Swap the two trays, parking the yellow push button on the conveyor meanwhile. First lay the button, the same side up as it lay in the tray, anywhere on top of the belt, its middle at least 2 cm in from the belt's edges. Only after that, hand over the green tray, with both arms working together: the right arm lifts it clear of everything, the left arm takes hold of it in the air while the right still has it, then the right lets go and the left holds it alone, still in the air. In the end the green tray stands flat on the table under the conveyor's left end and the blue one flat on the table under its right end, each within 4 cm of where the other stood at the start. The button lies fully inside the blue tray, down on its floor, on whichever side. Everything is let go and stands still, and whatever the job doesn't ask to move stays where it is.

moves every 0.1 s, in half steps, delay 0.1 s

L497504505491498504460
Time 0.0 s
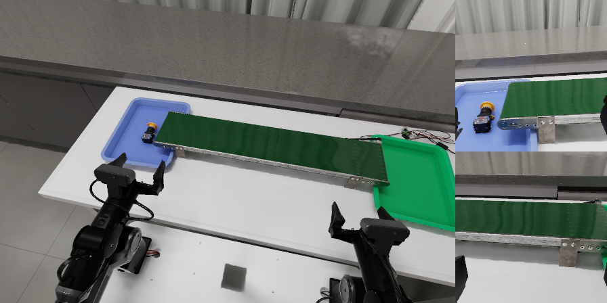C555 R574649310512519597599501488100 L442638339521510597598505478100

L494508511483496506460
L489514523464492512465
L485506532454488516484
L479496546446486516495
L478496556440486515500
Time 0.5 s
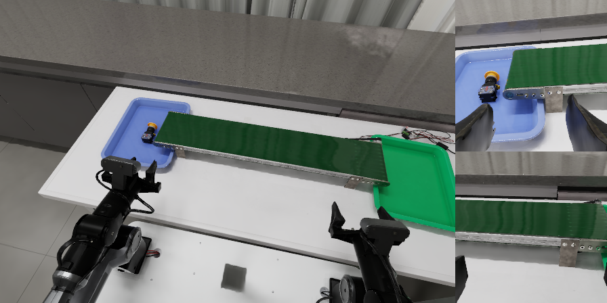C555 R574649310512519597599501488100 L440645342514535592598508481051

L477502571435490512500
L475506581434492508500
L471516603434496500500
L465524618435498494500
L454534627443500490500
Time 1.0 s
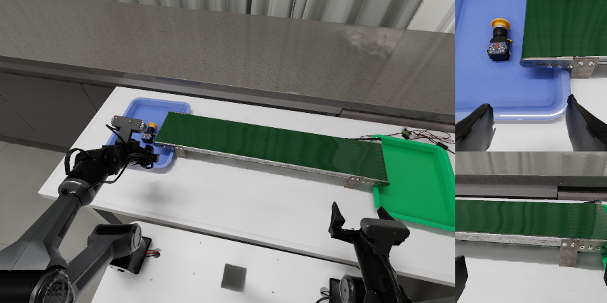C555 R574649310512519597599501488100 L433650357504577564598509484050

L452542627449502485500
L452542615463502482500
L453536603473502481500
L467520573484502483500
L481502551491502486500
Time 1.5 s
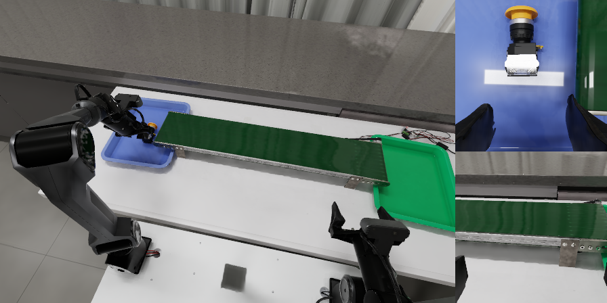C555 R574649310512519597599501488100 L421666382510593534599496483050

L499480525497502488500
L510466510502502491500
L515458501505502493500
L516454500505500493500
L516456500505500493500
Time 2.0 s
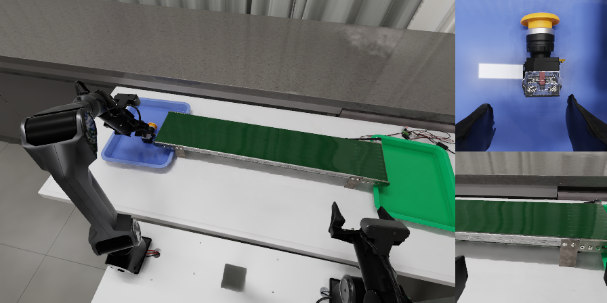C555 R574649310512519597599501488100 L418670386512595530598493483050

L516456500505500493500
L515460501505500493500
L510470500
L506484499
L502494498
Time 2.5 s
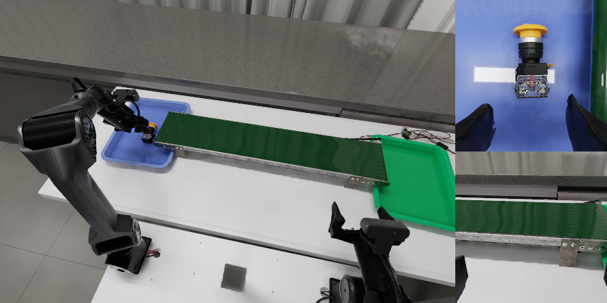C555 R574649310512519597599501488100 L419665387515594532598490483050

hold
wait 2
L502514508
L505530513
L509552523
L509574531
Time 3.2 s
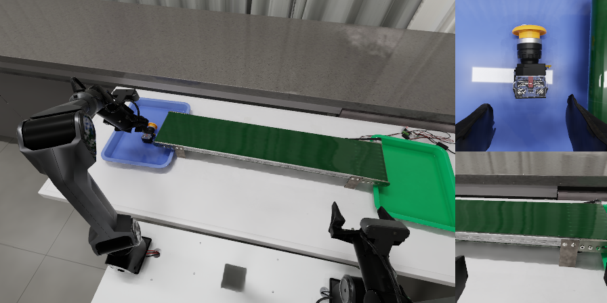C555 R574649310512519597599501488100 L420666387516593532598489484050

L512574528
L513564520
L511552514
L508544510
L508532507
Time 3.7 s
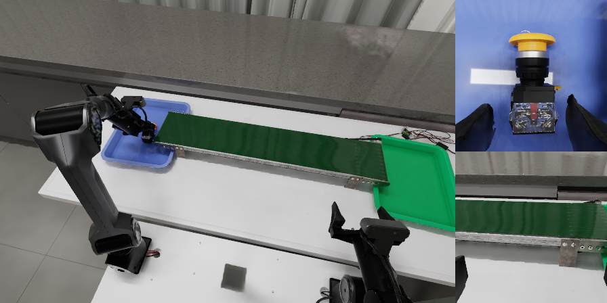C555 R574649310512519597599501488100 L421678392516593533598489485050

L504522501
L504514499498502502460
L504512499498502502460
L504512499498502502464
L503512497498502502464
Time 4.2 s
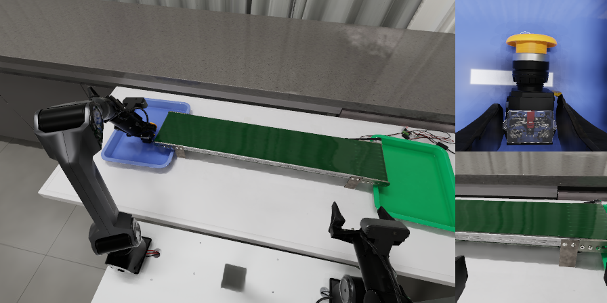C555 R574649310512519597599501488100 L421679393516593533598489484037

L503512497498502502464
L503512497
L503512497
L503512495
L503512495
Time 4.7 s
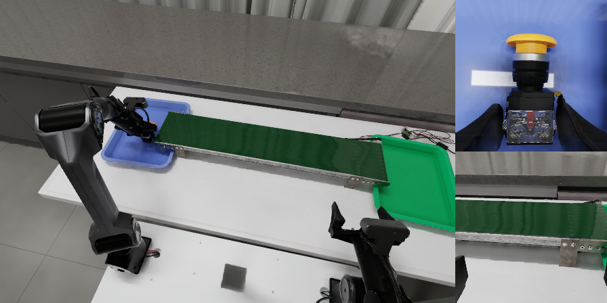C555 R574649310512519597599501488100 L422679393515593533598490484037

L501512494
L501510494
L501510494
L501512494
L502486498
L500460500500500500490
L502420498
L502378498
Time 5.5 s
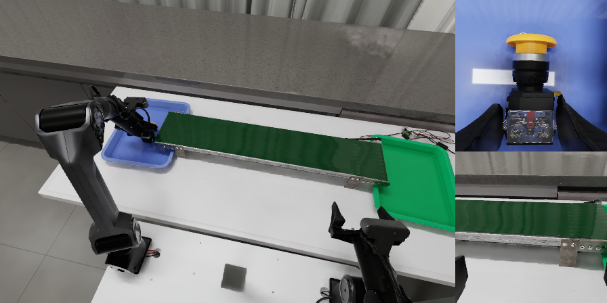C555 R574649310512519597599501488100 L422677392515594531598490484037

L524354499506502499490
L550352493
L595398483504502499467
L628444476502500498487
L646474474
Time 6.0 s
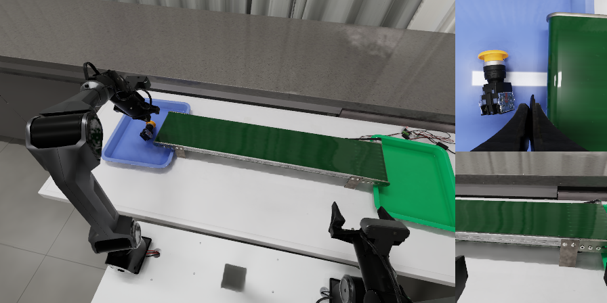C555 R574649310512519597599501488100 L432657392516593533598490481000

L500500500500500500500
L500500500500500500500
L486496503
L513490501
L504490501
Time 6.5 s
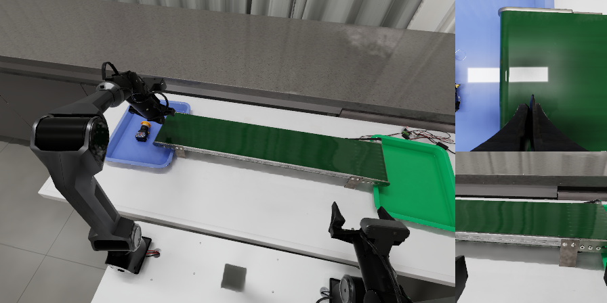C555 R574649310512519597599501488100 L442657389516594530597490480000

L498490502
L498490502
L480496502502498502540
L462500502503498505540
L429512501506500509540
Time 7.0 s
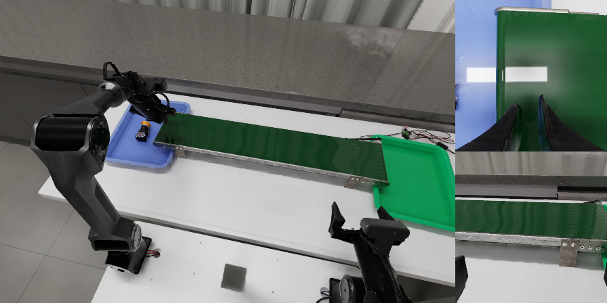C555 R574649310512519597599501488100 L441658389516594530598490481031

L398520502507500513522
L385524501507500515508
L386524503507500515500
L410522501506500511500
L431516503504500509500
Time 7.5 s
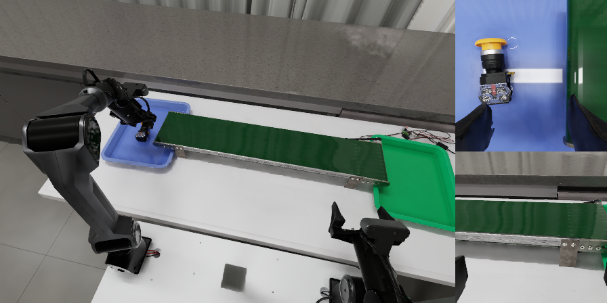C555 R574649310512519597599501488100 L423662389509594533598498480052

L462508502503500505500
L480504502
L488502503
L490500502
L491500504
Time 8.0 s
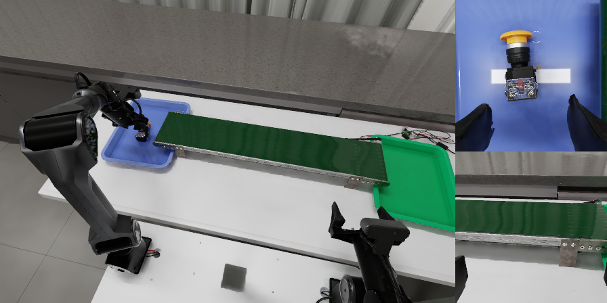C555 R574649310512519597599501488100 L418663388507594534598500479052

L493500504
L495500503
L497500503
hold
hold
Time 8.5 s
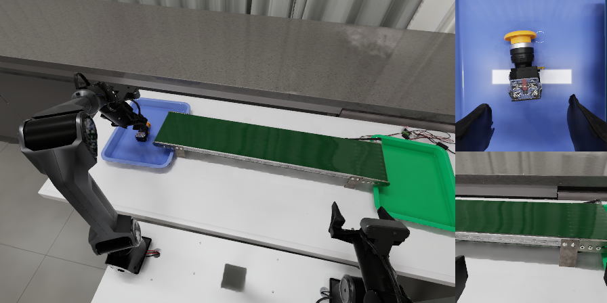C555 R574649310512519597599501488100 L417663389506594534598501480052

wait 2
L499512504494494499509
L496524509488490501509
L496548517484486501500
L498568519482488504500
L503568516486494503500
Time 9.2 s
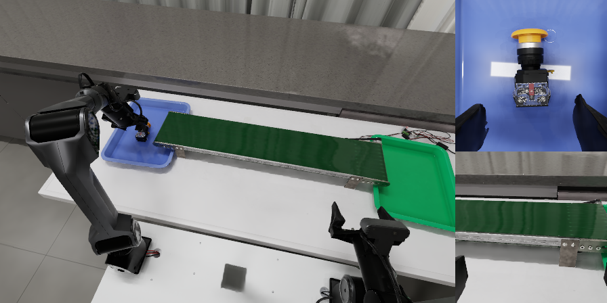C555 R574649310512519597599501488100 L415671391504596527599499488061

L504558518495498503500
L504538518
L504528518
L505514511
L506502507
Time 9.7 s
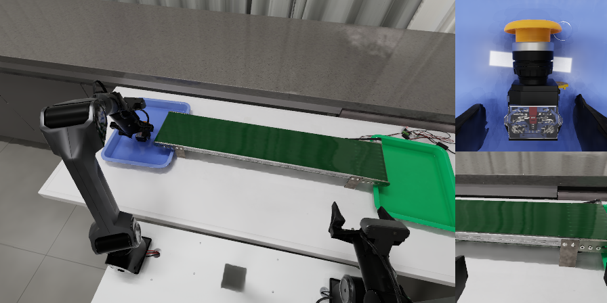C555 R574649310512519597599501488100 L415681393503597524599500489061

L505494503
L505492503
L505492503
L505492503
L505492503
L502492502
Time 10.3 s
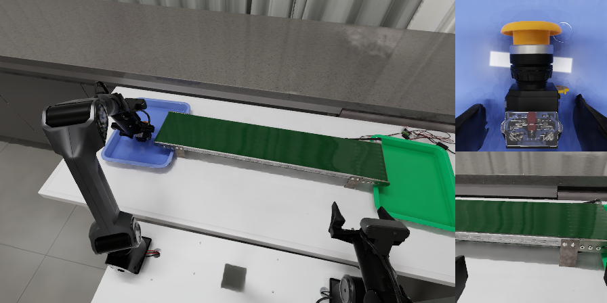C555 R574649310512519597599501488100 L415682393503597525599500489061

L500494502
L500494500
L500494500
L500496500
hold
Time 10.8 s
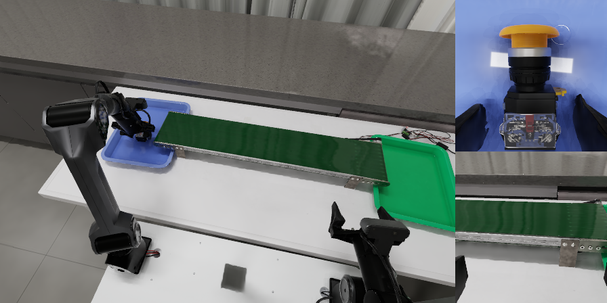C555 R574649310512519597599501488100 L416682394502597525599501489061

hold
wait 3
L499506496500500500495
L501514496502498500495
L499512496502498500460
L499510496502498500460
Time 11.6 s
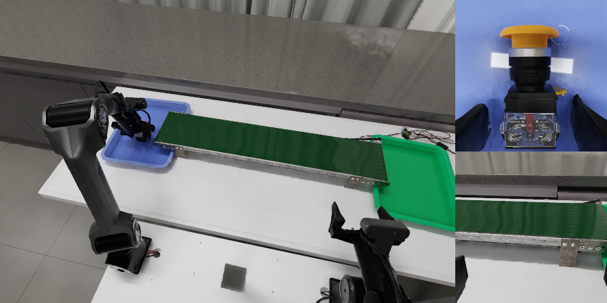C555 R574649310512519597599501488100 L416682394502597525599501489050

L500508500502500500460
L500506500502500500464
L500506500502500500464
L500506500502498500464
L500506498
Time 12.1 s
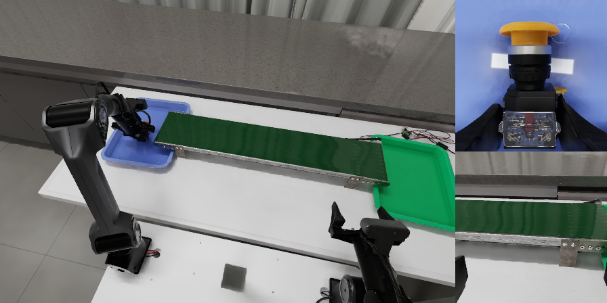C555 R574649310512519597599501488100 L416682394502597526599501489037

L500506498
L500506498
L500506498
L500506498
L500506498
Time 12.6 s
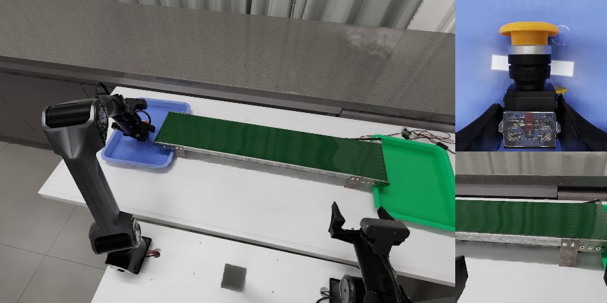C555 R574649310512519597599501488100 L416682394502596527599501489037

L500506498
L500506498
L500480498
L502454498502500500490
L501410496
L502368498502504502490
L526348496
L549350491502506502490
L598400480
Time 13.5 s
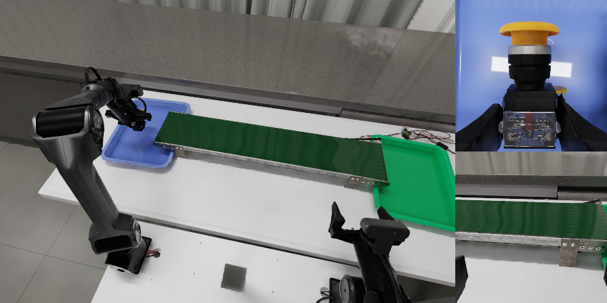C555 R574649310512519597599501488100 L418664393503596528599501488037

L636446474500506498490
L658480471
L661492469498504498490
L658494471
L656490474
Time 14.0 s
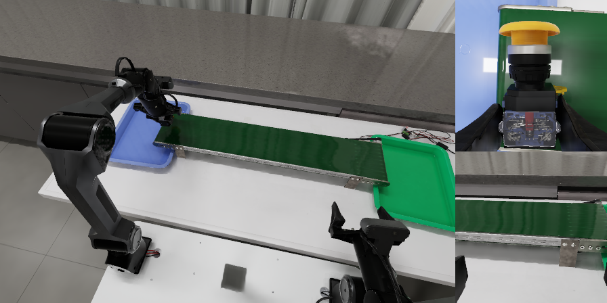C555 R574649310512519597599501488100 L451656388505596527599499484037

L656488476502502502490
L655486478
L653490479500502502490
L653492477
L653490477500502502490
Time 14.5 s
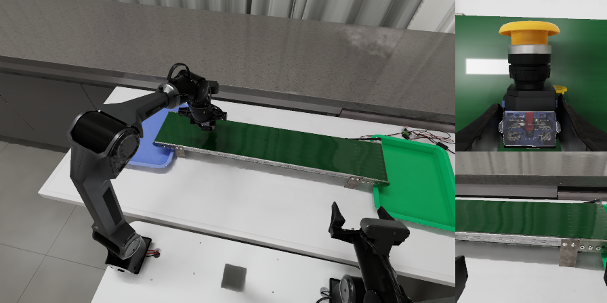C555 R574649310512519597599501488100 L483656382507596527598498482037

L651488479
L641490481504502501490
L633494481506502501490
L582512490505500503490
L535530500502498508490
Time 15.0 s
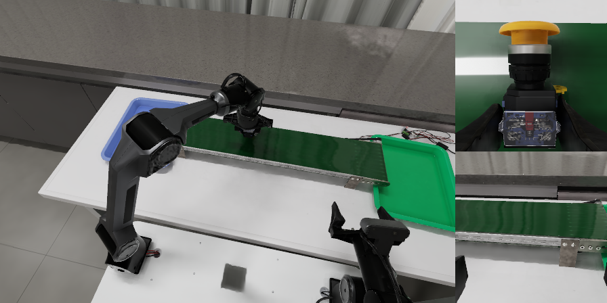C555 R574649310512519597599501488100 L515659377509596526598496479037

L502528508502498508490
L493518514505498505490
L495496515509500502490
L492490512509500502490
L490490510507500503490
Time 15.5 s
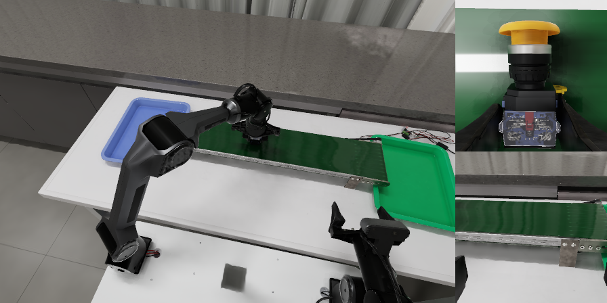C555 R574649310512519597599501488100 L519666376508597525598497480037

L490490508505500505490
L492490508505502505490
L490488508505502505490
L492490508505500503490
L495490505
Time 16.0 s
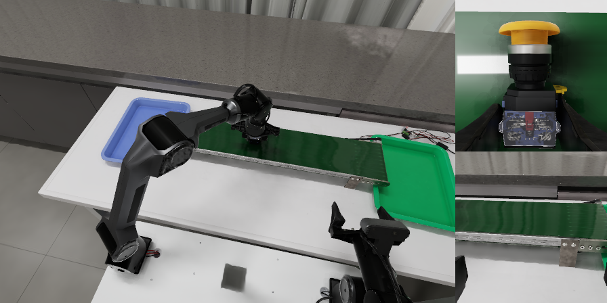C555 R574649310512519597599501488100 L518666377506596526598499480037

L497490503
L498492500
L498492500
L498492500
L500492500
L500494500
L500494500
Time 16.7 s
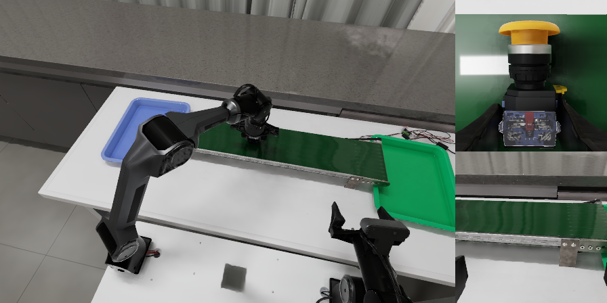C555 R574649310512519597599501488100 L518666377506596527598500480037

L500494500
L500496500
hold
hold
hold
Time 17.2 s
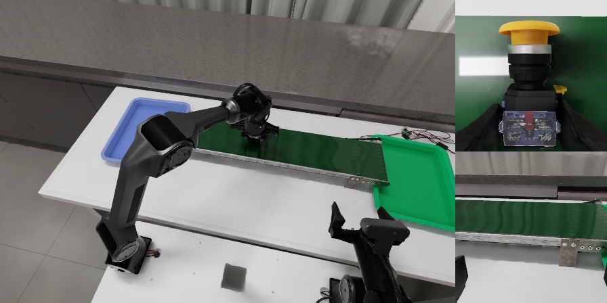C555 R574649310512519597599501488100 L518665377506596527598499480037

R506502501497504503460 L502504500
R511504502493508506460 L502506502502500500490
R523508501488514511460 L502506502502500500524
R529508502483520516476 L502506500502500500524
R539506502480526521490 L504504499502500500520
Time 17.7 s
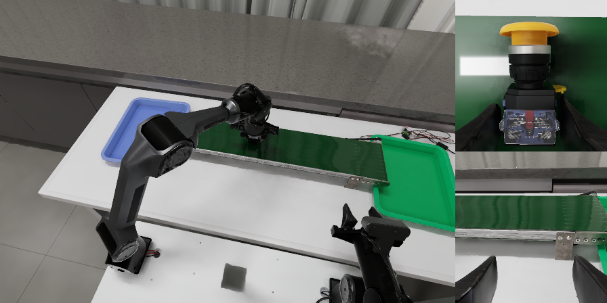C555 R576652310516525596599503483049 L517665377506596527598500481048

R544498503479530525500 L506504499
R548486504484534528500 L503484493
R550482505484536530500 L501464487
R553482507487536532500 L490434475502500498500
R553484507489536533500 L479414468503498495500
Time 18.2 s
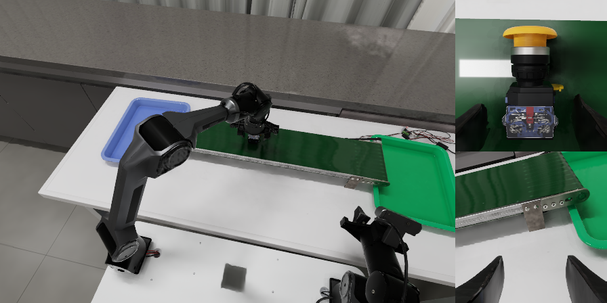C555 R586658308531548582588518456043 L517660376507595529598499481059

R555484506491536535500 L431438466500476490500
R555486506494536536500 L388476465495456487500
R557486506496534536500 L357512472492442483500
R557486506500532535500 L345524483495436479500
R557484508501530534500 L345524483499436476500
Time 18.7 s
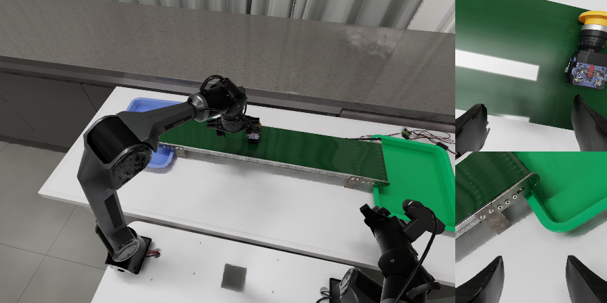C555 R595660307538562569567533433043 L498651370507595531600491504059

R557486508505530534500 L347524483501436475500
R559488507508530535500 L348526480499436476500
R559488506510530537500 L348528480499436476500
R561488505514530536500 L348530480498436474483
R562486503518530535500 L348532478498436474483
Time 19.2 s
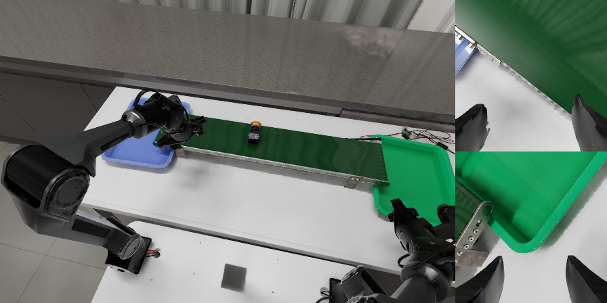C555 R608662305539572558535546419043 L463652364507592537584475547055

R564486500521530532500 L348532478508438472491
R566486500523530532500 L350532478516440470500
R565484498526528527500 L350532478522442471500
R565484496528526525500 L346530479526442470500
R557480498529520520500 L356526480527446472500
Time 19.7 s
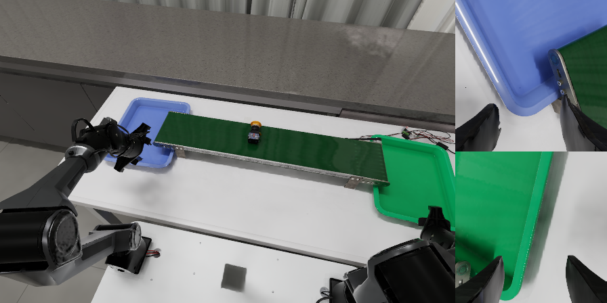C555 R624667299539577551494557418043 L427656356505585552544451575043

R550476503530516514500 L366524485525448472500
R535470511526508509500 L396520492520460477500
R526466517524502505500 L425520496514470479500
R514460526520494500500 L467524501504484479500
R505458530520490498500 L493526504500492480500
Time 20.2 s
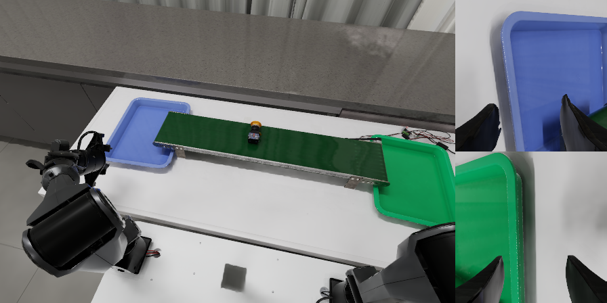C555 R632669295540577549476560424043 L406655353494575566522436574043

R499458533520488496500 L506526507498498480500
R500458535518486496500 L510526506496498480500
R500458535518486496500 L510524508496498480500
R498458535518486496500 L512524508495498479500
R495464532516488497500 L510520506496498482500
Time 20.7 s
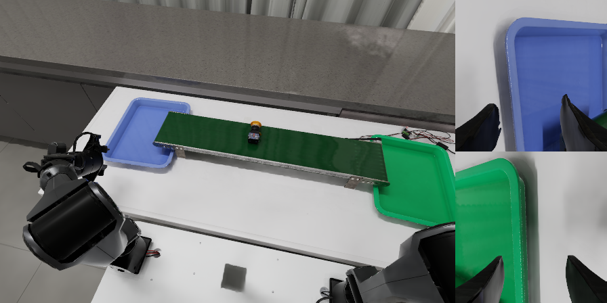C555 R633667296540576552477563426043 L405657353496575566518436575043

R491474524512490499500 L505512505497498488500
R492482518508492500500 L501504504501500494500
R492488512506494501500
R495494505
R497498503
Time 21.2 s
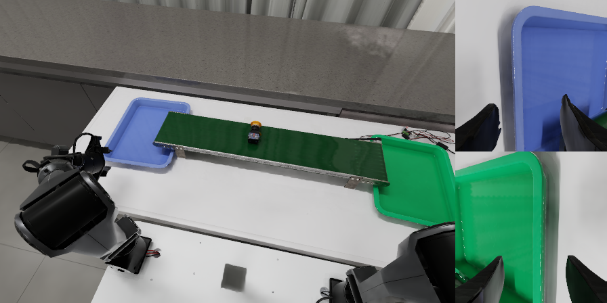C555 R633664299538573557480567428043 L405659353500576565513436575043

hold
hold
hold
hold
R503516514497494507488 L506514507496500499488
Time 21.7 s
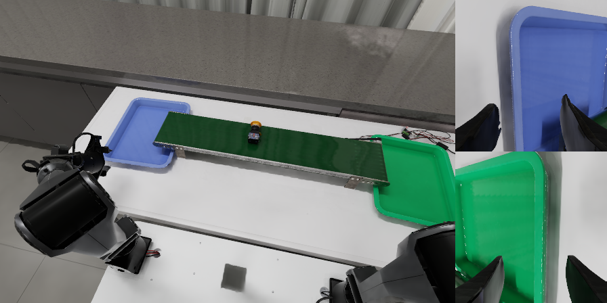C555 R632664299538573557481567428043 L405659353500576565514435575043

R508534525495488515488 L513528513491500498488
R512562546492482528494 L523556528484504493495
R513584559489478535500 L527578537479506490500
R510580555491484526500 L526584541482506492500
R506568546495492513500 L520580543485506497500
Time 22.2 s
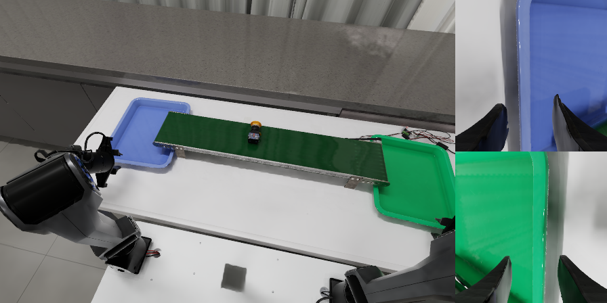C555 R635675307519579558480561424032 L411671359509582556513443581031

R505552534 L511560539494504501500
R510540526 L505544532
R507524515 L506530525
R505512505 L507524521
R500506502 L507512515
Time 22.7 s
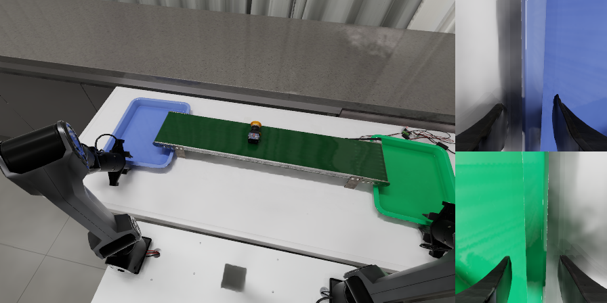C555 R636682312517580558478560423032 L412682364509584553512447584031

L506502507503504503500
R498502500498500498468 L508500500500504502469
R498502498498500500468 L509500496498506502469
R498502498500500500484 L512496497500506502484
R498502498500500500490 L512496497500504500491
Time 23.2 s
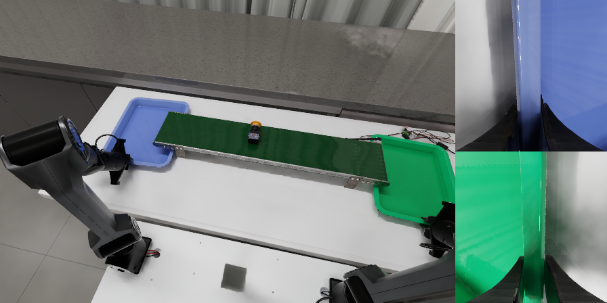C555 R636682312518580557478560423011 L411683366508584553513446583010

R498502498500500500490 L511496495500504500491
R498502498500500500490 L509496496500504500491
L507498496
L505498497
L504498499
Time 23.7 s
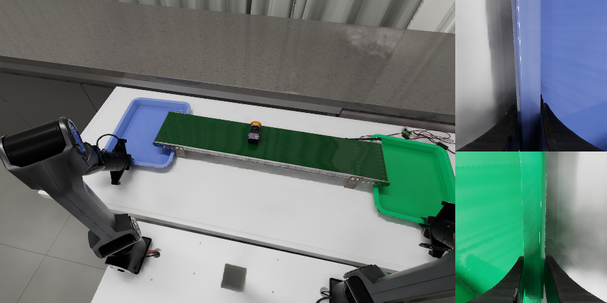C555 R636682312518580558479560423011 L412683366508584553514446583010

hold
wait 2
R518500490 L482498504
R536498480 L462496506500498502491
R560494466 L430494516
R576492457 L403494525502498502491
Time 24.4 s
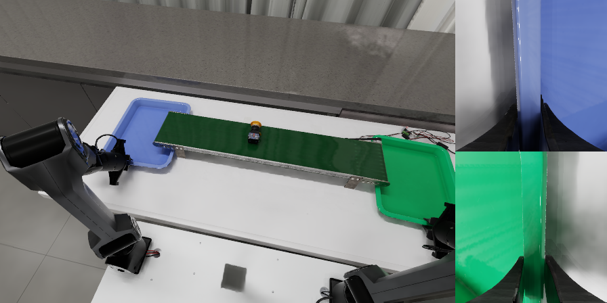C555 R639682311517580558480560423011 L410683366509585552516447583010

R566472463504502499490 L393492528
R549454473506502499490 L399492526
R524408489512502497490 L415482523504498499491
R511368502516500497490 L427472520506496499491
R483348524518494496490 L450434515510496500491
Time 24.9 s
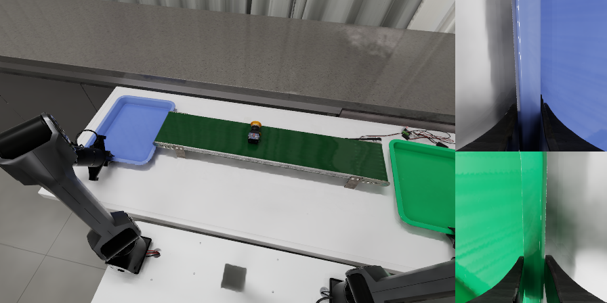C555 R649676304518579558480561423011 L393682369510585553517447583010

R458348540518486496490 L470398513514494499491
R429390559514478499490 L482374510516494499491
R412428573512470499490 L484362512518494498491
R424456566510476500490 L482384510516494500491
R441470550509484502490 L482410510515492501491
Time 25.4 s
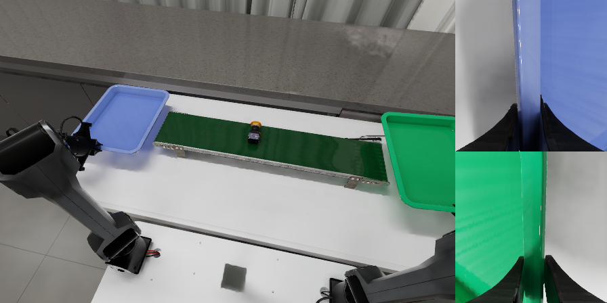C555 R638656312510575566493566426011 L390665370512581557517442580009

R470476531506494501490 L480442511511490502491
R492478518506500501490 L478460513511490502491
R500480510506504501490 L476470513511490502491
R504480509506504501490 L475472516511490504491
R504480509506506501490 L473472516511490504491
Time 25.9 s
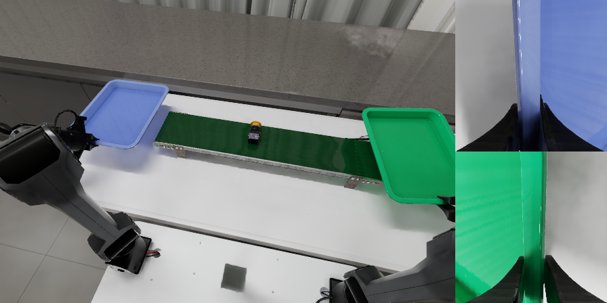C555 R632655316505575566498566425011 L391659369514581557517441579009

R504480509506506501490 L473472518511488504491
R506482507506504501490 L479476515509490504491
R506486507506502499490 L484482512507492503491
R503490505 L489490506504494501491
R503494503 L493496504
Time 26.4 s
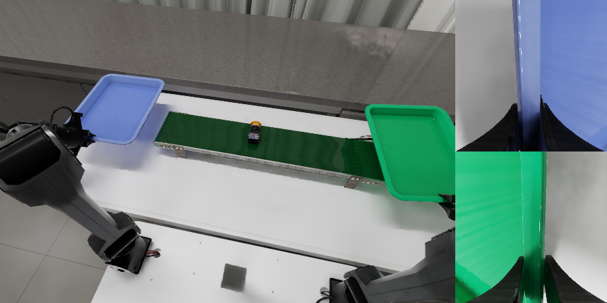C555 R632653317506573568496568427011 L389656371511578561514438577009

R502496502 L494498501
hold
hold
hold
hold
L521498502500506500491
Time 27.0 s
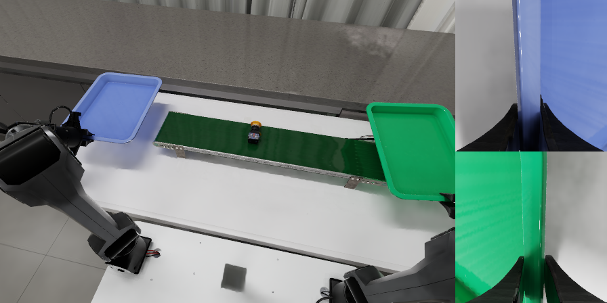C555 R632653318506573568496569427011 L388656372511578562514438577009

L542496503500512502491
L585494504502528500491
L622498506500542498491
L652500503500552498491
L670498499501560496491
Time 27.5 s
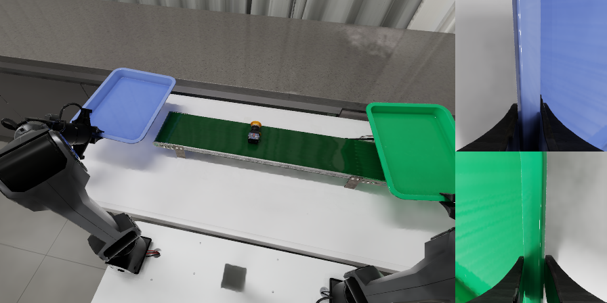C555 R632653318506573568497569427011 L399653373516577562525436573009

L677500486501564494491
L679500475499566494491
L673502458497570495491
L666504443495574495491
L660506426495578495491
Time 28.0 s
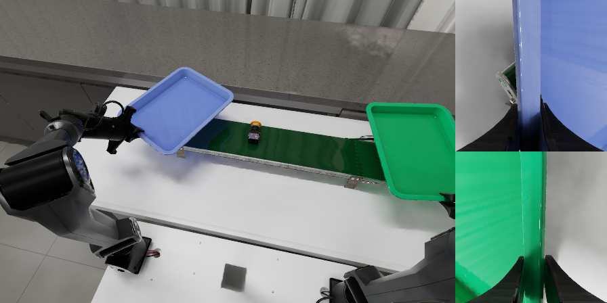C555 R632653318506573568497569427011 L433650371541576551553435554009

L654508411493580495491
L652510399491580496491
L648510392491580496491
L631524381489580498491
L613538371488580503491
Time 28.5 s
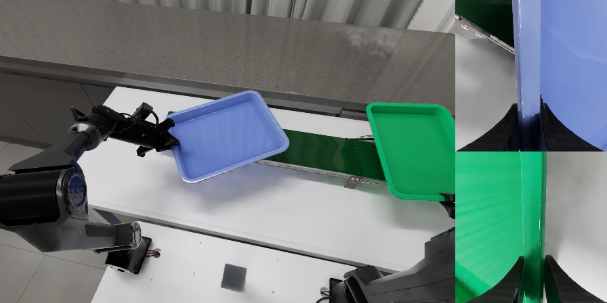C555 R632653318506573568497569427011 L462649356561575525573435519009

L581572365487578507491
L553598361486576511491
L530624393488552509491
L513642430487528505491
L505626460488512503491
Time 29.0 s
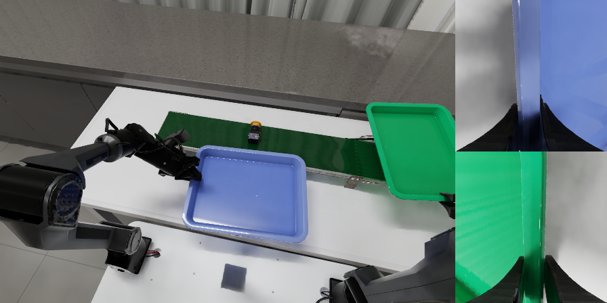C555 R632653318506573568497569427011 L476663335561579496578439484009

L506600472488506501491
L506572470487506499491
L506556464485508497491
L507538459485510497491
L504528460488510501491
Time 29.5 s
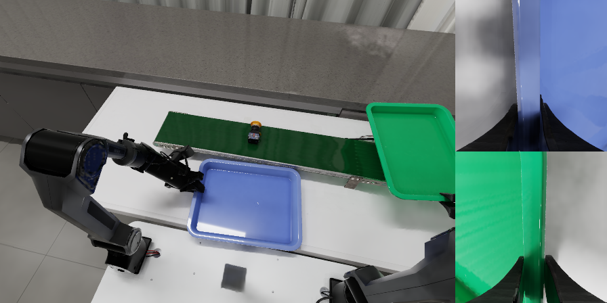C555 R632653318506573568497569427011 L476678335561580497578440485009

L500522461488510501491
L498522462486510503491
L498520462486510503491
L498520462486510503491
L497516466490510502491
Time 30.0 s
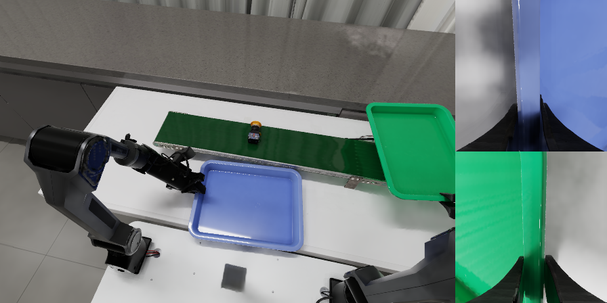C555 R632653318506573568497569427011 L477680334561579496579439487009

L498512472494512501491
L500506480496510499491
L500502484498510498491
L502498491500506498491
L503498495
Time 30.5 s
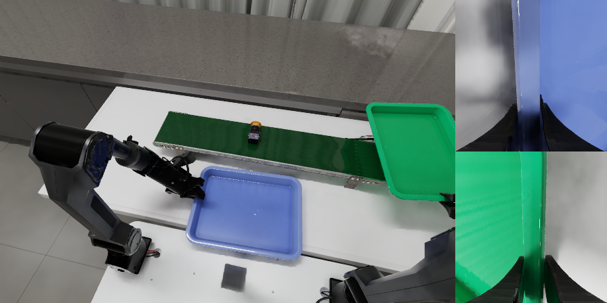C555 R632653318506573568497569427011 L476682331559580491579440485009

L502496498
L502496500
L502496502
L502496502
L502496502
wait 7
R482500512500494500490 L502498500500500498521
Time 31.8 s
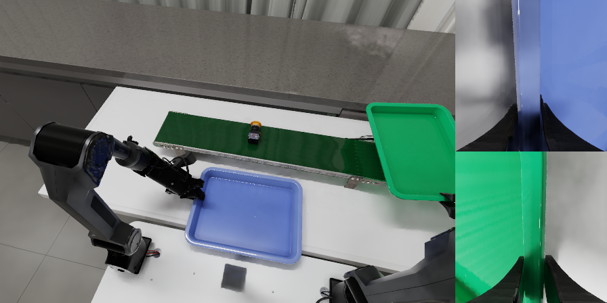C555 R632653318506573568497569427011 L476682331559580490578440484009

R464498524498488500490 L502498502500500500521
R426498547496476501490 L487484505502498502515
R395500562495466503490 L472470510505496503500
R365504567491458504490 L456450512
R352504563489456505490 L448436514
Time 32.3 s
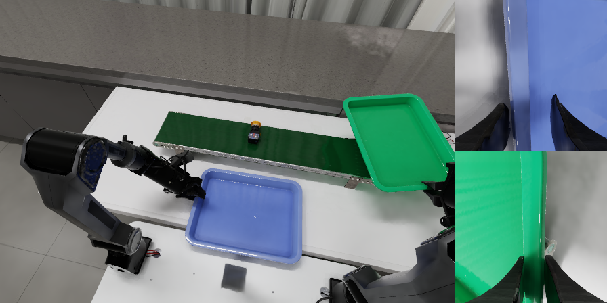C555 R620650326497573568509568428011 L475678330561579491577438485029

R344504547490448502490 L448412524505488503517
R343506533492442502490 L450396532507474503517
R341508511492434502490 L455388537516464500508
R337508493492428502490 L460388540527460500500
R335510475494424501490 L469412537531468501500
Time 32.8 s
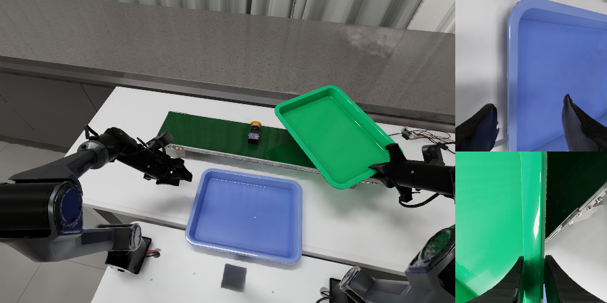C555 R588649336470575559538566435011 L465657334562579503579439492045

R333512465494422501490 L475434536531474501500
R342524451494422501490 L485464532521482502500
R352536441494422499490 L488482531513486501500
R375556427490428492490 L492492530508490500500
R396568420487434487490 L492496530508490500500
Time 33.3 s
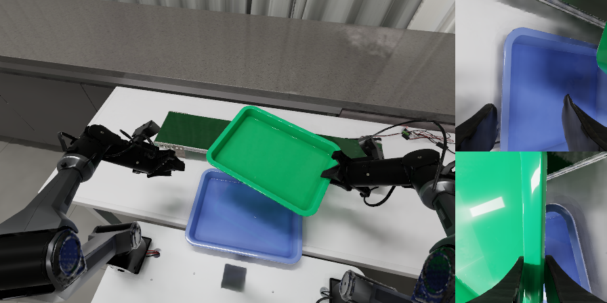C555 R555650328445576535567565465011 L463647335560578518580440492045

R430566432486452485490 L492496530508490500500
R457558446489466486490 L493496532508490500500
R483542469492482492490 L494496530508492500500
R496530482493492495490 L495496524508492500500
R502522489493498497490 L497498515504496499500
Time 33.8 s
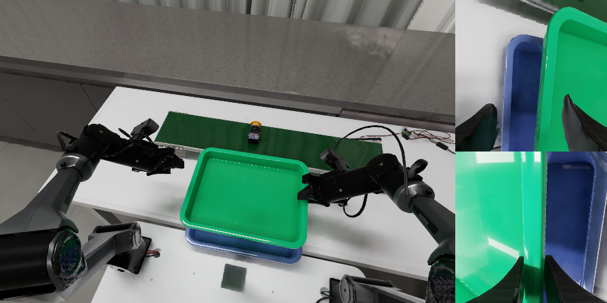C555 R543658318443581516579559485011 L462647337560577521580440492045

R502520489491498498490 L498500509
R502520489491498498490
R502520489491498498490
R502518489492500500490
R501514494494500499490
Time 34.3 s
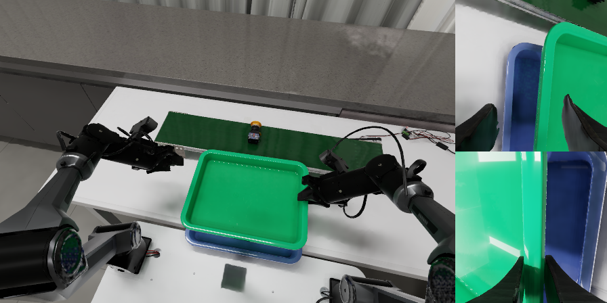C555 R543659317444581515580558485011 L462646339560577523580440493045

R501508496
R500504498
hold
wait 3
L507506492498506502494
L515512486497512503494
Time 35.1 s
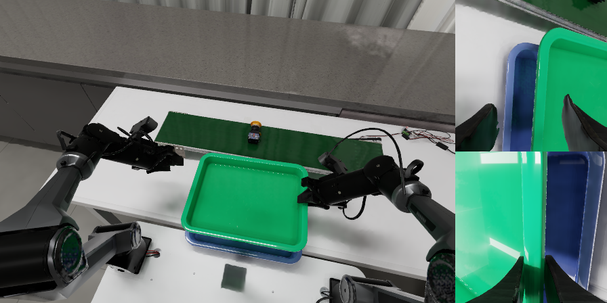C555 R543660316444582513580558484011 L462647339560577523580440493043

L528526471489526505500
L538538459485540507500
L545550453473542508500
L547556453465538508500
L539554465471524506500
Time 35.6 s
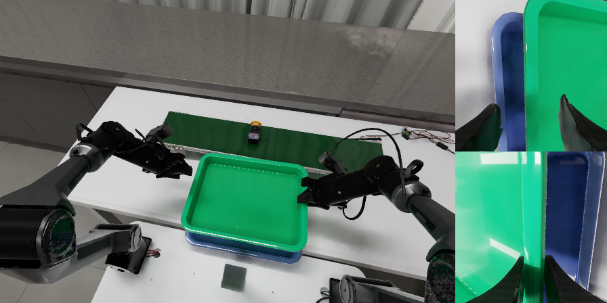C555 R543660316444582513580558484011 L470654333560580499578440483040

L533548474480512504500
L527540482491506504500
L526536480492502502500
L516524478494502501500
L505512478494504501500
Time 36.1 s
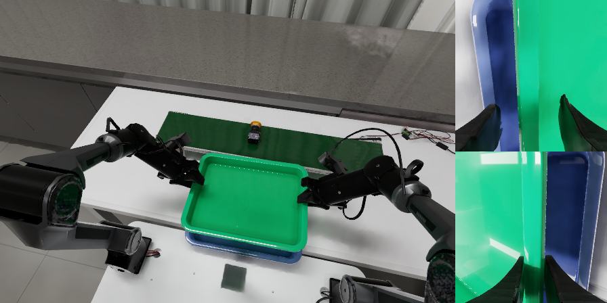C555 R543660316444582513580558484011 L475662332559581491579441485040

L502506479496504501460
L499504478496506501460
L499504478496506501476
L499502478496506501489
L500502480496506501489
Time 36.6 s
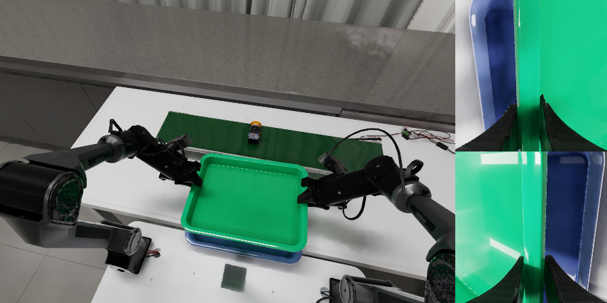C555 R543661316444582513580558483011 L476662332559580491579441486012

L500502482496506501489
R501498504 L500500484
R501498504 L501500485
R501498504 L501500487
R501498506 L500500490
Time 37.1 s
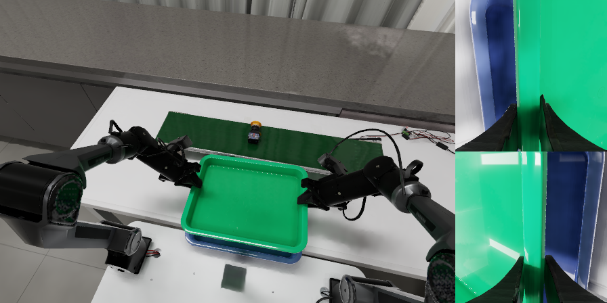C555 R543661316444582512580557483011 L475663331558581490579441486012

R501498506 L500498490
R501498506 L500498492
R501498504 L500498492
R501498504 L500500492
R501498504 L501500494
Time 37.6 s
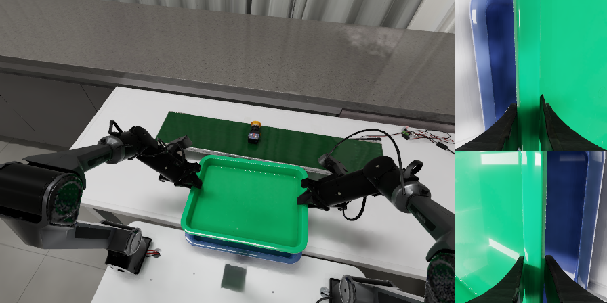C555 R543661316444582512580557484011 L475663331558581490580441486012

R501498504 L501500494
R501498504 L501500494
R501498504 L501500496
R501498504 L501500496
R501498504
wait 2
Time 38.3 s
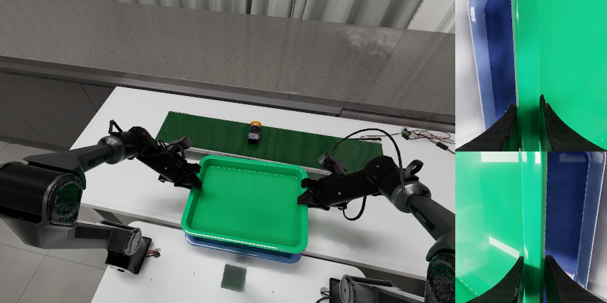C555 R543661316444582512580557485011 L475663330558581489579441486012

R498498502500502500532
R498498502500502500532
R500500498498500500523
R501508485496496499505 L499496525502484500490
R500508484496496499500 L501496531502482502490
R499508484496496499500 L500496529502482502490
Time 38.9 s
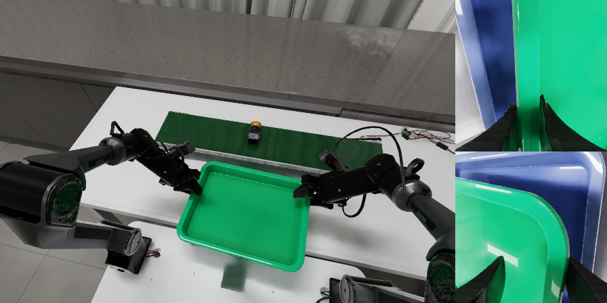C555 R543660318444581515580558483041 L476663326557580483577440479012

R499508486496496499500 L500496527504484501490
R511490483 L501496522504488499490
R521474483498496500500 L501496516504494499490
R544458486516502497500 L500496510
R564448494535510492500 L501498504
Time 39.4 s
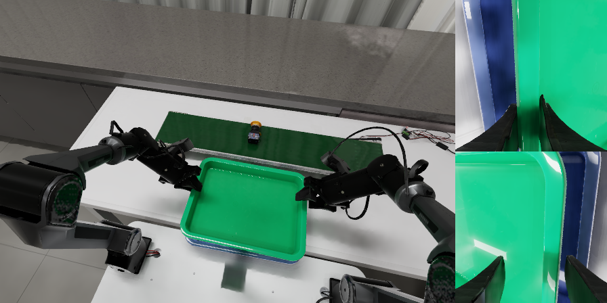C555 R545658316444582513580558484042 L476663329558581487579441484012

R579468497538524494500
R585494496529534500500
R569506499517532504500
R552506503513524505500
R526502505509512504500
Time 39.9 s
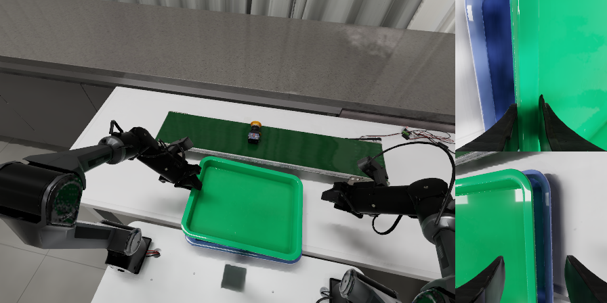C555 R561655315452578540578559479042 L476663330558581488579441484011

R509500504505506503500
R501498504
R501498504
hold
hold
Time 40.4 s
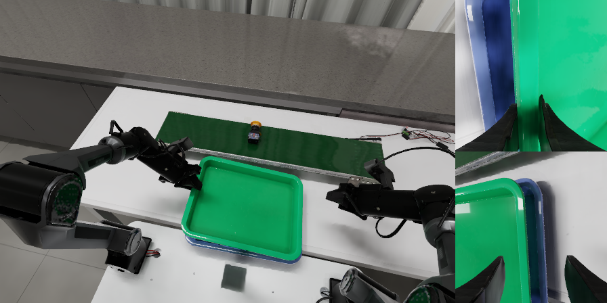C555 R563655315452577542577560479042 L476663330558581488579441484011

hold
hold
hold
hold
L499482513501492494490
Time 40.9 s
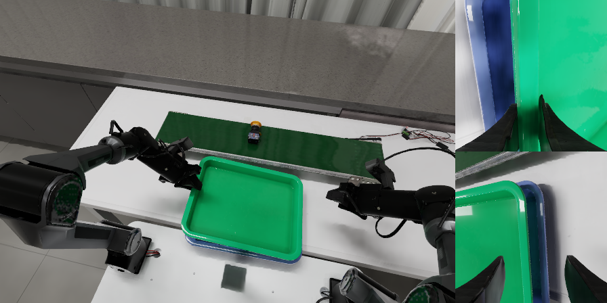C555 R563654315452576543577561479042 L476663330558581488579441484011

L496464528500486490490
L492430555507474476490
L488404574515468466490
L467398593527456465490
L447404604536450468490
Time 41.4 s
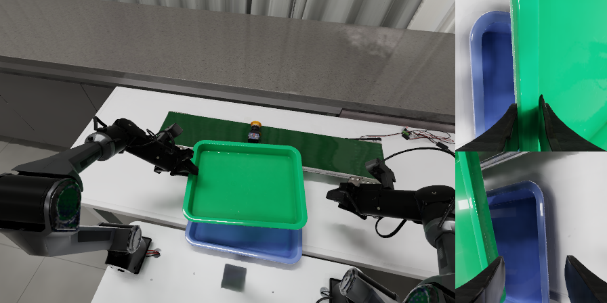C555 R563654315452576543577561479042 L473650341570571506572431493011

L417434604518438478490
L396460603495430485490
L380482598475424487490
L369496594464422485490
L359508584473420488490
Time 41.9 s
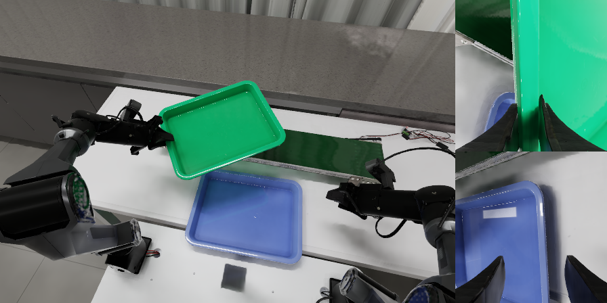C555 R563654315452576543577561479042 L454642359566565536563425521011

L353514575486420493490
R489518496494494501489 L344520565496426499490
R478536495488486501489 L334520557498430502490
R457568491480476500494 L329522542500432502490
R443594490474468502500 L326524528501434504490
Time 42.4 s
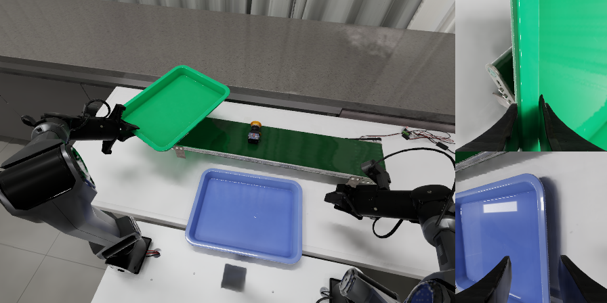C555 R560658315449577538577561480032 L424646371545568557540427555011

R435604492474468502500 L324528518501436504490
R436600496478470501500 L323528513501436504490
R447578501487482499500 L350560508499448506490
R460558503498490498500 L380592506499458506490
R468540503502494498500 L428612506500476508490
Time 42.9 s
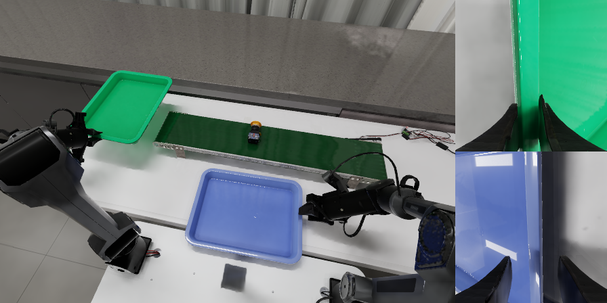C555 R548677314442580514578560483032 L393657373520570569514429569011

R473532500502494498500 L464620502497488507490
R483518498502494498500 L484596501497496507490
R490506494502494500500 L492572502498500509490
R494498493502492500500 L521540495495502507490
R496498491502492500500 L551522491491504506490
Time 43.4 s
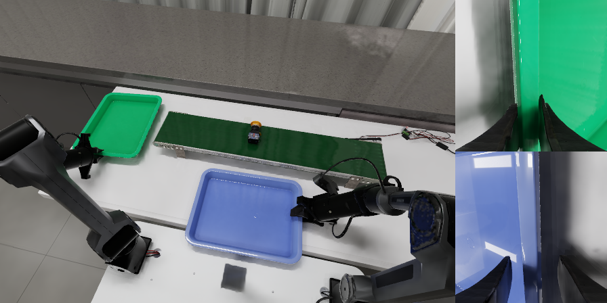C555 R544683315442580515578560482032 L386679373512573568508431572011

R496498491502492500469 L582510484485506505490
R496498491502492500469 L605510473477508505490
R496496493500494500484 L605512467475508506490
R498498492498498498491 L596516462477506505490
R499498494498498500491 L576518463481506506490
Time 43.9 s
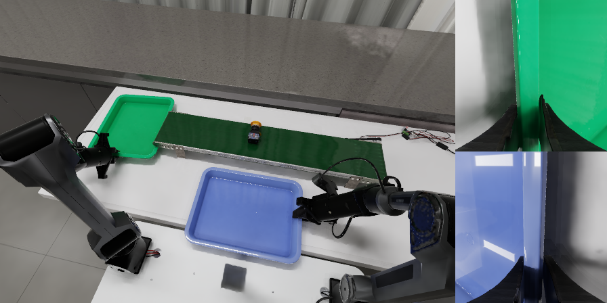C555 R544683315442580514579560485010 L401679372511578562508437577012

R499498496500498500491 L560520466487506507490
R499498496 L537518471490506508490
R499498496 L519516475492508508490
L507514478492508508490
L506512480492510508490
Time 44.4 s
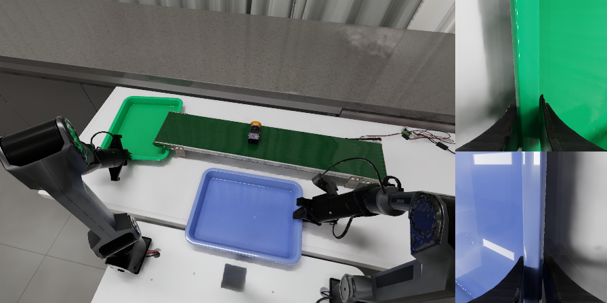C555 R544683314442580513579559485010 L410680370510580559507440580012

L506512480492510508490
L506512480492510508490
L504512483493508508490
L501510485495508507490
L498508490495506507490
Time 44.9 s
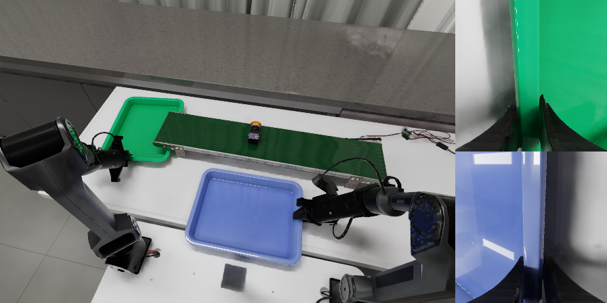C555 R544683314442580513579559485010 L411681368511581558508441581012

L497506495497504507490
L497504497
L497504497
L500504498
L500504498
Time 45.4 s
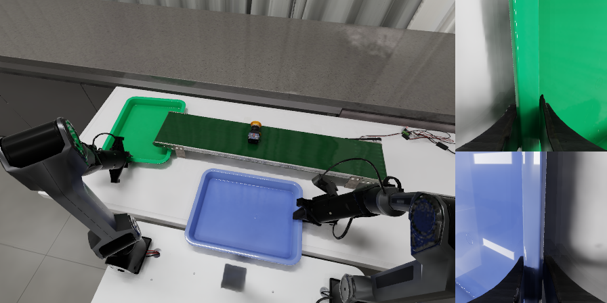C555 R544683314442580513579559485010 L411681368511581557511442581012

hold
R500484500 L500502498498502500519
R500468500501500504491 L500502498498502500519
R500438502499502506491 L496484491500496498513
R501412506500504510491 L500462490504488491500
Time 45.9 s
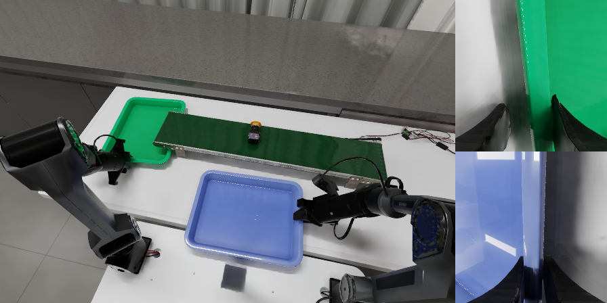C555 R544680313441580512579560487010 L411682366509584554518445582029

R502400510500506510491 L496438474504488491500
R500400508499506513492 L492422465506490490500
R500420508498506511492 L491412461504490491530
R500440510500508508492 L492408457502490489530
R501464514499508506492 L492422465500490490517
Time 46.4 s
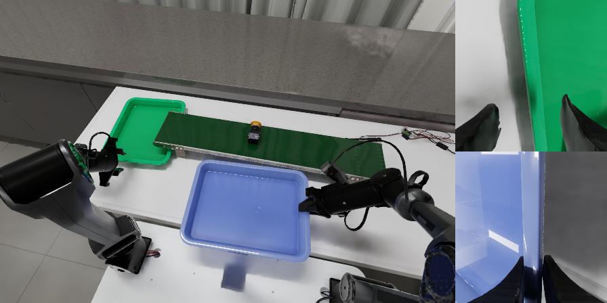C555 R543663312437577511576564489009 L410671358508583555518445581050

R502480518501510504492 L489434478500490492500
R502488520501510504492 L489458494503490493500
R502490520503510503492 L488472503503488493500
R502490520503510503492 L490480508505488493500
R502490520503510503492 L488482513505488493500
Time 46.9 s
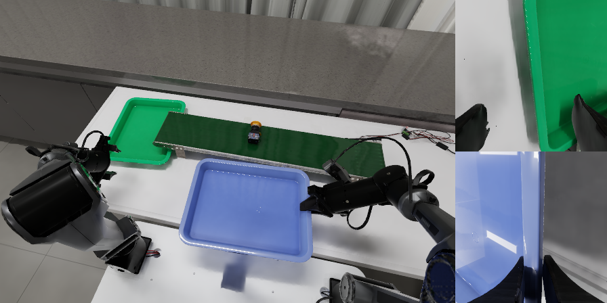C555 R544660311436576511575565488009 L410663353509584553519446582059

R500492518501508504492 L488482513505488493500
R499494515500508502492 L488482513505486493500
R500498510 L492486510505488495500
R501500506 L495492507503492495500
R501502504 L497496505
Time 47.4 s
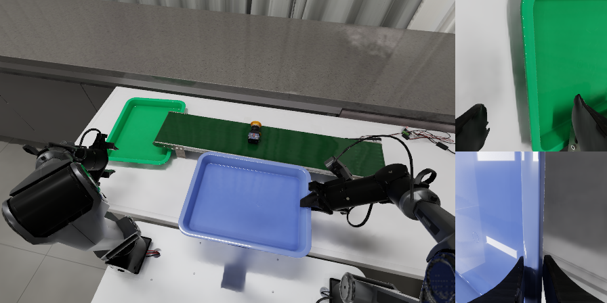C555 R544659313435575513574566485009 L409661354509583555514445582059

L499496504
hold
hold
hold
hold
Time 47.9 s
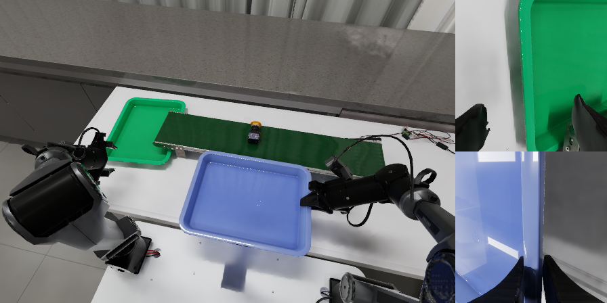C555 R544659314436575514574566485009 L408661355508583556512444582059

hold
R512490516500508502492
R524478534503520503492
R554464560504540507492
R581452578504556509492
R611458576504568507492
R631468565501574506492
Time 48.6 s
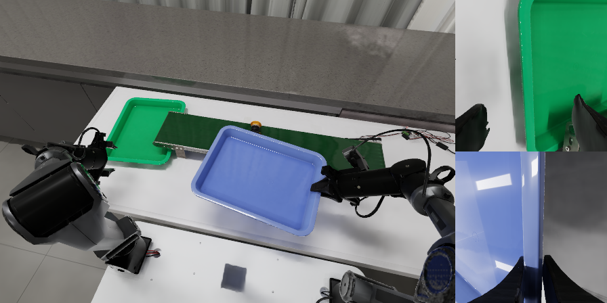C555 R553654324439573531567568470009 L408661355508583556512444582059

R650486549500576502492
R665496541502578500492
R670500526502580498492
R671498513503582497492
R670498491503576495492
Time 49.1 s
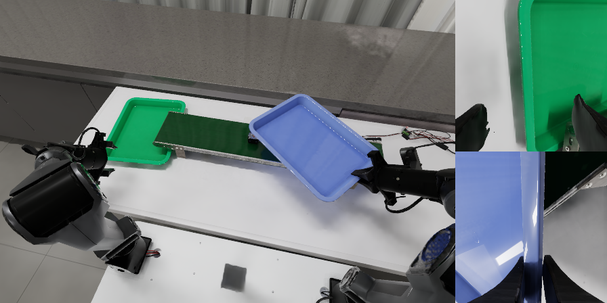C555 R583652333462573557540569439009 L408661355508583556512444582059

R672498474501568496492
R669498450501560494492
R663496431498554492492
R657496414498550492492
R651496405498548490492
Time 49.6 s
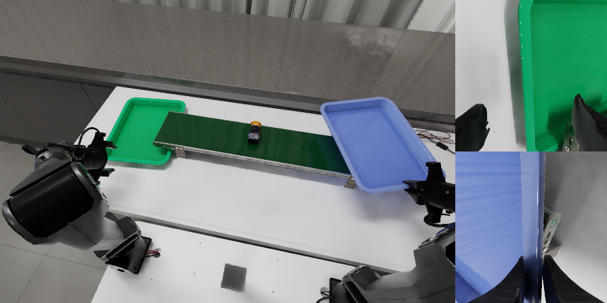C555 R620654324494573568505568427009 L408661355508583556512444582059

R646494400496546491491
R642492399496542491492
R625524409494536491492
R608558421494532493491
R567592450494518491492
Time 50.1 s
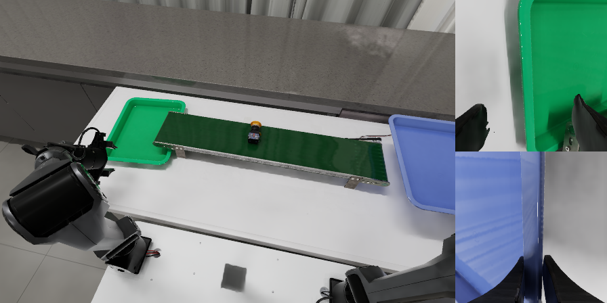C555 R646660306513575565482566427009 L408661355508583556512444582059

R541606473494508489492
R518590488494502489492
R508570492494498489492
R483536508495498489491
R460516521496496491491
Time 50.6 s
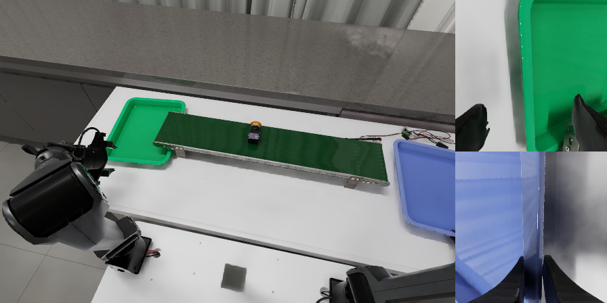C555 R651680303517577562477564427010 L408661355508583556512444582059

R434500535498494492491
R414496539496492493491
R418494535497490495491
R430494528497490497491
R458494513499490494491
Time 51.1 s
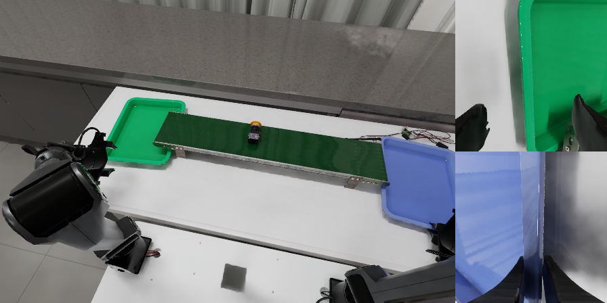C555 R639683310519577561476564427010 L408661355508583556512444582059

R475492506499490494491
R484492500497490495491
R484492500497490495491
R484492500497490495491
R484492500497490495491
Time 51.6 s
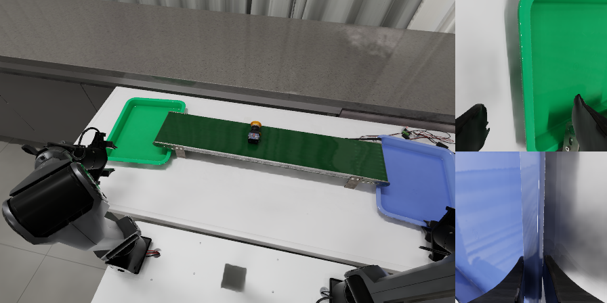C555 R637683311520576562476565428010 L408661355508583556512444582059

R490492500497490495492
R494494499497492495491
R498496500499494496491
hold
hold
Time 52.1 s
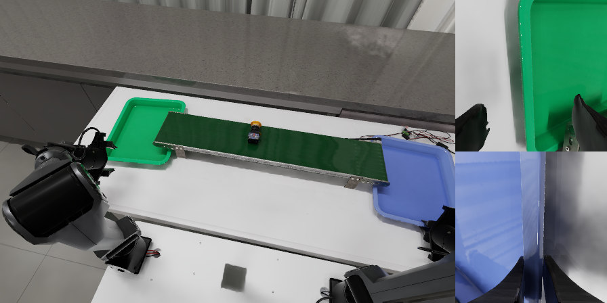C555 R635682310519577561479564426010 L408661355508583556512444582059

hold
hold
hold
hold
hold
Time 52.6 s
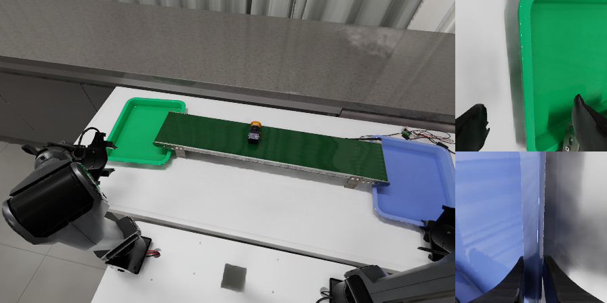C555 R635682311519577561481564426010 L408661355508583556512444582059

hold
hold
R500500500500500500522
R500500500500500500522
R500500500500502502515
hold
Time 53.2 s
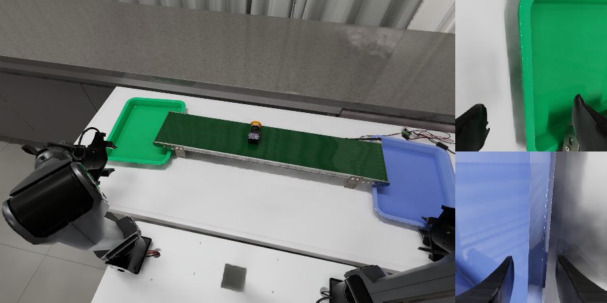C555 R635682310518577561482564425029 L408661355508583556512444582059

hold
hold
hold
R497484486
R494470473
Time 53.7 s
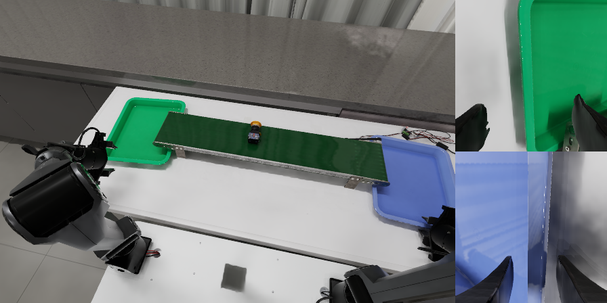C555 R635682310518577561481564426029 L408661355508583556512444582059

R483448461498500500500
R472436455496498501500
R434436488487484497500
R402442522478470493500
R377448548471462488500
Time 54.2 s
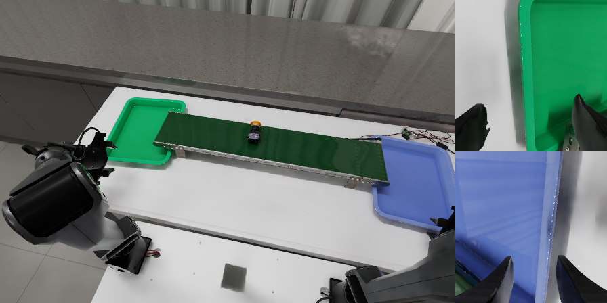C555 R629669306517578560488562422029 L408661355508583556512444582059

R371450557466458485500
R373456563467460483532
R377458566471462480532
R386464576482462473518
R388468588494462471500
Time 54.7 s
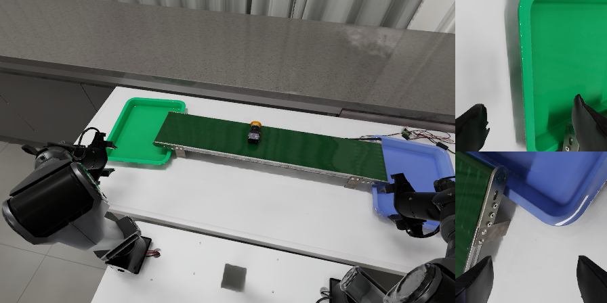C555 R597659317504590543524541412060 L408661355508583556512444582059

R389474598503462469500
R384476607508460470500
R382480616510458471500
R377482621510454473500
R371482621510452473500
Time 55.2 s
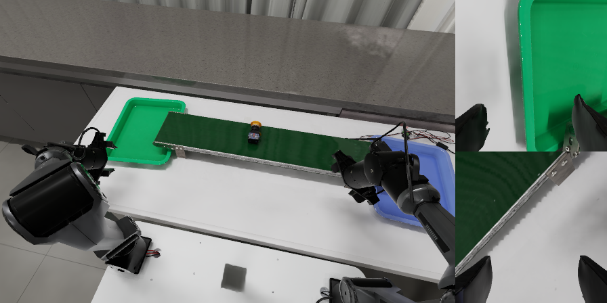C555 R568655334508592538560527424061 L408661355508583556512444582059

R367482620509450476500
R364482618511450475500
R362480616511448475500
R361478615511448475500
R359474613511446475500
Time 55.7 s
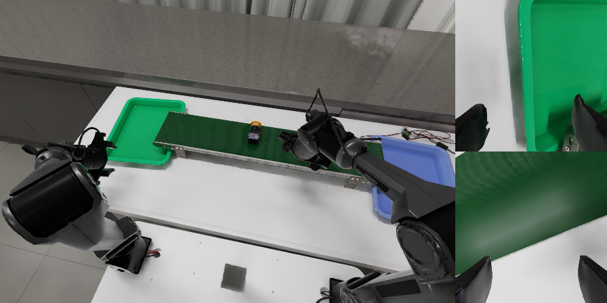C555 R543653351509592538582515445061 L408661355508583556512444582059

R370472607511446477500
R379470600512448479500
R407470582513460483500
R432468564516470488500
R463470545515480495500
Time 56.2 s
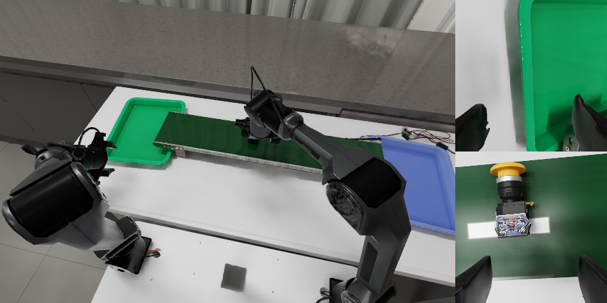C555 R519653366510592538596501473061 L408661355508583556512444582059

R483468534518486498500
R492468530518492500500
R494466528519494502500
R494466528519494502500
R492466528519494502500
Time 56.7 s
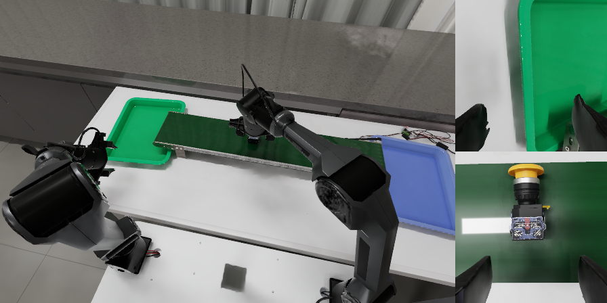C555 R517653368511592537597498477061 L408661355508583556512444582059

R491470526517494504500
R492474520515494503500
R495480513511496504500
R497486507507498503500
R498494502
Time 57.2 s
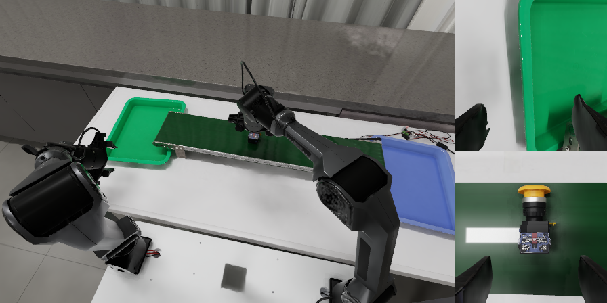C555 R516650371509589544598501480061 L408661355508583556512444582059

hold
hold
hold
R500518500
R500534502500498500500
R501558512
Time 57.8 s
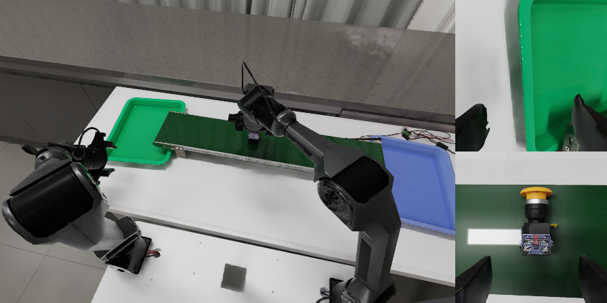C555 R516651372508589545598501481061 L408661355508583556512444582059

R503574522
R504572528
R508570529
R510556525
R509544523
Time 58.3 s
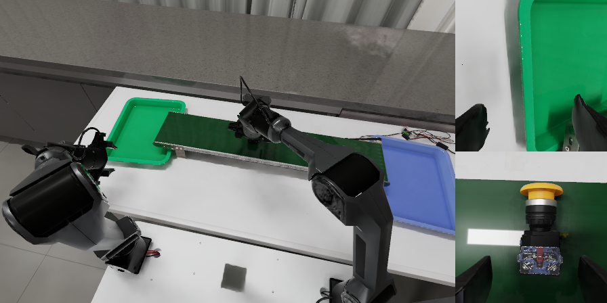C555 R516662375507589546598501483061 L408661355508583556512444582059

R509530514
R508520508
R507512505
R507510505
R507512503498504500460
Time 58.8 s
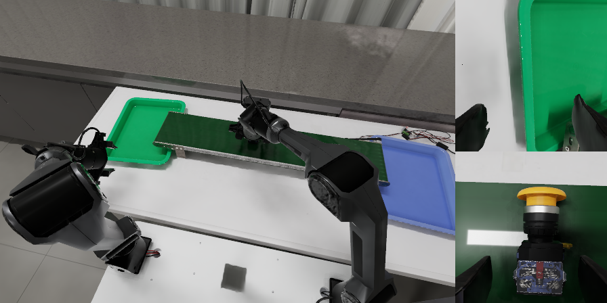C555 R516666377507589546598501483061 L408661355508583556512444582059

R505510503498502500460
R502506502498502500460
R502504500498502500464
R500504500498500500464
R502504500498500500464
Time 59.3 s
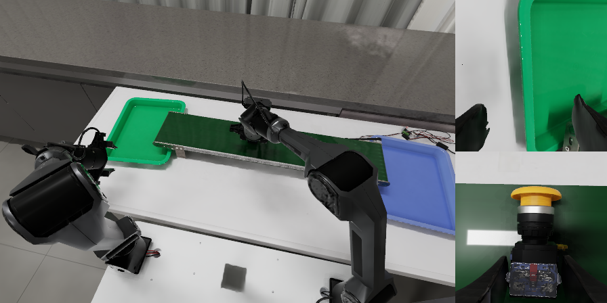C555 R517666377507589546598501481037 L408661355508583556512444582059

hold
hold
hold
hold
R500480500500502500490
R500458500
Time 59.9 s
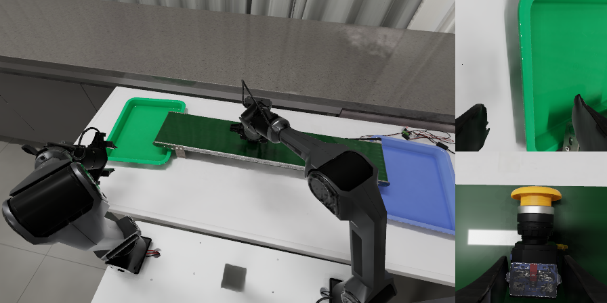C555 R517666378507589545598502481037 L408661355508583556512444582059

R530430489500508500490
R557404479502510500490
R604422469502512500490
R636450458504512499490
R656482453502512500490
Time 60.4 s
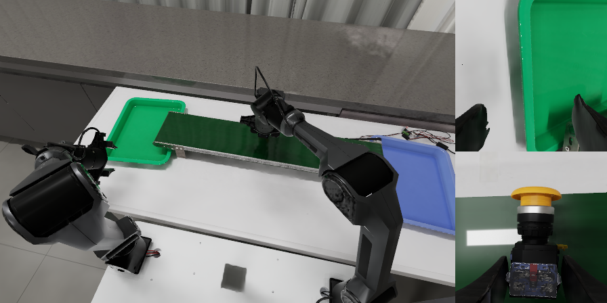C555 R528657374510590543597501475037 L408661355508583556512444582059

R654494456504510499490
R651492459506508501490
R647492461506508501490
R647492461506508501490
R647494461506508499490
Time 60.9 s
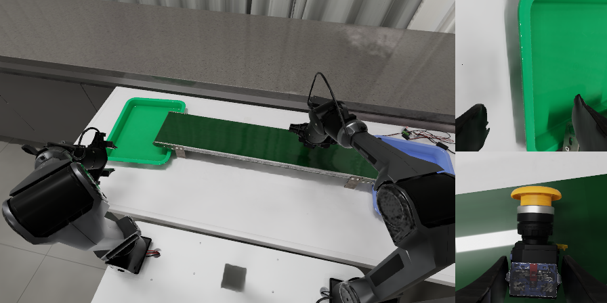C555 R566657363516590541593500464037 L408661355508583556512444582059

R647496461504508499490
R647498461504508499490
R648498463504508499490
R648498463506508499490
R648496465506508499490
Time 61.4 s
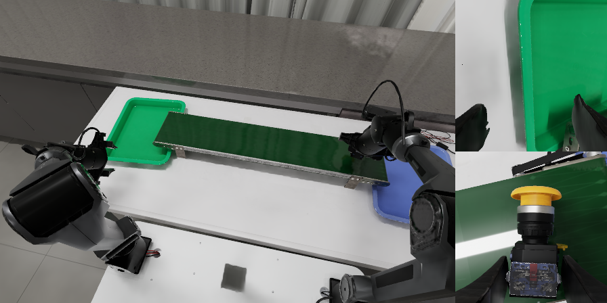C555 R599657353520590538590499456037 L408661355508583556512444582059

R648496465506508499490
R648494467506508499490
R651496471506508499490
R644520474506508501490
R634544475504510501490
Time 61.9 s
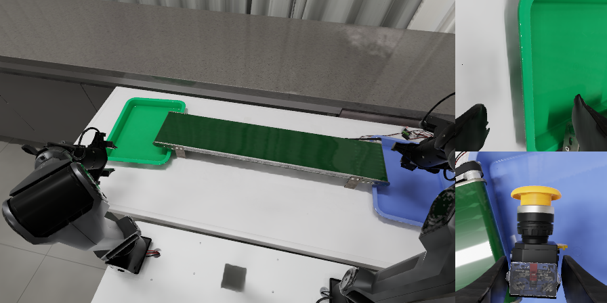C555 R629656344524589538587498450037 L408661355508583556512444582059

R586588491504506501490
R548616506506502501490
R518608517506500501490
R504588518506502501490
R503556516508504498490
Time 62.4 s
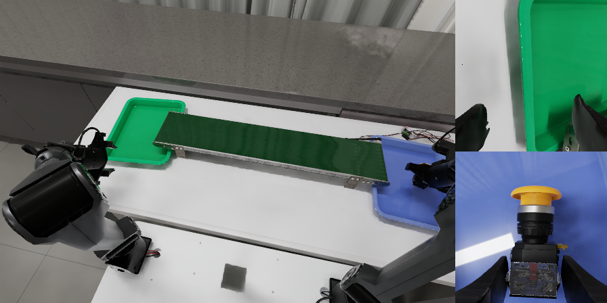C555 R643676340523590536586499449037 L408661355508583556512444582059

R503536516508504498490
R501518514508504498490
R501506512506504499490
R498500511506504501490
R498500509504504501490
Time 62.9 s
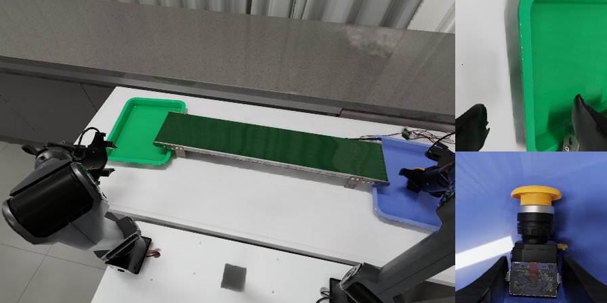C555 R644682340524590538586499449037 L408661355508583556512444582059

R498500509
R498500509504504501490
R497500507
R497500505
R498500502
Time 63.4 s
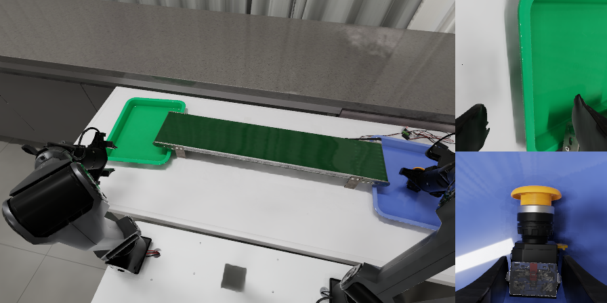C555 R644682341524589539585500447037 L408661355508583556512444582059

hold
hold
R498500500500500500526
R498500500500500500526
R500500500500500500521
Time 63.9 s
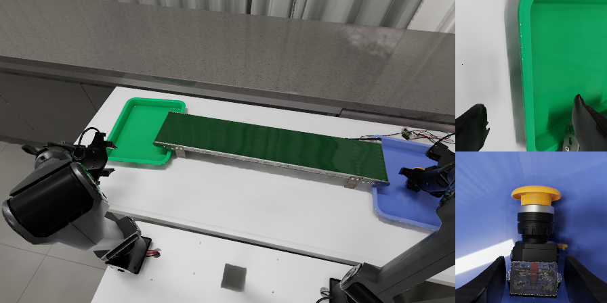C555 R644683341524589539585500447049 L408661355508583556512444582059

hold
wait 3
R494482493
R490464484
R486420474
R483382469
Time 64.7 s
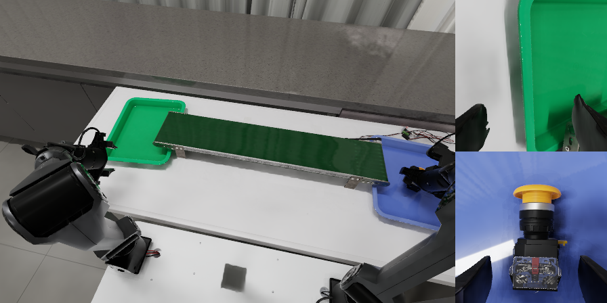C555 R643680340524589539584501447061 L408661355508583556512444582059

R484362473498498500519
R491356479498500500519
R497386484498500500509
R497418484
R499458488
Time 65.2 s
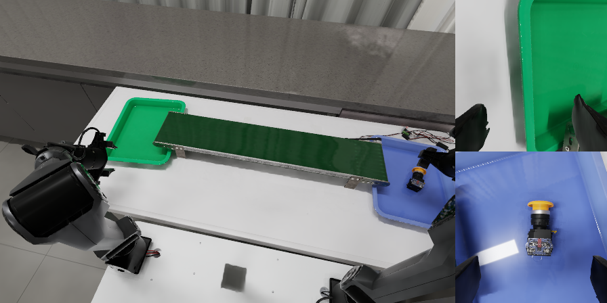C555 R640655338524588540585501448079 L408661355508583556512444582059

R502480489
R504490491
R505492493
R505492493
R505492493
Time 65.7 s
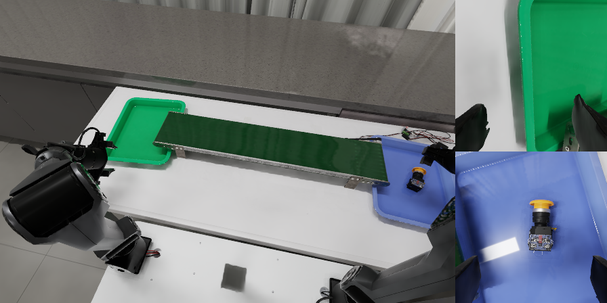C555 R640652337523589539585501448079 L408661355508583556512444582059

R505492495
R503494497
hold
hold
hold
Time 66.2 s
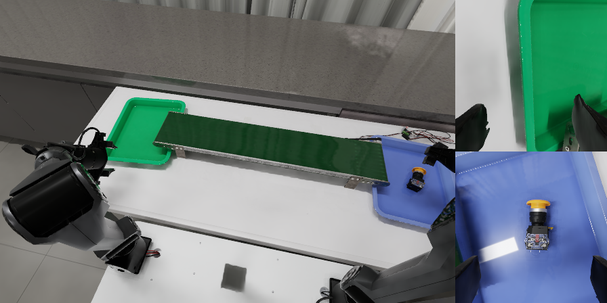C555 R640651336524589539585500447079 L408661355508583556512444582059

hold
hold
hold
hold
hold
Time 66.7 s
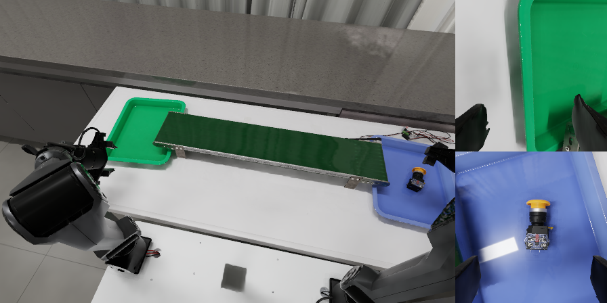C555 R640651336524589539585500447079 L408661355508583556512444582059

hold
hold
hold
hold
hold
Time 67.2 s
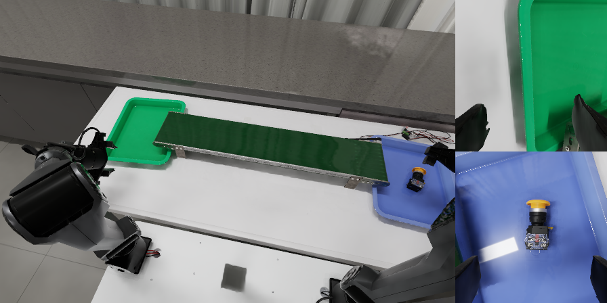C555 R640651336524589539585500447079 L408661355508583556512444582059

done
